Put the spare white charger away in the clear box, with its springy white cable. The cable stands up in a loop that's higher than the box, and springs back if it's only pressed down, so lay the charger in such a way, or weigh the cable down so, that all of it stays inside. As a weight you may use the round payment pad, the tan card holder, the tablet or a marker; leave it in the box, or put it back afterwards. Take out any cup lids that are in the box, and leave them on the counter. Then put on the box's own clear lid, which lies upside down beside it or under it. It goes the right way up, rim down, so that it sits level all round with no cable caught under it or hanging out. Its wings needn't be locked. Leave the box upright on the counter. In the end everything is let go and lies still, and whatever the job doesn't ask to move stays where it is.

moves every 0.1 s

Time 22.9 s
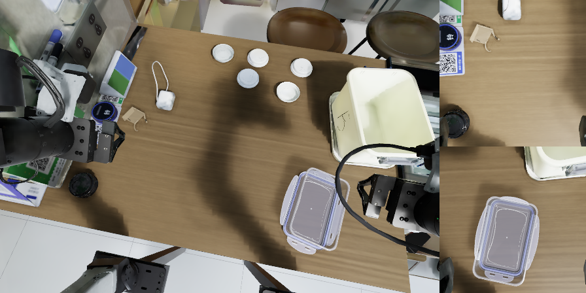C569 R577602263511589544598498479098 L444598293515584553598495480098

R491512500498502499483
R483524500496504498483
R477531499495507498492
R485519498497508498500
R487518498498510497482
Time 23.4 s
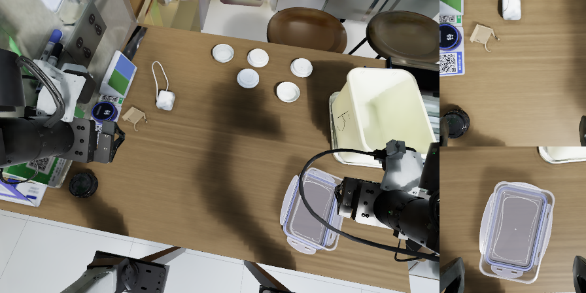C569 R569613263512593536598496479077 L444598293515584553598495480098

R485521500498510496482
R480528498497511496491
R487519499498510497500
R489519499499511497482
R487522501499511496483
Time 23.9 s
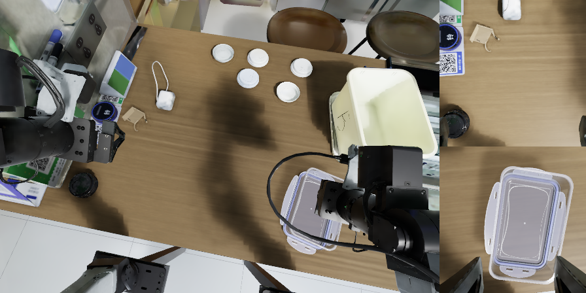C569 R561623263517594529596491473051 L444598293515584553598495480098

R482531500497511496492
R489520501498510497500
R492524503498510497487
R492527505498510497487
R490531503497509497494
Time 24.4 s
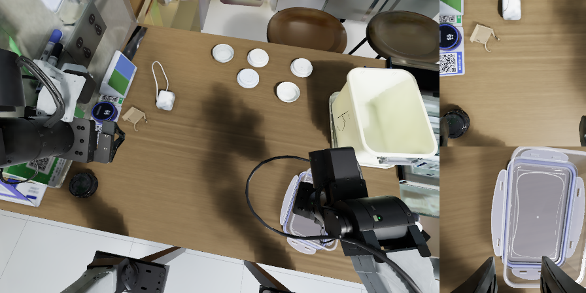C569 R554635263522595522593486467035 L444598293515584553598495480098

R494523502497507497500
R499518503499506498500
R502516505500505498500
R503516504500504498500
R503515504499504498500
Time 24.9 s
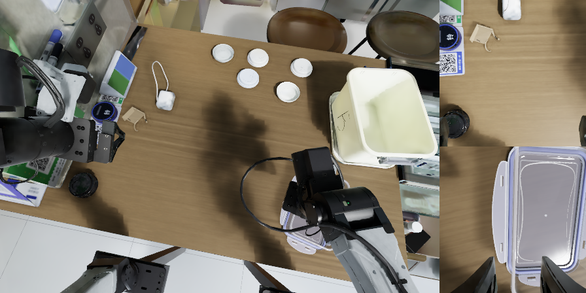C569 R553643263524596517591484463035 L444598293515584553598495480098

R503512504500504498500
R503510504500503498500
R504509503500503498500
R504509503500503498500
R503510503500503498500
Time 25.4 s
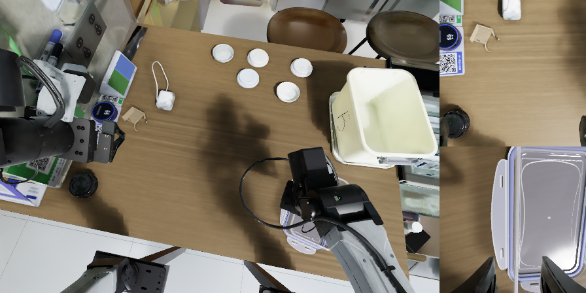C569 R553646264524596516591483462035 L444598293515584553598495480098

R503507502500503498500
R503504502500502498500
R503502502
R503501503
R503501502
R502501503
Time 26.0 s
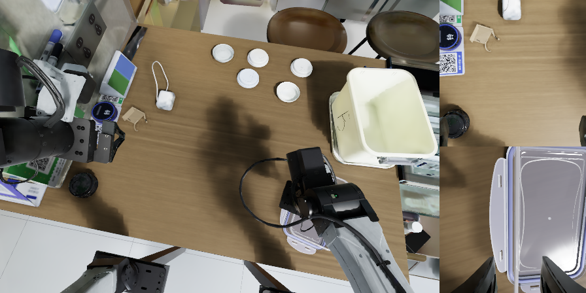C569 R554648264525596515590482461035 L444598293515584553598495480098

R502501502
R502501501
hold
hold
hold
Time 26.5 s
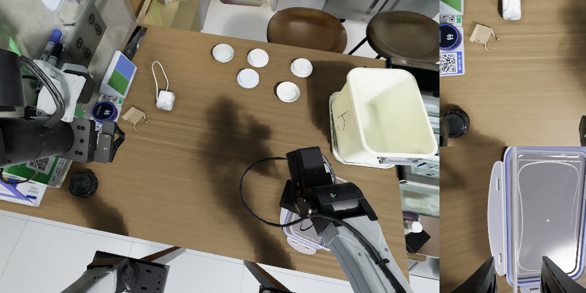C569 R554648265527595515590481460035 L444598293515584553598495480098

hold
R501510501
R503517502500501500500
R503517500
R505515500
R505512501
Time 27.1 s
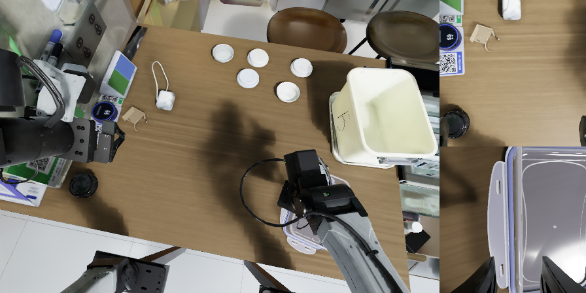C569 R555654266527595516589482459035 L444598293515584553598495480098

R504512501
R503510500
R503509500
R504508501
R503508501
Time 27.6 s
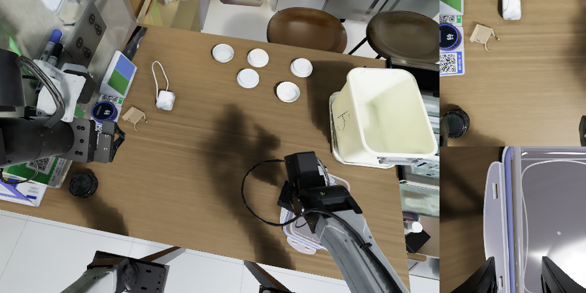C569 R556658266527595516589482457035 L444598293515584553598495480098

R503508501
R502506500
R502503499499499500495
R501501499499499500495
R501500500500499500492
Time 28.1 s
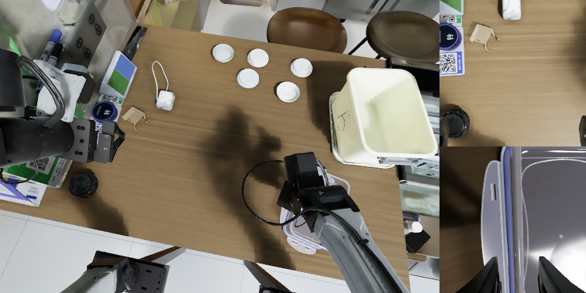C569 R556660266527595515589482457029 L444598293515584553598495480098

R501500500500498500492
R501500500499498500492
R501499500499499500492
R500499500500499501492
R500499501500499501492
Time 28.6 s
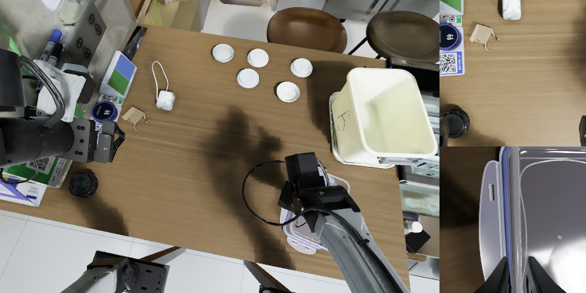C569 R557660266527595515589481458014 L444598293515584553598495480098

R499499500500499501493
R499499500500500501495
R498499500500500501495
R499499501500500501495
hold
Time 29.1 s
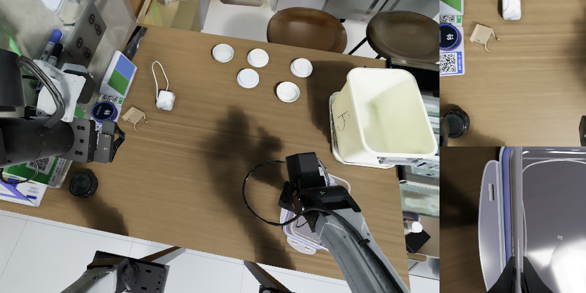C569 R557660266527595515589481459005 L444598293515584553598495480098

hold
hold
R499499501500500500506
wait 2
R499499501
R499499502
R499499502
hold
R497488504
R495477506
R492471514503499500500
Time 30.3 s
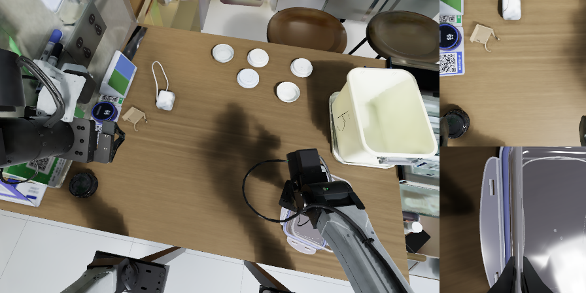C569 R556656266526596513589481460005 L444599293515584553598495480098

R487471519504497499500
R478479523503492499500
R472487527502488499500
R479493521502490499500
R478497520501488499500
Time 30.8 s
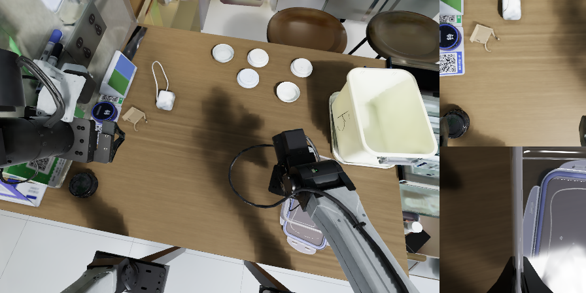C569 R548650275523596517593483468005 L444599293515584553598495480098

R475497523501485498500
R471498527501483498500
R469499528501482498500
R468498529502481498500
R469498529502482499500
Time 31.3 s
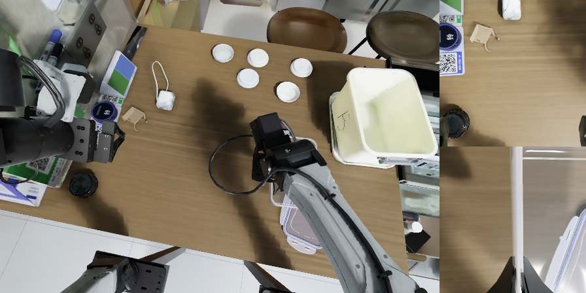C569 R537650287519596521598483489005 L444599293515584553598495480098

R468497529502481499500
R467498530502481499500
R468498528502481499500
R468501528502482499500
R468503528501482498500
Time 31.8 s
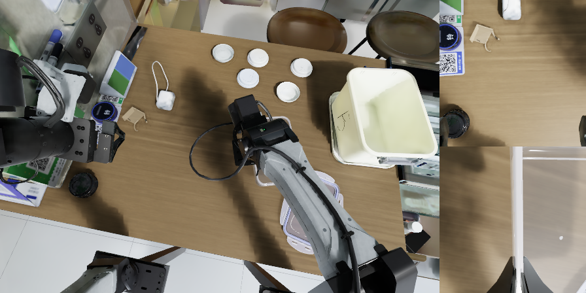C569 R525650300513596526598484510005 L444599293515584553598495480098

R475504522501486498500
R479509517501489498500
R483511515501492499500
R484510515502493499500
R486511513502495499500
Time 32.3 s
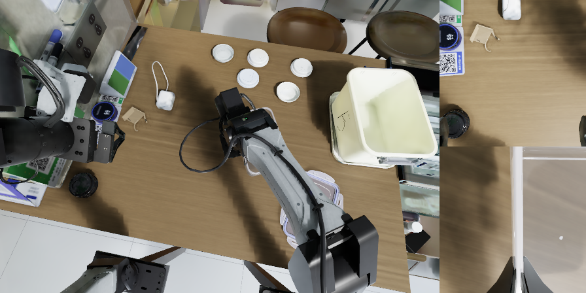C569 R518655307511596526596483521005 L444599293515584553598495480098

R489510510502497499500
R491508509502498499500
R492507508
R493504507503498500500
R494504506503498500500
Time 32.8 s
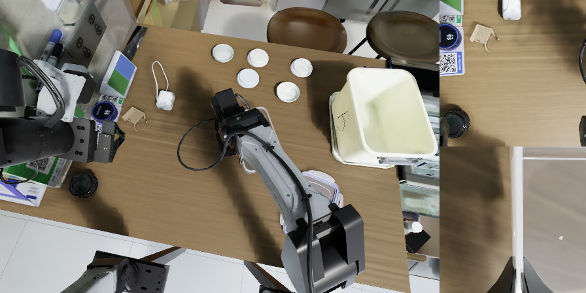C569 R516659309510596527596483523005 L444599293515584553598495480098

R495505505
R496509503
R496510502
R497508500
R497506499
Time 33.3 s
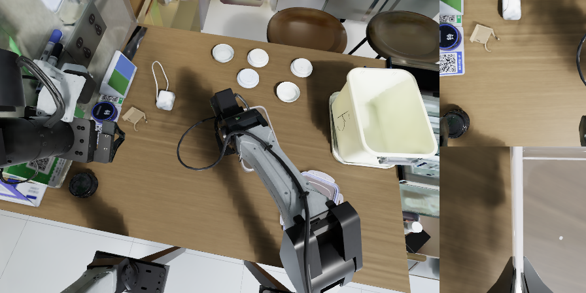C569 R516660311510596528596484523005 L444599293515584553598495480098

R497505499
R497505499
R498505499
R499505498
R501505498
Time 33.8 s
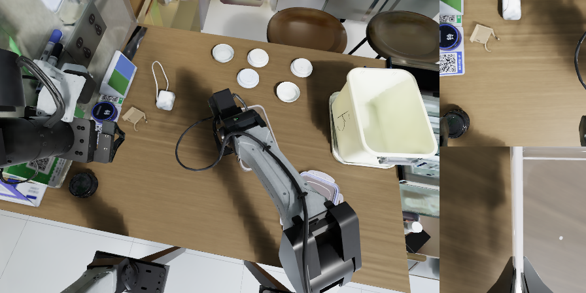C569 R514660311509595529596483524005 L444599293515584553598495480098

R502505498
R502505498
R502504498
R502503498
R501502499
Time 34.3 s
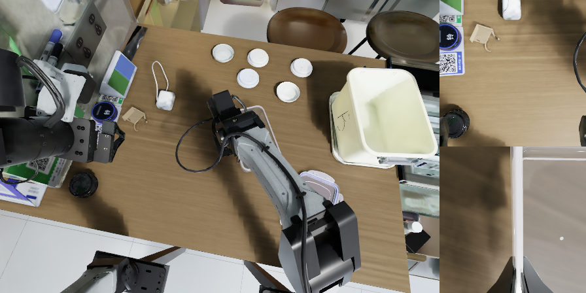C569 R515661311511595529595482524005 L444599293515584553598495480098

hold
hold
R500501499499501500524 L504508507498506505500
R500501499499501500524 L509516513495511510500
R500500500500501500513 L512524519493516514500
R500497500 L511526522493518516500
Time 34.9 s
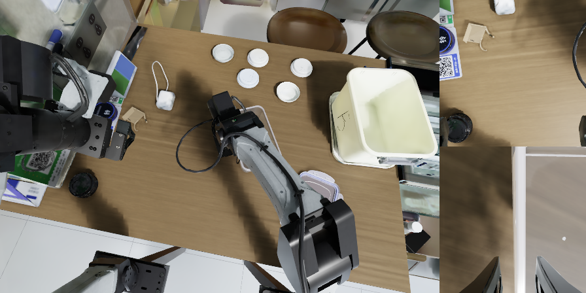C569 R515662310511595528595482525028 L447603295515587547596499472098

R499483496 L509525522494519517500
R498469492 L509524521494520518500
R498455490502501502500 L508523521495519518500
R497441494506501505500 L508521521495519517500
R496441500509501506500 L505513517497514513500
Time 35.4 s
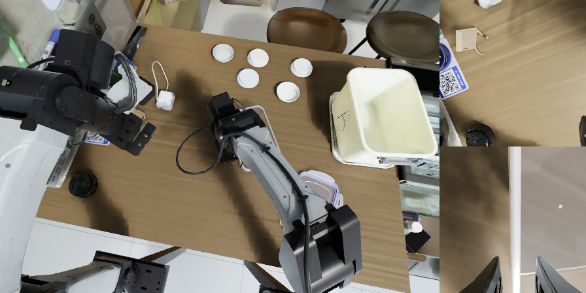C569 R517657303514597520595481525028 L451616302506594533584513447098

R503443497510503509500 L505511517498514512500
R512450490508505511500 L506508519499515512500
R516459485506505511500 L507506519500514511500
R525469482504506512500 L507506520500513511500
R531478480503507513500 L507505520500513511500
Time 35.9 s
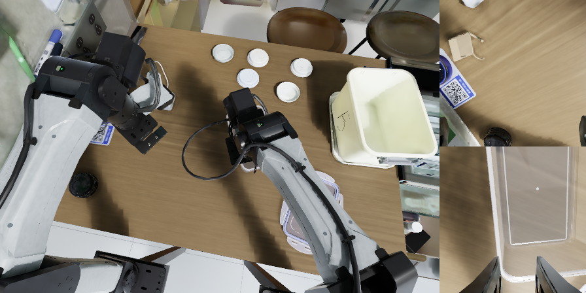C569 R521645299507597525597488520028 L453622306499597526573519434098

R534481479503507514500 L508505521500514511500
R522482486503504512500 L505502517501511508500
R520481485504503512500 L505502517501511508500
R523484483504503513500 L506502519501511509500
R530484478503504514500 L509506521500513510500
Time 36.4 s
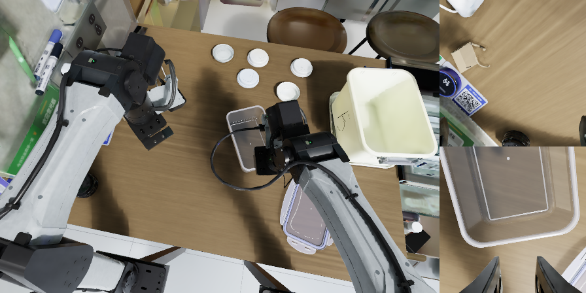C569 R535644289496597524600502507028 L455628310491597522559523423098

R522482486504502512500 L507505517500510508500
R521483486505501512500 L507504517500511508500
R523486482505501513500 L508503519501511508500
R530485479504503514500 L509506521500513510500
R520484486505501511500 L507505518500511508500
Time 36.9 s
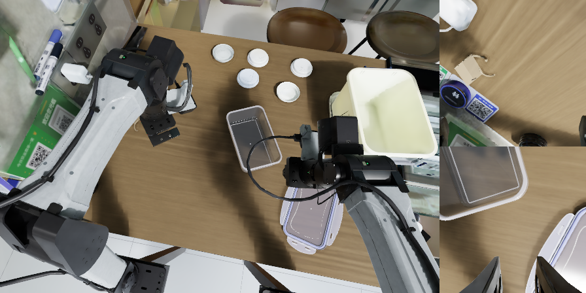C569 R547643282487596525599515497028 L457632314485597520547525415098

R519486485505500511500 L507505518500511508500
R522489480504501512500 L508504519500512509500
R529489477504502514500 L510507521499513510500
R519488484506500511500 L508506517500510508500
R517490485507499511500 L506506516499510508500
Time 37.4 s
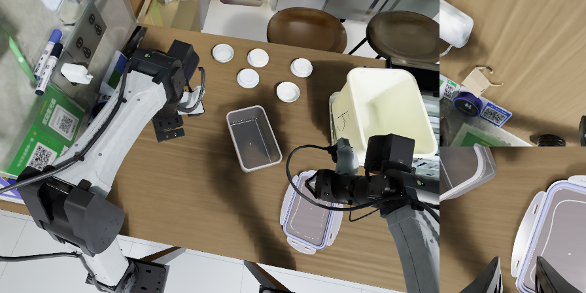C569 R560642273475593527595529488028 L459638318477596517532524408098

R520492482506500512500 L507505518499511509500
R528493479506502513500 L509508520499513510500
R519492486507500509500 L507507515498511508500
R518493487508499509500 L506506515498511508500
R521496484507500511500 L506505519499512509500
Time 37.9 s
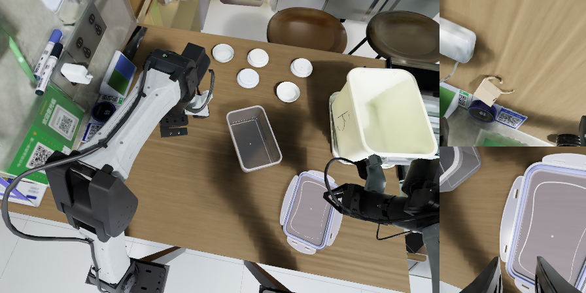C569 R570642265465589530589542481028 L461642323470594517518523404098

R529499481506502512500 L507508520498513510500
R520500488506500509500 L505507515498511509500
R521499490507499509500 L503507516498511509500
R525498489507501510500 L502506518498512510500
R534499487508503510500 L502508521497514511500
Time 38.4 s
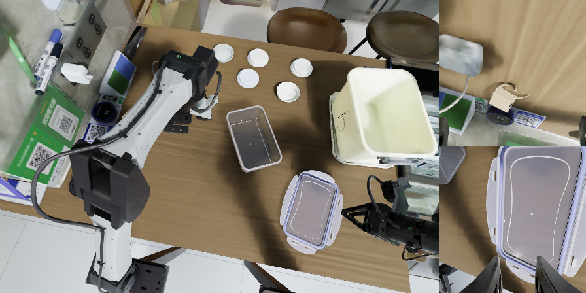C569 R580646255453582531578556472028 L462646328462591517503520402098

R526494496510500504500 L502506516498511508500
R525499498510501504500 L499509519497513510500
R527506496509502507500 L497510526497516512500
R522517497508504508500 L495514530496519515500
R514520502508503505500 L492515527494518515500
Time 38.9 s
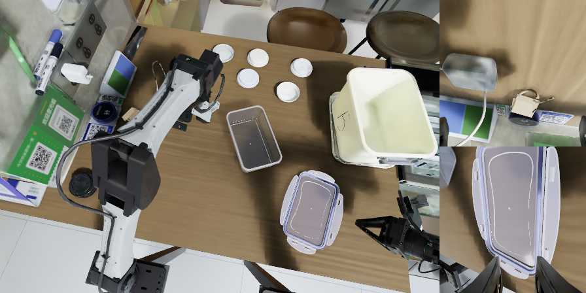C569 R589652250445575536569565468028 L460653335454587518484512402098

R505516506508502503500 L492510523495515513500
R499514506506502504500 L494505521497513511500
R498513505505502504500 L494502519498511509500
R498510505505502503500 L494501517499509508500
R498508504504502503500 L494502515499507507500
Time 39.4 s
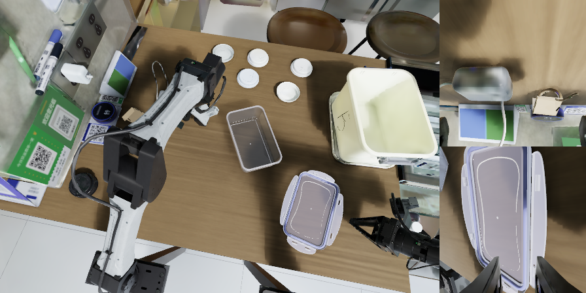C569 R589659251444573539566568469028 L459656340448583521469505405098

R498506504504502502500 L494502514500505506500
R498506504504502502500 L494502514500505505500
R498505505504502502500 L494502513500504505500
R498505505503502503500 L493501513500504505500
R499504504503502503500 L493501512500503504500
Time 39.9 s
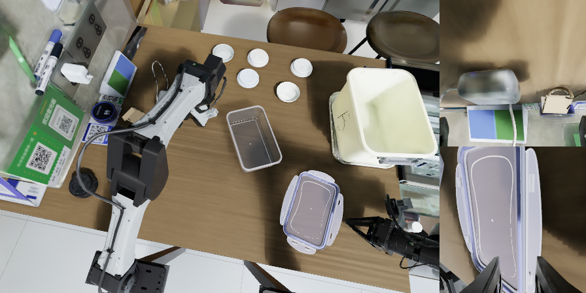C569 R588663252442571540565570469028 L459657342445581523463501407098

R499501504503502502500 L494500511501502503500
R500499504503502501500 L494499510
R500497504503502501500 L495498509
R500497504503502501500 L494499508
R500497504503502501500 L494498508
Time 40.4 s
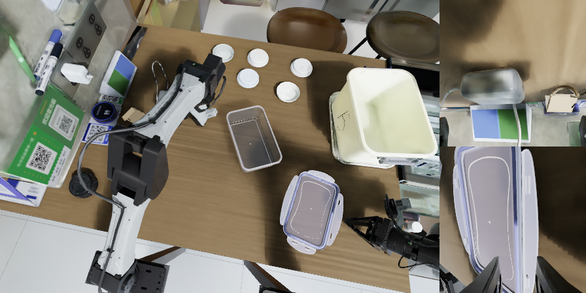C569 R588664252442571540564570469028 L458657344445580524461500408098

R500497504503502501500 L495499506
R500497503503501501500 L497499504
R500498502
hold
hold
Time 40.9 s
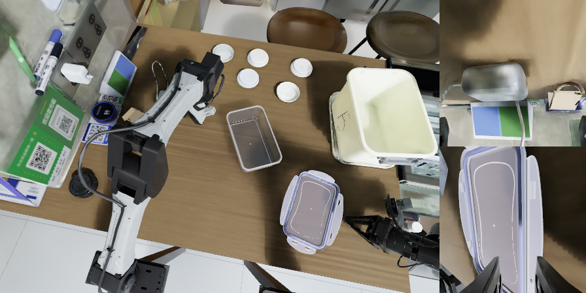C569 R588664253442569543563571470028 L457657345444579524461501408098

hold
hold
L496508507
L492516514500499500500
L487521515
L486522514498498500500
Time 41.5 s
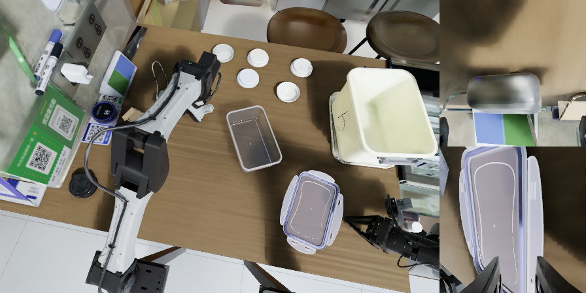C569 R588664253442569543563572470028 L455661349444579525462502407098

L491512508
L494508505
L494508503498501500500
L493510503
L491512501496500500500
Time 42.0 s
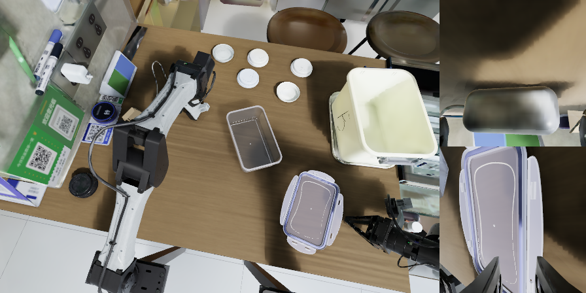C569 R588664253442569543563571471028 L451666353443579524463501407098

L494510499497500500500
L496507495497501500500
L498503492496501500500
L497503489495501501500
L496502486495500501500
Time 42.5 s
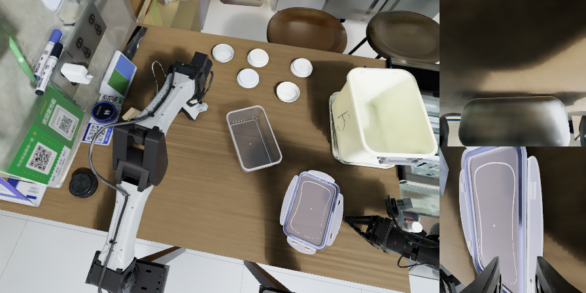C569 R588664253442569543563571471028 L450667354443579523463501407098

L495502483494500501500
L494502482494500501500
L495502485495500501495
L496502488496500501495
L497501489496500501490
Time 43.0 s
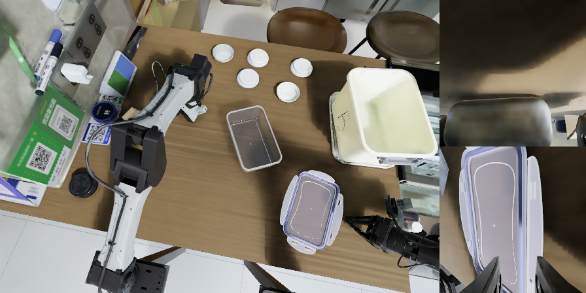C569 R588664253442569543563571471028 L449668352442579522463499407092

L497501489496500501490
L497501489496500501490
L497501490496500500490
L498501492497500500490
L498501494498500500490
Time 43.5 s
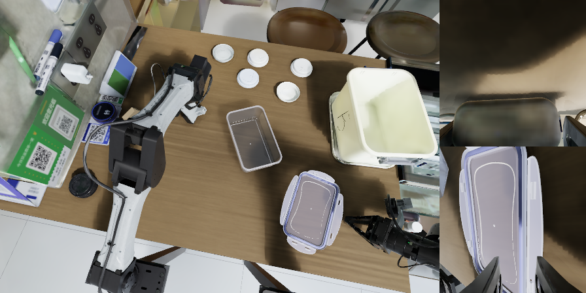C569 R588664253442569543563571471028 L449668350442579521463498407074

L499501496498500500490
L500501498499501500490
L500501499499501500490
L500501499499501500490
L500501500499500500495
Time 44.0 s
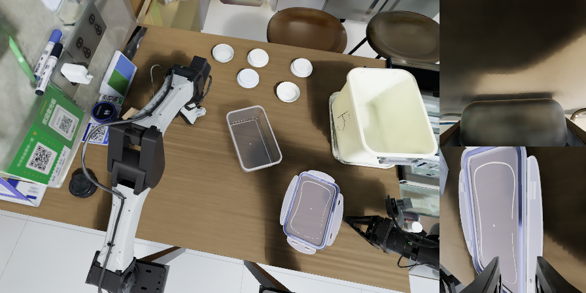C569 R588664253442569543564571471028 L449667349442579520463497407065

L500501500499500499495
L500501500499500499495
L500501500499500499505
hold
hold
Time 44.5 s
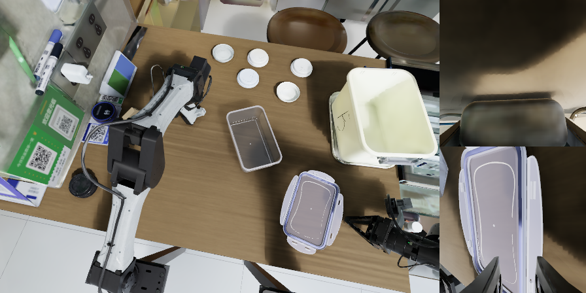C569 R588664253442569543564571471028 L448667349442579520463496407065

hold
hold
L501501502
L502501502
L502501502
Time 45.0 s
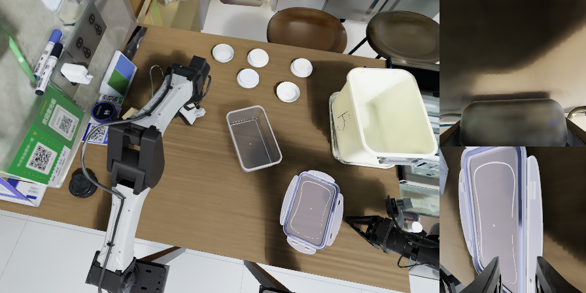C569 R588664253442569543564571471028 L448667349442579519463495407065

L502501503
L502501503
L502501503
L502501502
hold
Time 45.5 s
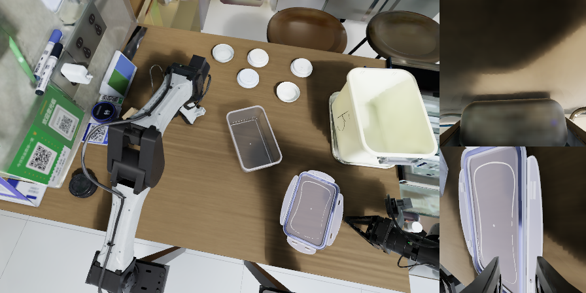C569 R588664253442569543564571471028 L448667349443580519463496407065

hold
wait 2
L503486496499500496500
L505471493498500492500
L513458489500499485500
L519446490505497481500
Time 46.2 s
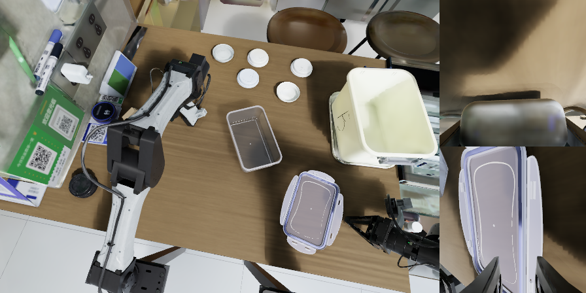C569 R588664253442569543564571471028 L450666345448585512463490408065

L525435488510495477500
L531425489515494475500
L536423485516493473500
L537431477513493473500
L540441471509493473500
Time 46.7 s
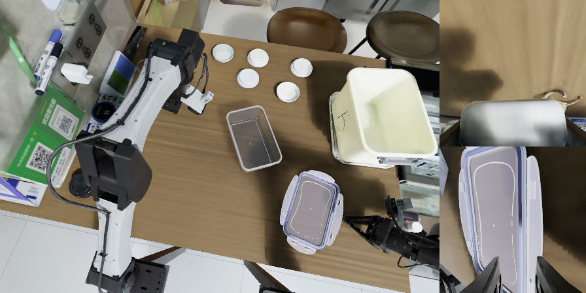C569 R588664253442569543564571471028 L460647341474595519472512405065

L543447469508494473500
L546448469507494473500
L546447469507493472500
L546450471505493474500
L545455471503493476500
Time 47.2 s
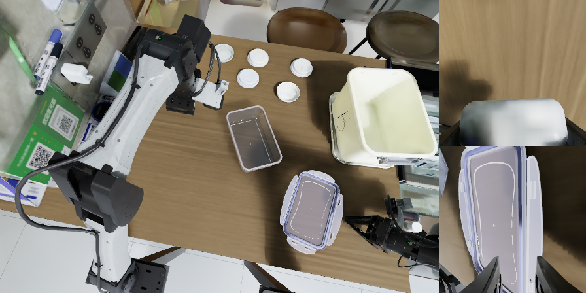C569 R588664253442569543564571471028 L476634331502598522485522404065

L540461476503494479500
L542459479503494479500
L543454479504494478500
L543452480504494478500
L545453479503495478500
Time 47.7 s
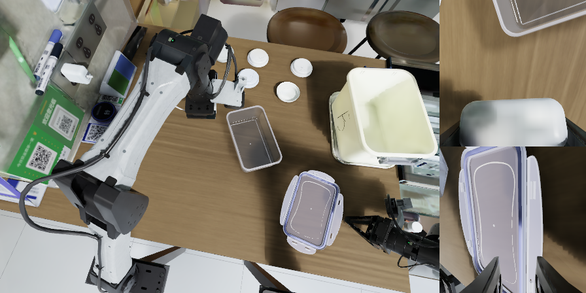C569 R588664253442569543564571471028 L492630325520596519498520402065

L545452478502494477500
L544454478502495478500
L545456477501495478500
L546454477501494477500
L545452479502494477500
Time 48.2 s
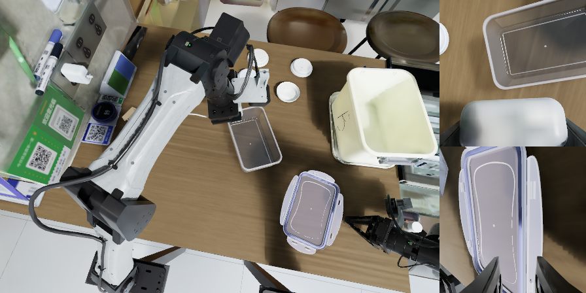C569 R588664253442569543564571471028 L509625319538591517509515401065

L544451478502494477500
L544449477502495476500
L541448476501495477500
L541452475499496476500
L543456478498496475500
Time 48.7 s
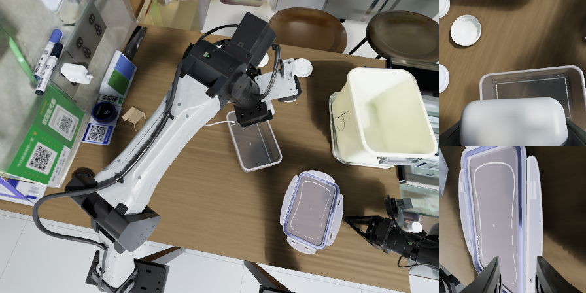C569 R588664253442569543564571471028 L525618316556581520518511402065

L533462479498497479500
L529468480496498480500
L526470484497499480500
L524469485498499481500
L516471482498500486500
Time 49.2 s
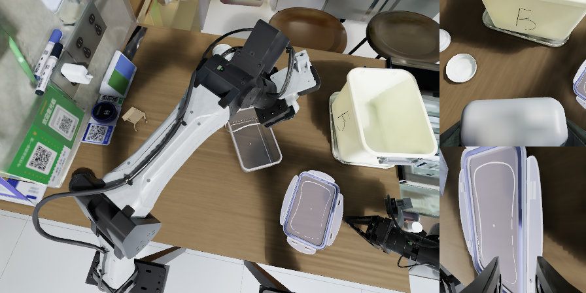C569 R588664253442569543564571471028 L540615316572566520526502403065

L513470484499501487500
L512469487501502487500
L510470489501502487500
L508472488501503488500
L507473488501503489500
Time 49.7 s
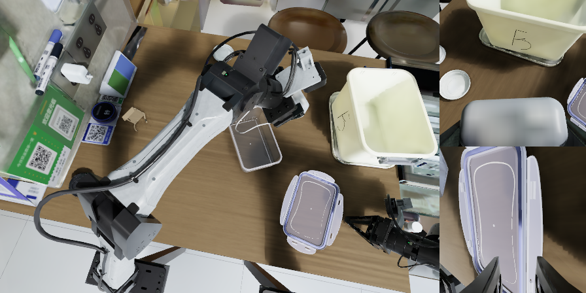C569 R588664253442569543564571471028 L545614317579558519526497404065

L506474488501503490500
L506474489501502490500
L505475490502502491500
L502476489501502493500
L500476488502502495500
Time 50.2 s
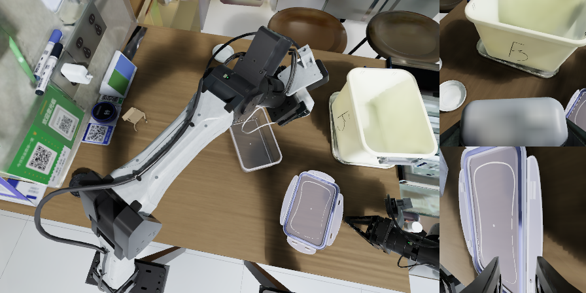C569 R588664253442569543564571471028 L548613317583553519525494403065

L499477488502502495500
L499477488503502496500
L499477488503502496500
L499476488503502496500
L498476490503502496500
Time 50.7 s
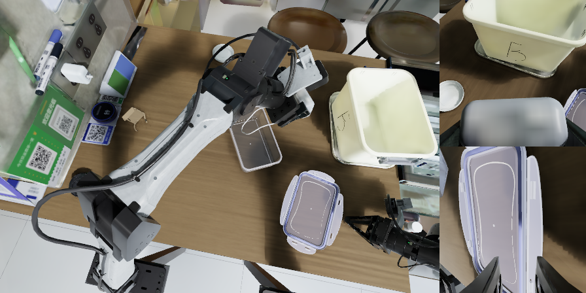C569 R588664253442569543564571470028 L548612316584552518525493403065

L499478492503501496500
L500485494502501498500
L500496497
L501504499
L501505500
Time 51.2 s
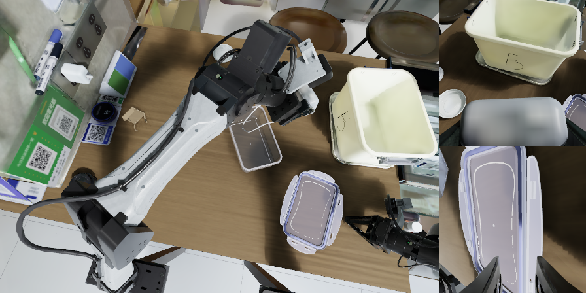C569 R588664253442569543564571470028 L547606315586548519524495403065

L502505500
L501504501
L501504501
L501503502
L501503502
L501503502
L501502502
L501502502
L501502503
L501502502
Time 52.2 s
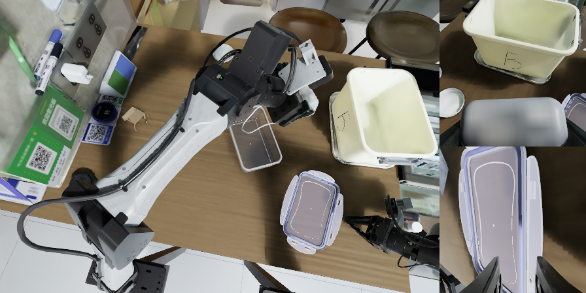C569 R588664253442569543564571470028 L547606314585549518524495403065

L501502502
L500502502
hold
hold
hold
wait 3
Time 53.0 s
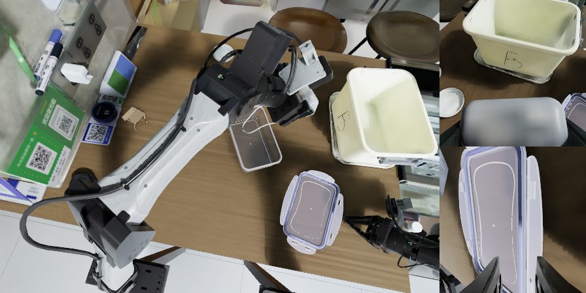C569 R588664253442569543564571470028 L548607314585549518524494403065

L498509500502500496500
L497519500503500493500
L492532494500500493500
L489528489498500491500
L487517488500500489500
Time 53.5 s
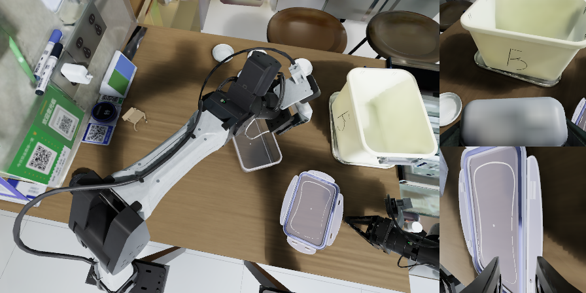C569 R588664253442569543564571470028 L550620316589540520523498403065

L484512489500500488500
L482515490500500488500
L480519491500500488500
L479524490499500489500
L478525489498501490500
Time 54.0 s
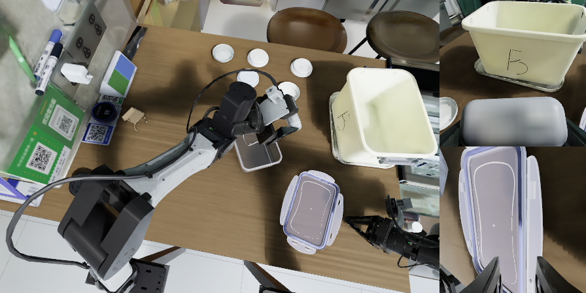C569 R588664253442569543564571470028 L547630315595522522523500403065

L477527489498501490500
L475532489497501491500
L471537488495501494500
L468542487492501497500
L468538487492500501500
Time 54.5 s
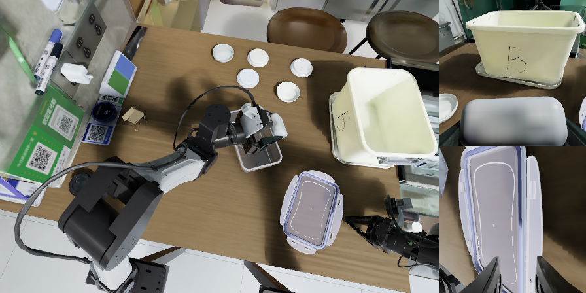C569 R588664253442569543564571470028 L540636313597509523523502403065

L470532488493500504500
L478530490493500509500
L484527492494500513500
L490523494495500516500
L495513498499499517500
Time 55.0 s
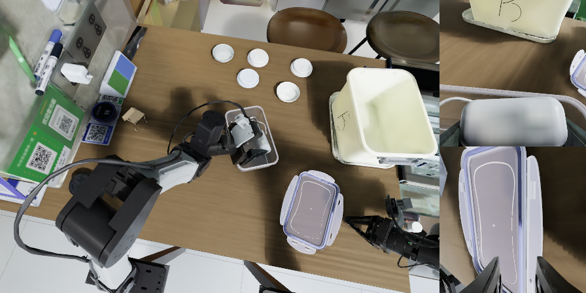C569 R588664253442569543564571470028 L532654308593531518523487404065

L501501505503498517500
L502498507504498518500
L504498506504498517500
L504498507505498515500
L503496507505498510500
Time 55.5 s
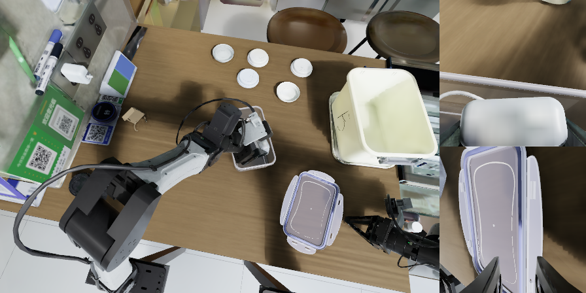C569 R588664253442569543564571470028 L533659309582554518527490404065

L502502505504498508500
L501507503502498508500
L501510502500498508500
L501509501500499505500
L501508501500499505500
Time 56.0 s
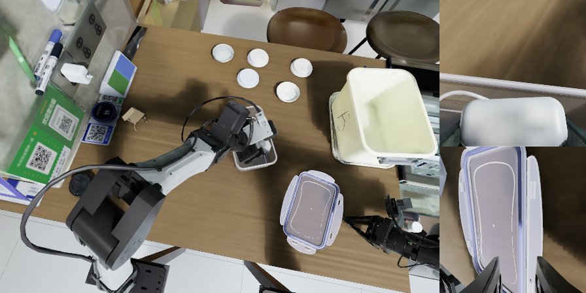C569 R588664253442569543564571470028 L534660310577560520530493405065

L501509500500499505500
L502510500499499506500
L501510500499499506500
L501507500500499504500
L500504500
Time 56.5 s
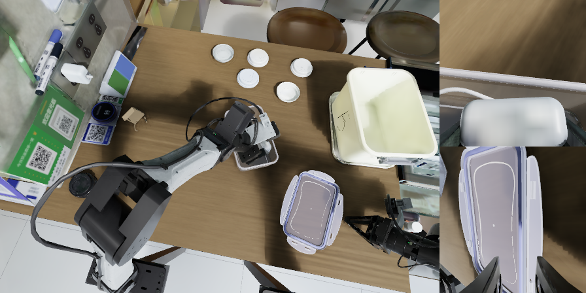C569 R588664253442569543564571470028 L534663310573565520532494405065

L500502500
L500502499
hold
L500502499
L499502499
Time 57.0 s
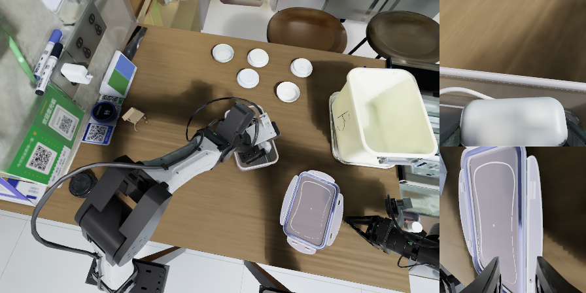C569 R588664253442569543564571470028 L534663310573566521532494405065

hold
hold
hold
hold
hold
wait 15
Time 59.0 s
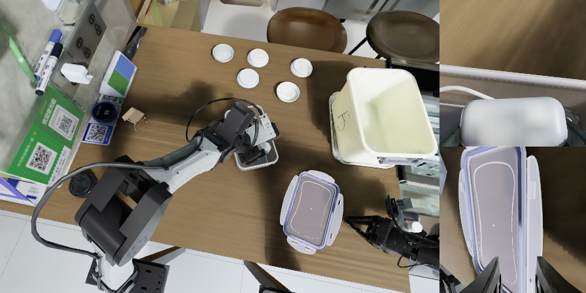C569 R588664253442569543564571470028 L534664310572566520532494405065

L501499500500500500514
L500499500500500500507
L500499500
hold
hold
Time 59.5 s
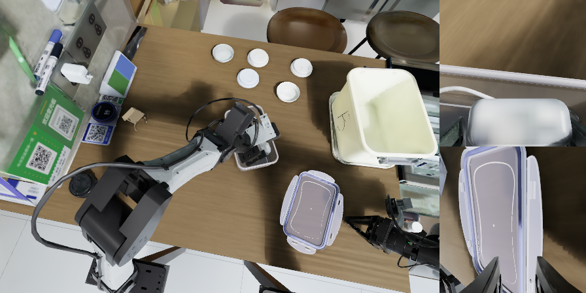C569 R588664253442569543564571470028 L534664310572566520532494405073

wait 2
L500491500499500503500
L500482500498500506500
L501466503499500507500
L505451508502501505500
L502442508503501505500
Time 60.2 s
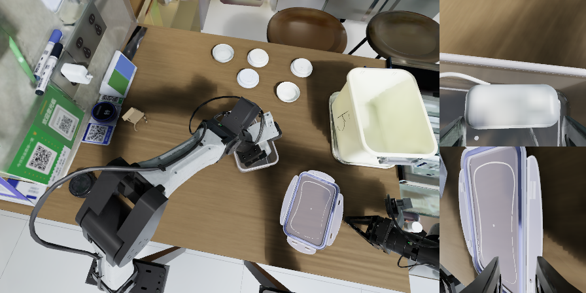C569 R588664253442569543564571470028 L531661307562577513533489406072

L498437508504500506500
L494431506504500506500
L491427505505499505500
L484427503506496504500
L477429501506493503500
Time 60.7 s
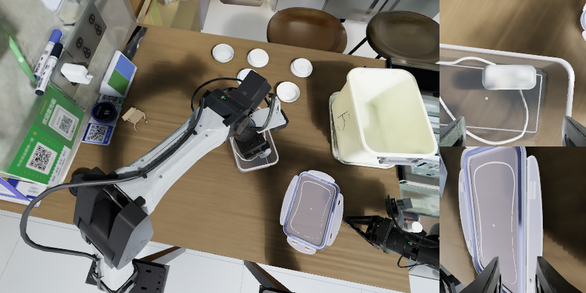C569 R588664253442569543564571470028 L525643305550586508535489407072

L466434497507488501507
L458439495507483499507
L453448494506480498508
L450462492503479499505
L453475492501480500500
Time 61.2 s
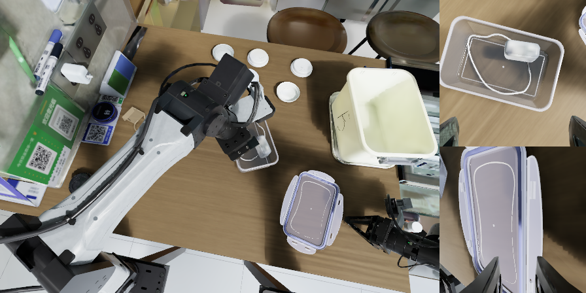C569 R588664253442569543564571470028 L512624301547585522550495413083

L454479490500480500505
L454478490500480500505
L455475490501481499500
L455474490502480499506
L454476489501480499506
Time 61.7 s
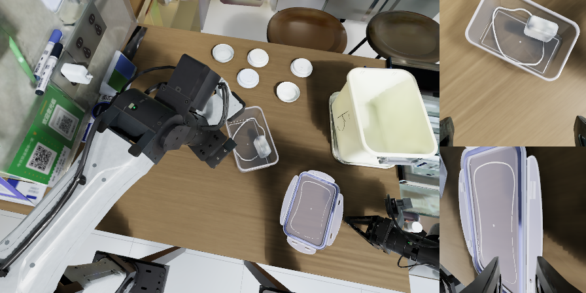C569 R588664253442569543564571470028 L499618298542585530565495424091

L455477489501481499500
L454479489501480499500
L453480488501480499500
L455481488501481499500
L454482488502481499505
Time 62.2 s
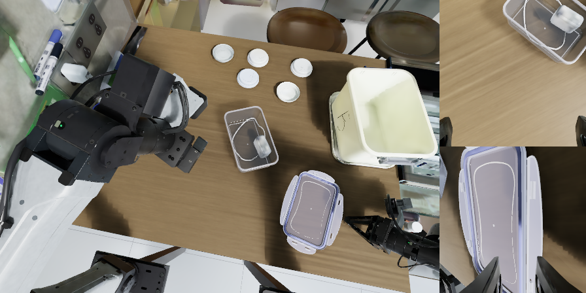C569 R588664253442569543564571470028 L481610294534585540581495441094

L454485486501481500505
L454487486501482500500
L454488486501482500500
L453490485501481500500
L455491485501482500500
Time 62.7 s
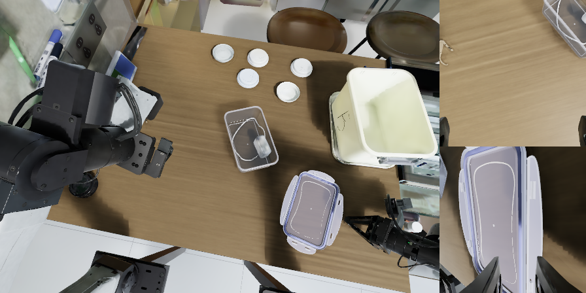C569 R588664253442569543564571470028 L465605290525585547591496460097

L455491484501482499500
L454491484501482499500
L456492483501483499500
L458492483501484500500
L459493482500485500500
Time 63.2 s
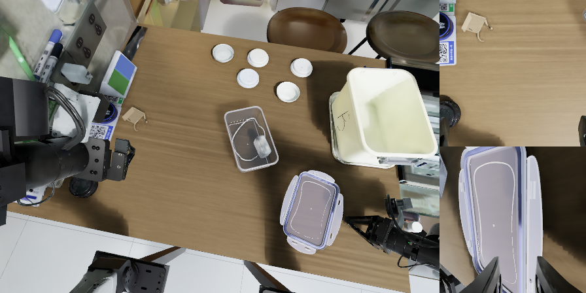C569 R588664253442569543564571470028 L446602286512584552599496483097

L462493483500487499500
L475493488501492499500
L481491490502494499500
L484490490503495499500
L483488490503494499500
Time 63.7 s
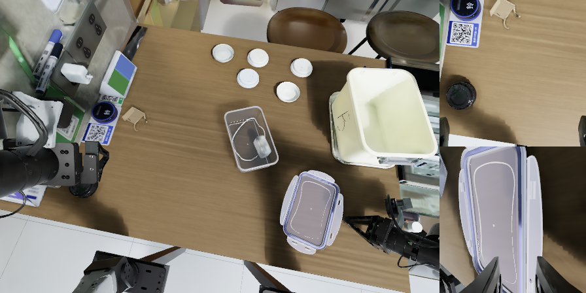C569 R588664253442569543564571470028 L436603283505586551600496496097

L486487491504495499500
L489487492504496499500
L491486493504497500500
L492486493505497500500
L492486494505497500500
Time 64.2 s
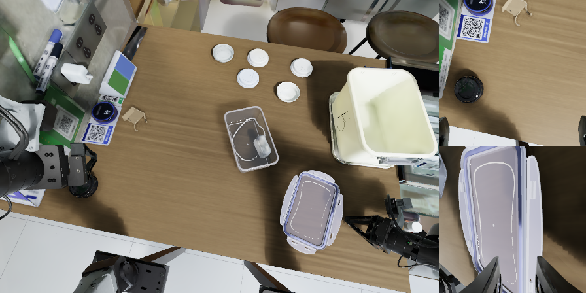C569 R588664253442569543564571470028 L430602282502586552600496503097

L492487494504497500500
L493487494504497500500
L496488495504498499500
L499489496504499499500
L500489497504500499500
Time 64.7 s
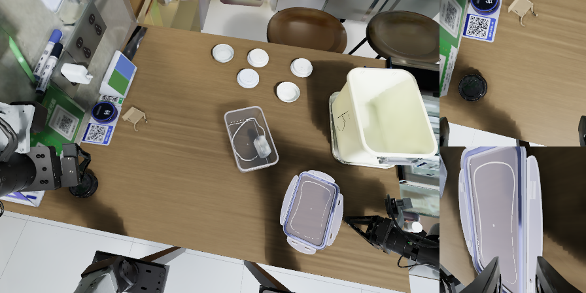C569 R588664253442569543564571470028 L428601281501585552600495505097

L501489497504499500500
L500489497504499500500
L500489497503499500500
L500491497503499500500
L500494498
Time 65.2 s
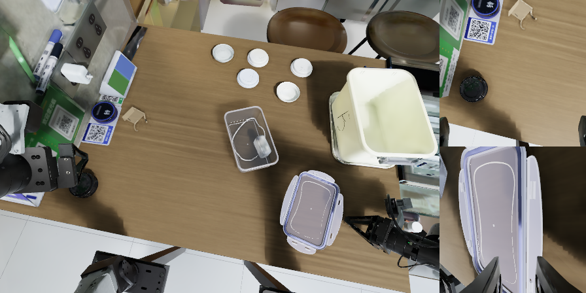C569 R588664253442569543564571470028 L428599280501584554600496505097

L500497499
hold
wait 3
R500506500
R500513500
R499517499
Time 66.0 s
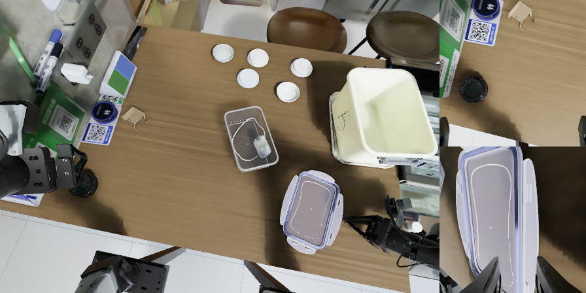C569 R589665253443570543564571471028 L428598280501583555600495505097

R496519498
R495516498
R495512499
R492508501
R489506502
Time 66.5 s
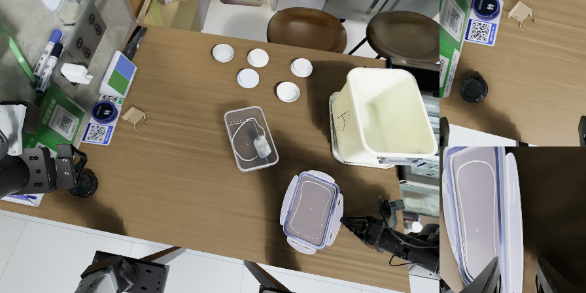C569 R588670253443570543564571471028 L428598280501583555600495505097

R486503503
R484501505
R488499505
R491499502
R495499501499500499495
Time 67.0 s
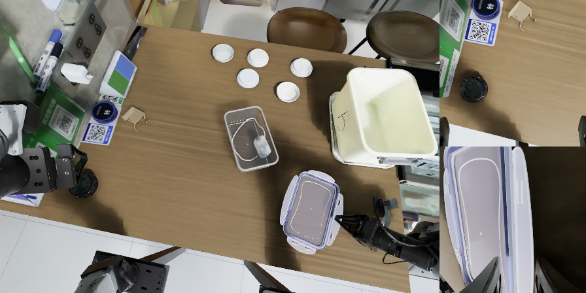C569 R585671254442569544562572470027 L428598280501584555600495505097

R495499500499500499495
R496499500499499499492
R497498501500499499492
R498498501500499498492
R499498501501500499492
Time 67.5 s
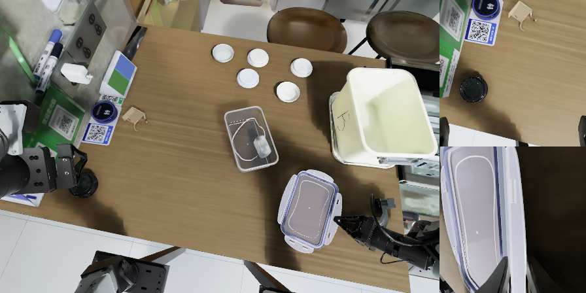C569 R584671254442569543563572469013 L428598280501584555600495505097

R500498501501500499494
R500499501500500500495
R500499500500500500495
R500499501500500500495
R501500501
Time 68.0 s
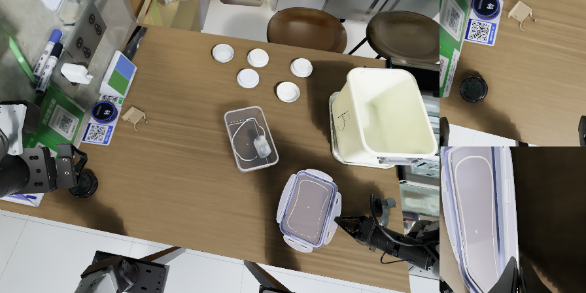C569 R584671254442570543563571469004 L428598280501584555600495505097

hold
hold
hold
R500499501498500493506
R500499501495500486500
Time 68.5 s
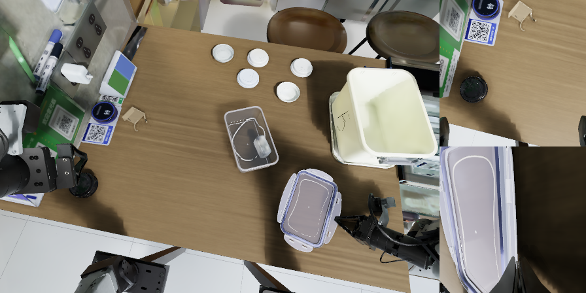C569 R584671255445572543566568470003 L428598280501584555600495505097

R498498499492501482500
R498500497489501481500
R498503494487503481500
R499504493486503481500
R500505492485504480500
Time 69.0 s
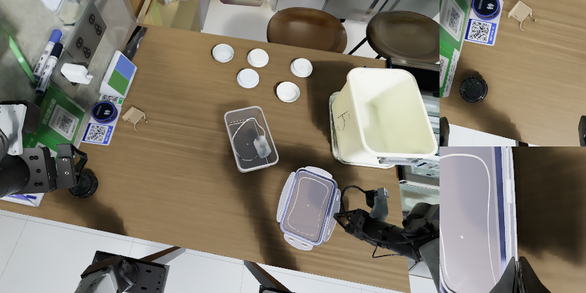C569 R583668256468588535583544466003 L428598280501584555600495505097

R501505493486504480500
R503506492489504486500
R505506491492505492500
R505506492494504496515
R503505494496502498515
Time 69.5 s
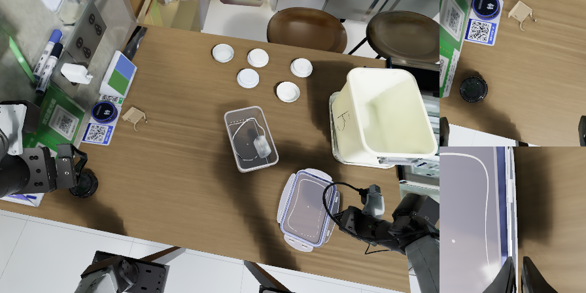C569 R584668255482594527587528461012 L428598280501584555600495505097

R502503496497501499508
R501503497
R501503497
R500502498
R499502498506503501500
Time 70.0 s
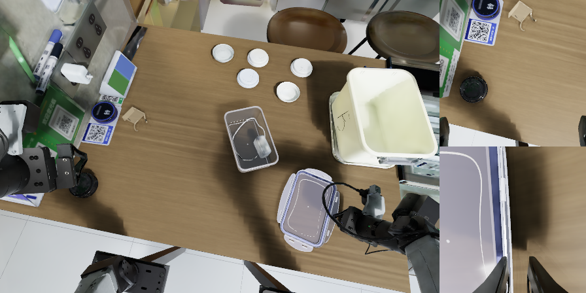C569 R584669254484595526588526460017 L428598280501584555600495505097

R499502499512506503500
R497499499518508505500
R498496501521509506500
R496495502521509508500
R494495502522509508500
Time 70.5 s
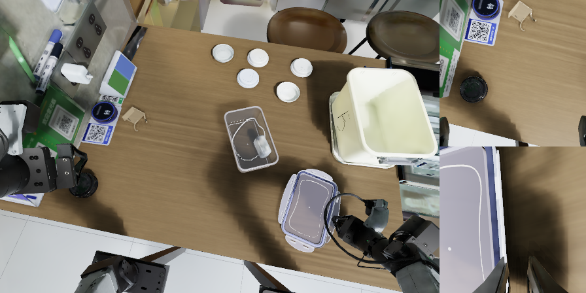C569 R585671254487588546583535457017 L428598280501584555600495505097

R494495503522508509500
R494494502522508509500
R494493502523508509500
R494493502523508509500
R493493502523508510500
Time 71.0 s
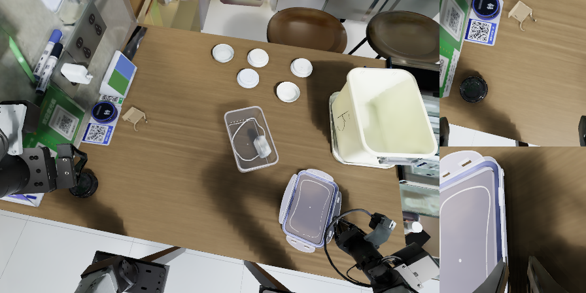C569 R585672255493568573576551460017 L428598280501584555600495505097

R492493501522507511500
R491494500515504510500
R491495500508501510500
R494497501505500507500
R497497501503500504500
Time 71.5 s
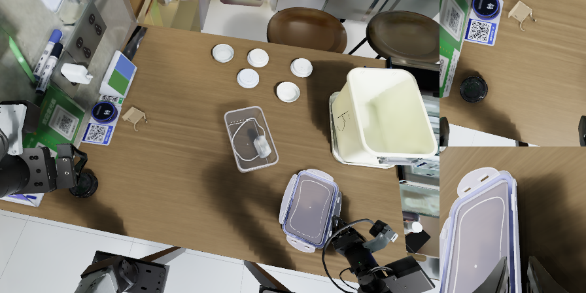C569 R583671256494556583571560464017 L428598280501584555600495505097

R498499500502500504500
R498500499502500504500
R498500499501500503500
hold
hold
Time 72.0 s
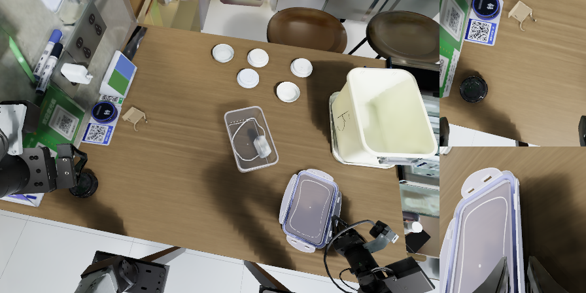C569 R582671257493554584569563465017 L428598280501584555600495505097

hold
hold
R503501498
R506501498
R506500499
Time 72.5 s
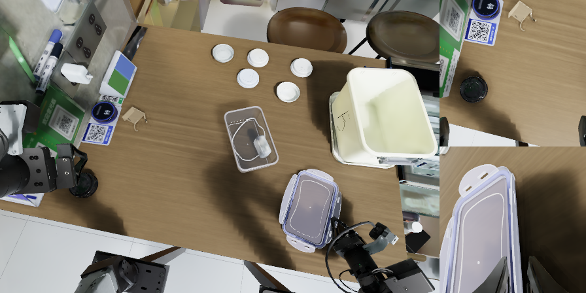C569 R582671256492555583567565464017 L428598280501584555600495505097

R506497501501498497500
R506495503502498496500
R507495504502498495500
R508494504502499495495
R508494504502499495495
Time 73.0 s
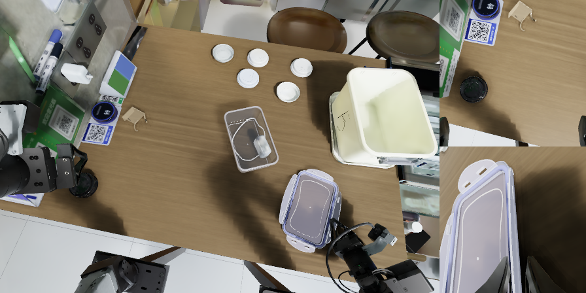C569 R582672255491555583566566464014 L428598280501584555600495505097

R508495504502499495494
R506496503501499496495
R503498502500500498495
R501499501500500500495
hold
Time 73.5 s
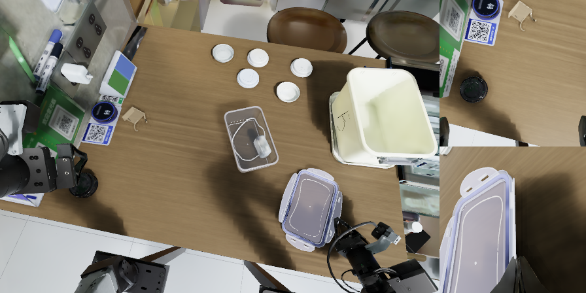C569 R584671256492554584569564466002 L428598280501584555600495505098

hold
hold
hold
R500500500500500500506
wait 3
R498489501498500498500
R496478501497500495500
R496464504497500487500
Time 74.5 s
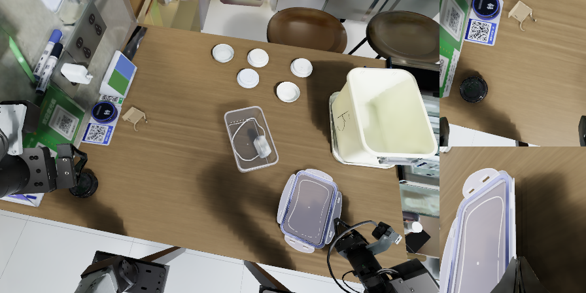C569 R582667255492556582570562464002 L428598280501584555600495505098

R495458507496501483500
R492457507494501481500
R492459507493503481500
R492461507492504479500
R493462507492504477500
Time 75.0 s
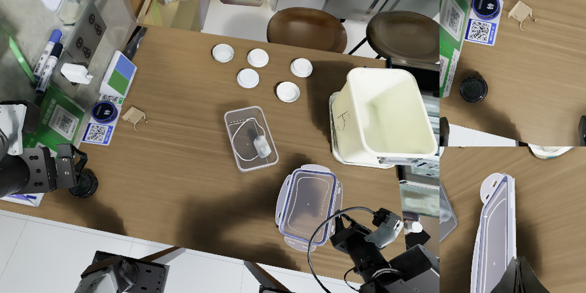C569 R575649259501563578585540467002 L428598280501584555600495505098

R494463506491505476500
R496464506492506475500
R497466507493506474500
R498467508494506474500
R498469515496504475500
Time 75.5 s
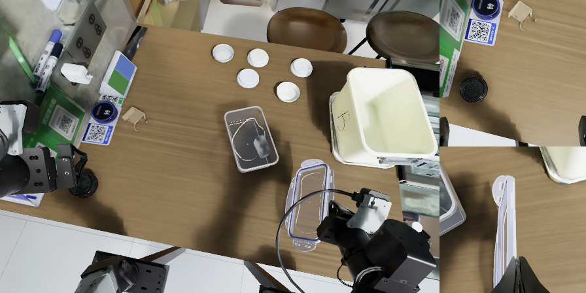C569 R566634263514568572596509472002 L428598280501584555600495505098

R499471523497503475500
R498479529498501478500
R497483532499498480500
R498485528501498484500
R496486530501495485500
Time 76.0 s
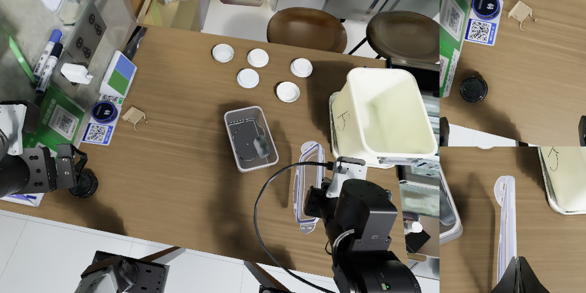C569 R562628276524568570597487479002 L428598280501584555600495505098

R493486534502493486500
R490487539502491486500
R489490539501489486500
R488489539501488486500
R487489539502488486500
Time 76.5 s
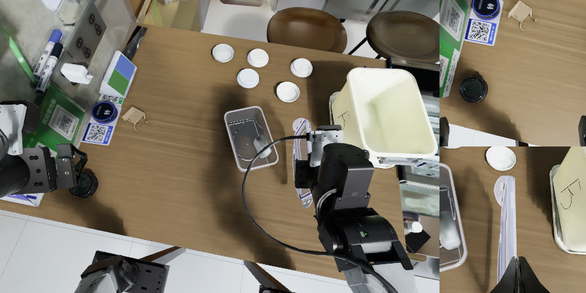C569 R558625293522564573596474494002 L428598280501584555600495505098

R485489540502487486500
R485489540501487486500
R486490537501488487500
R489491527502491490500
R490492522502492492500
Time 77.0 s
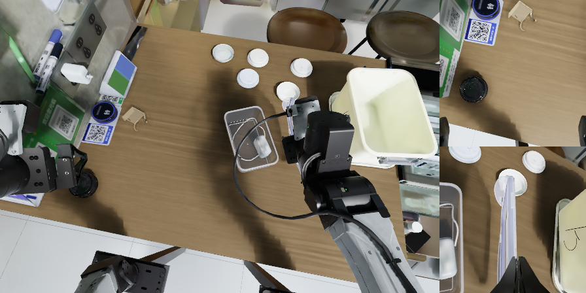C569 R553623308519562576592462508002 L428598280501584555600495505098

R490492521502492493500
R490492521502493493500
R491493518501493494500
R492493515501494495500
R493493513502495496500
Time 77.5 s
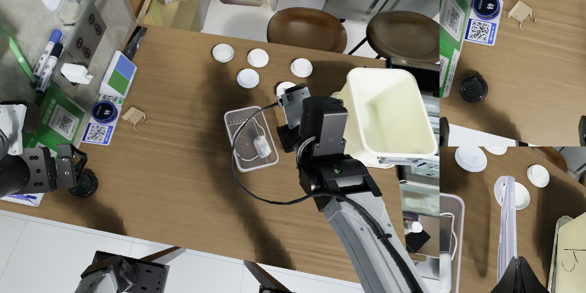C569 R551622315517561578589457515002 L428598280501584555600495505098

R494494511502496496500
R494495511501497496500
R493494511502497496500
R494494511502497497500
R496495507501498497500
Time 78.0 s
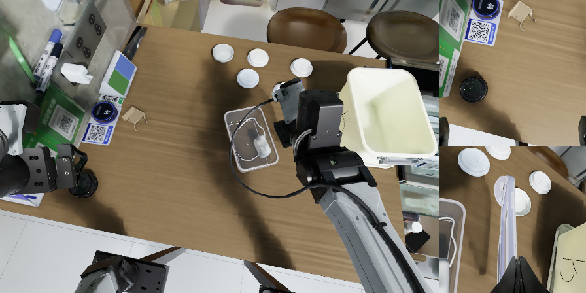C569 R549621318516561578587454518002 L428598280501584555600495505098

R497495506502498498500
R497495504
R498496503
R498496503
R498497503
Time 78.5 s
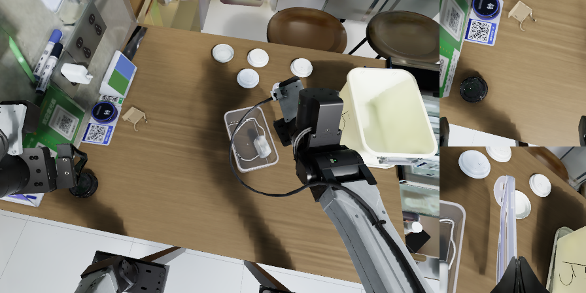C569 R549621319515560579586453519002 L428598280501584555600495505098

R499497502
R499498501
hold
hold
hold
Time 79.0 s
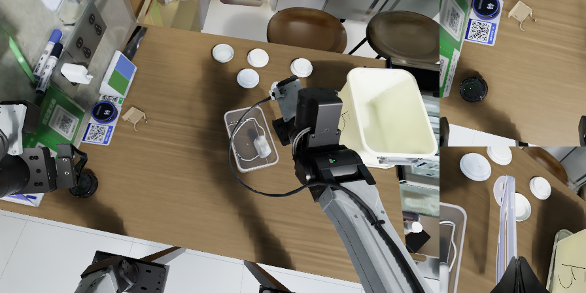C569 R548620320515559579586453520002 L428598280501584555600495505098

hold
hold
hold
hold
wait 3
R488499494500501498500
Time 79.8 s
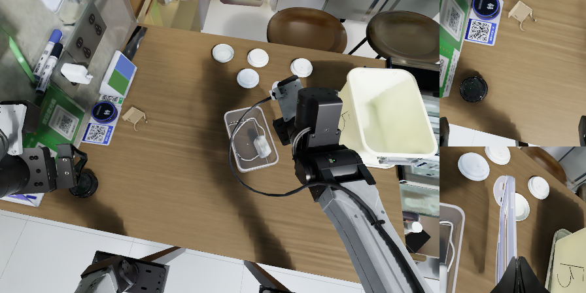C569 R549620320515559579586452519002 L428598280501584555600495505098

R477498489501501496500
R469500487501502495500
R472502486502503494500
R478505486502505492500
R481509487502505491500
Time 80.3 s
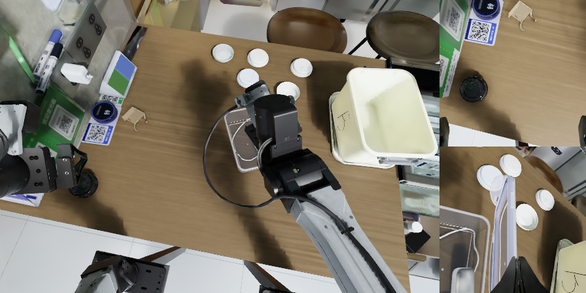C569 R534618317517555582581445521002 L428598280501584555600495505098

R485514488501506489500
R488520488500506488500
R491525488500505486500
R493525489501505484500
R495525489501504482500
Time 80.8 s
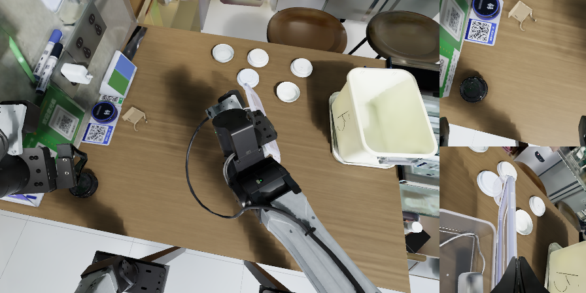C569 R523619315526545585572432514002 L428598280501584555600495505098

R495525489500504480500
R497525489500504478500
R497524489500504477500
R499525488501504475500
R500525488501503473500
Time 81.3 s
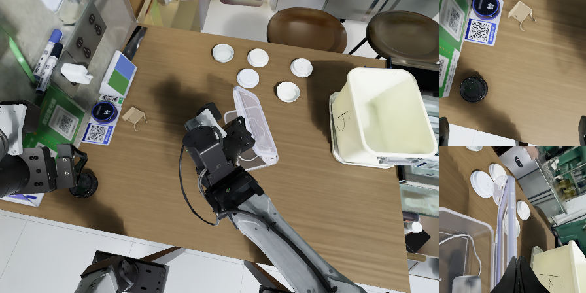C569 R516622314536532588556417507002 L428598280501584555600495505098

R501527488500504472500
R502528488499504471500
R502528488498504472500
R503528487497504472500
R503529488497504474500
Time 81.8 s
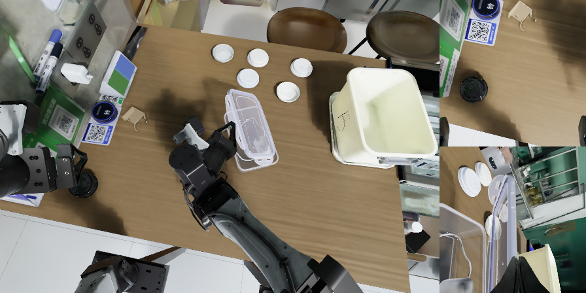C569 R511626313543514589534406498002 L428598280501584555600495505098

R503530488496503476500
R503532488494503477500
R503532489494503478500
R503531490494502481500
R503531490493502482500
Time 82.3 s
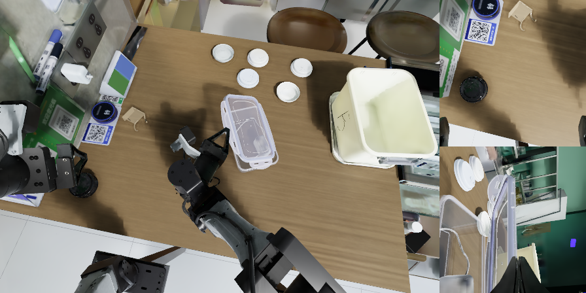C569 R508631312547504588519402494002 L428598280501584555600495505098

R504528491493502484500
R505522492494501488500
R506521492494501489500
R506520493495501491500
R505522493495501491500
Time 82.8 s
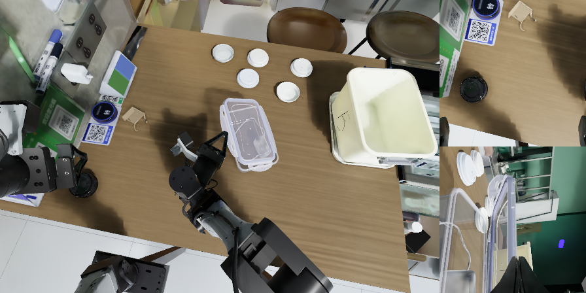C569 R507635311548500588509401495002 L428598280501584555600495505098

R504523493495500491500
R505521493496500492500
R506519493495500492500
R506517494494500493500
R506515494495500494500
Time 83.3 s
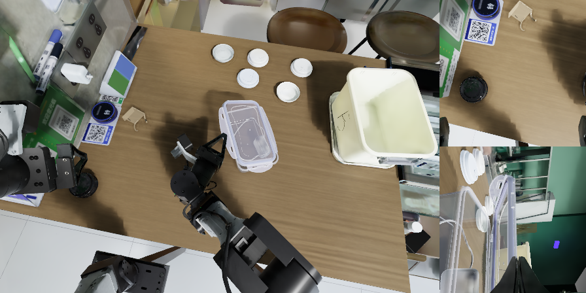C569 R506637310548499588506400495002 L428598280501584555600495505098

R506514494496500495500
R506514494496500495500
R505511496496500496500
R503506498
R501503499
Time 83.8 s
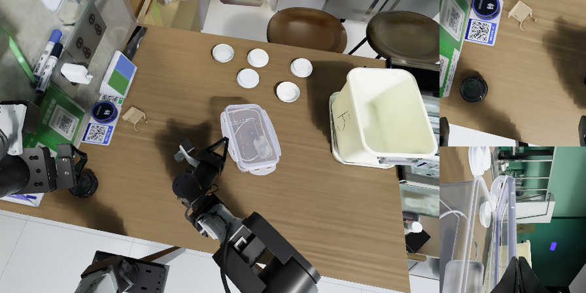C569 R507640309548500588501400499002 L428598280501584555600495505098

hold
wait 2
R500503500
R500506500
R499509501
R499512501
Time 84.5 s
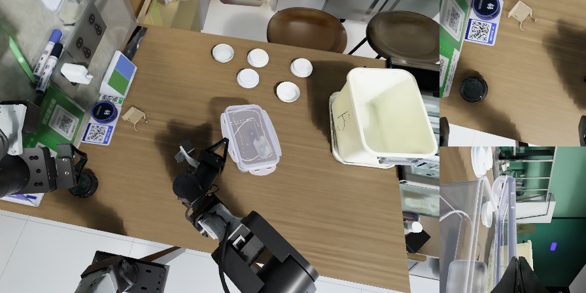C569 R507642309548500588501400500002 L428598280501584555600495505098

R499512501
R498510501
R498509500
R497509500
R496508500
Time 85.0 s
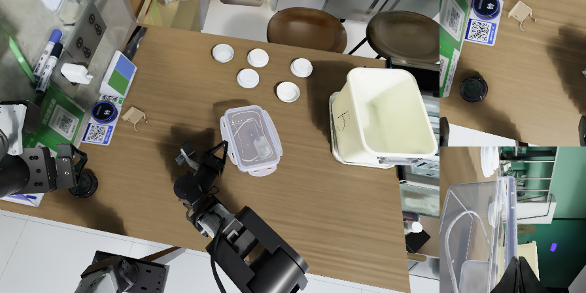C569 R507647309548501588500400501002 L428598280501584555600495505098

R495508500
R496504501
R495503501502500502500
R495504501502500502500
R495504501
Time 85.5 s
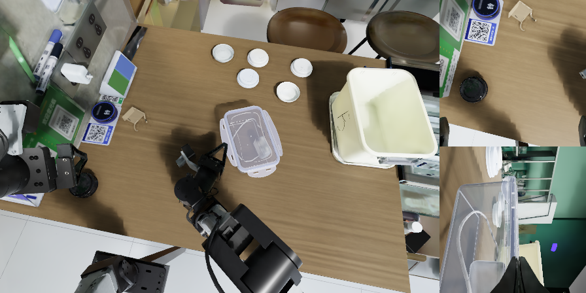C569 R507649308548500588500400500002 L428598280501584555600495505098

R495505501
R495507502
R495507502
R495506502
R495505502
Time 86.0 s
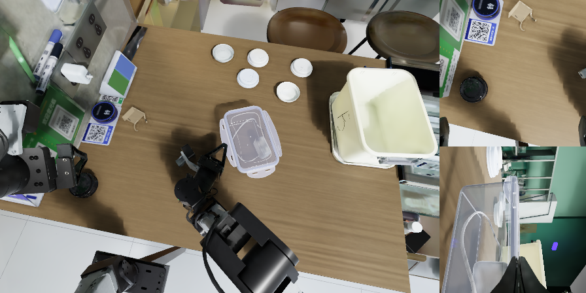C569 R507650308548500588501400499002 L428598280501584555600495505098

R495505501
R495505501
R495505501
R496504501
R497504501
R498504500
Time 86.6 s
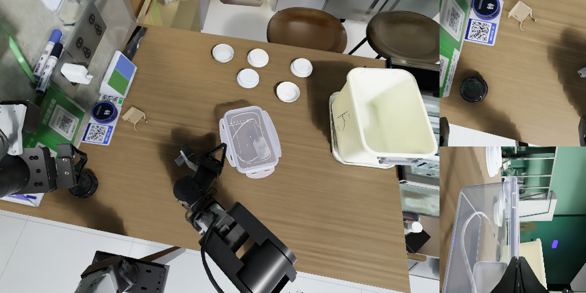C569 R506650309549500587502400498002 L428598280501584555600495505098

R498504500
R498503500500499500515
R498502500499499500515
R498500501500499500508
R499493502
R493490497
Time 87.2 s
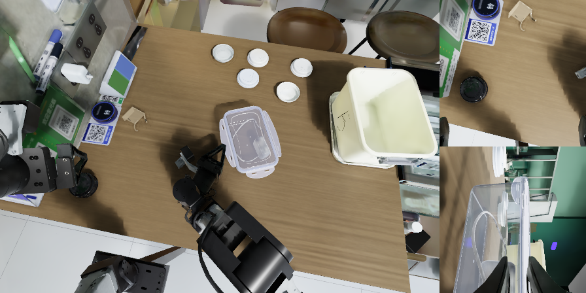C569 R506653308549500587500400500016 L428598280501584555600495505098

R487489492
R484482490501497502500
R486474490502496503500
R491461493503497508500
R493450494504496511500
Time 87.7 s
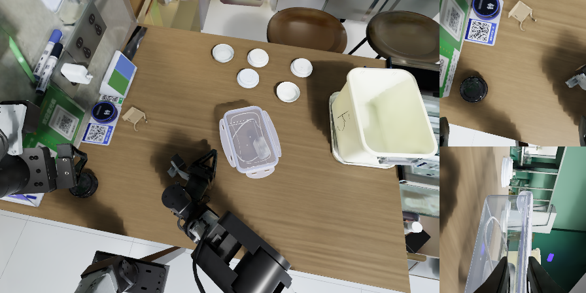C569 R499654305543503590494400506016 L428598280501584555600495505098

R494442496505496516500
R496444496505496518500
R498448497504497519500
R498449498504497520500
R498450500504499522500
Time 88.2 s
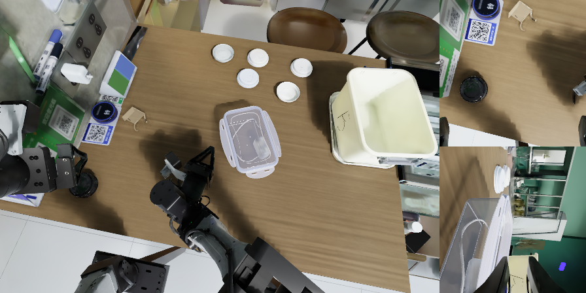C569 R497642303538512592502401513016 L428598280501584555600495505098

R497447502505500524500
R496445503506501526500
R496444503506501526500
R497452503507502522500
R499460503509502518500
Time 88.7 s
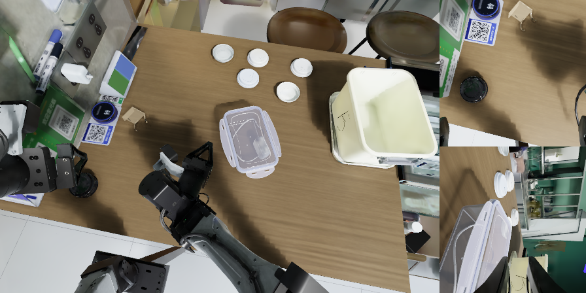C569 R496634303536521591516403516016 L428598280501584555600495505098

R501468502508502513500
R502471501506501510500
R503471501506501508500
R503471501506501508500
R503474501505501506500
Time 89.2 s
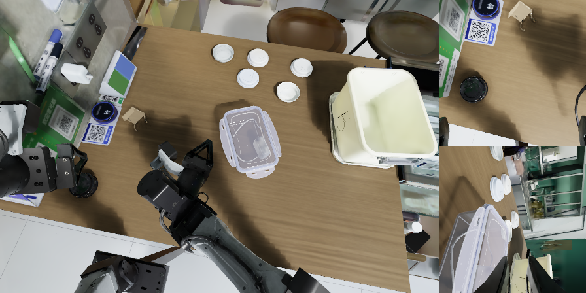C569 R496630303534520592525404511016 L428598280501584555600495505098

R503482501504501504500
R502491502502501502500
R502497502
R501498501
hold
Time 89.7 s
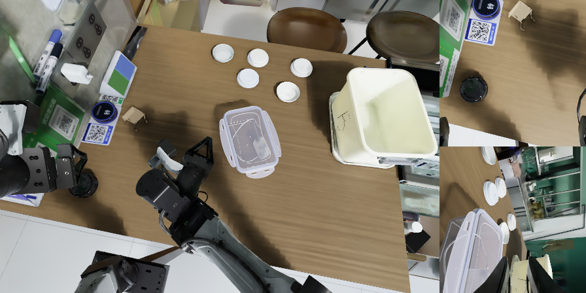C569 R496627303534518592528404509016 L428598280501584555600495505098

hold
hold
hold
hold
hold
hold
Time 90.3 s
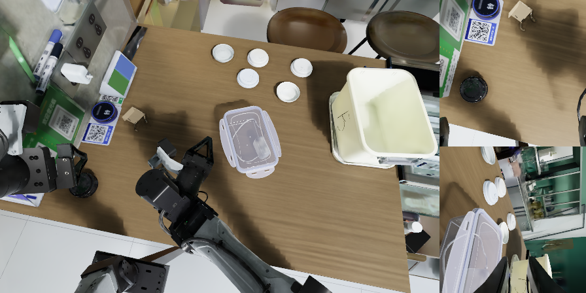C569 R496627303534518592528404509016 L428598280501584555600495505098

hold
hold
hold
hold
hold
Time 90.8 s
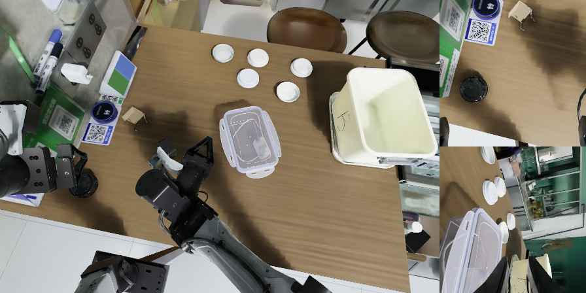C569 R496627303534518592528404509016 L428598280501584555600495505098

hold
hold
hold
hold
hold
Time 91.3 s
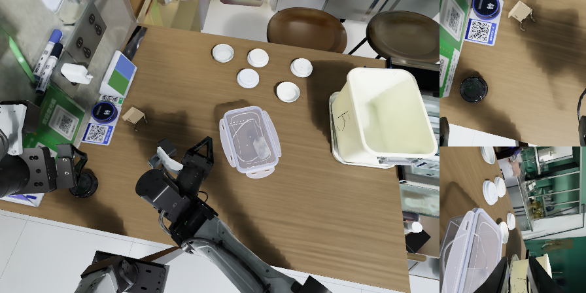C569 R496627303534518592528404509016 L428598280501584555600495505098

done
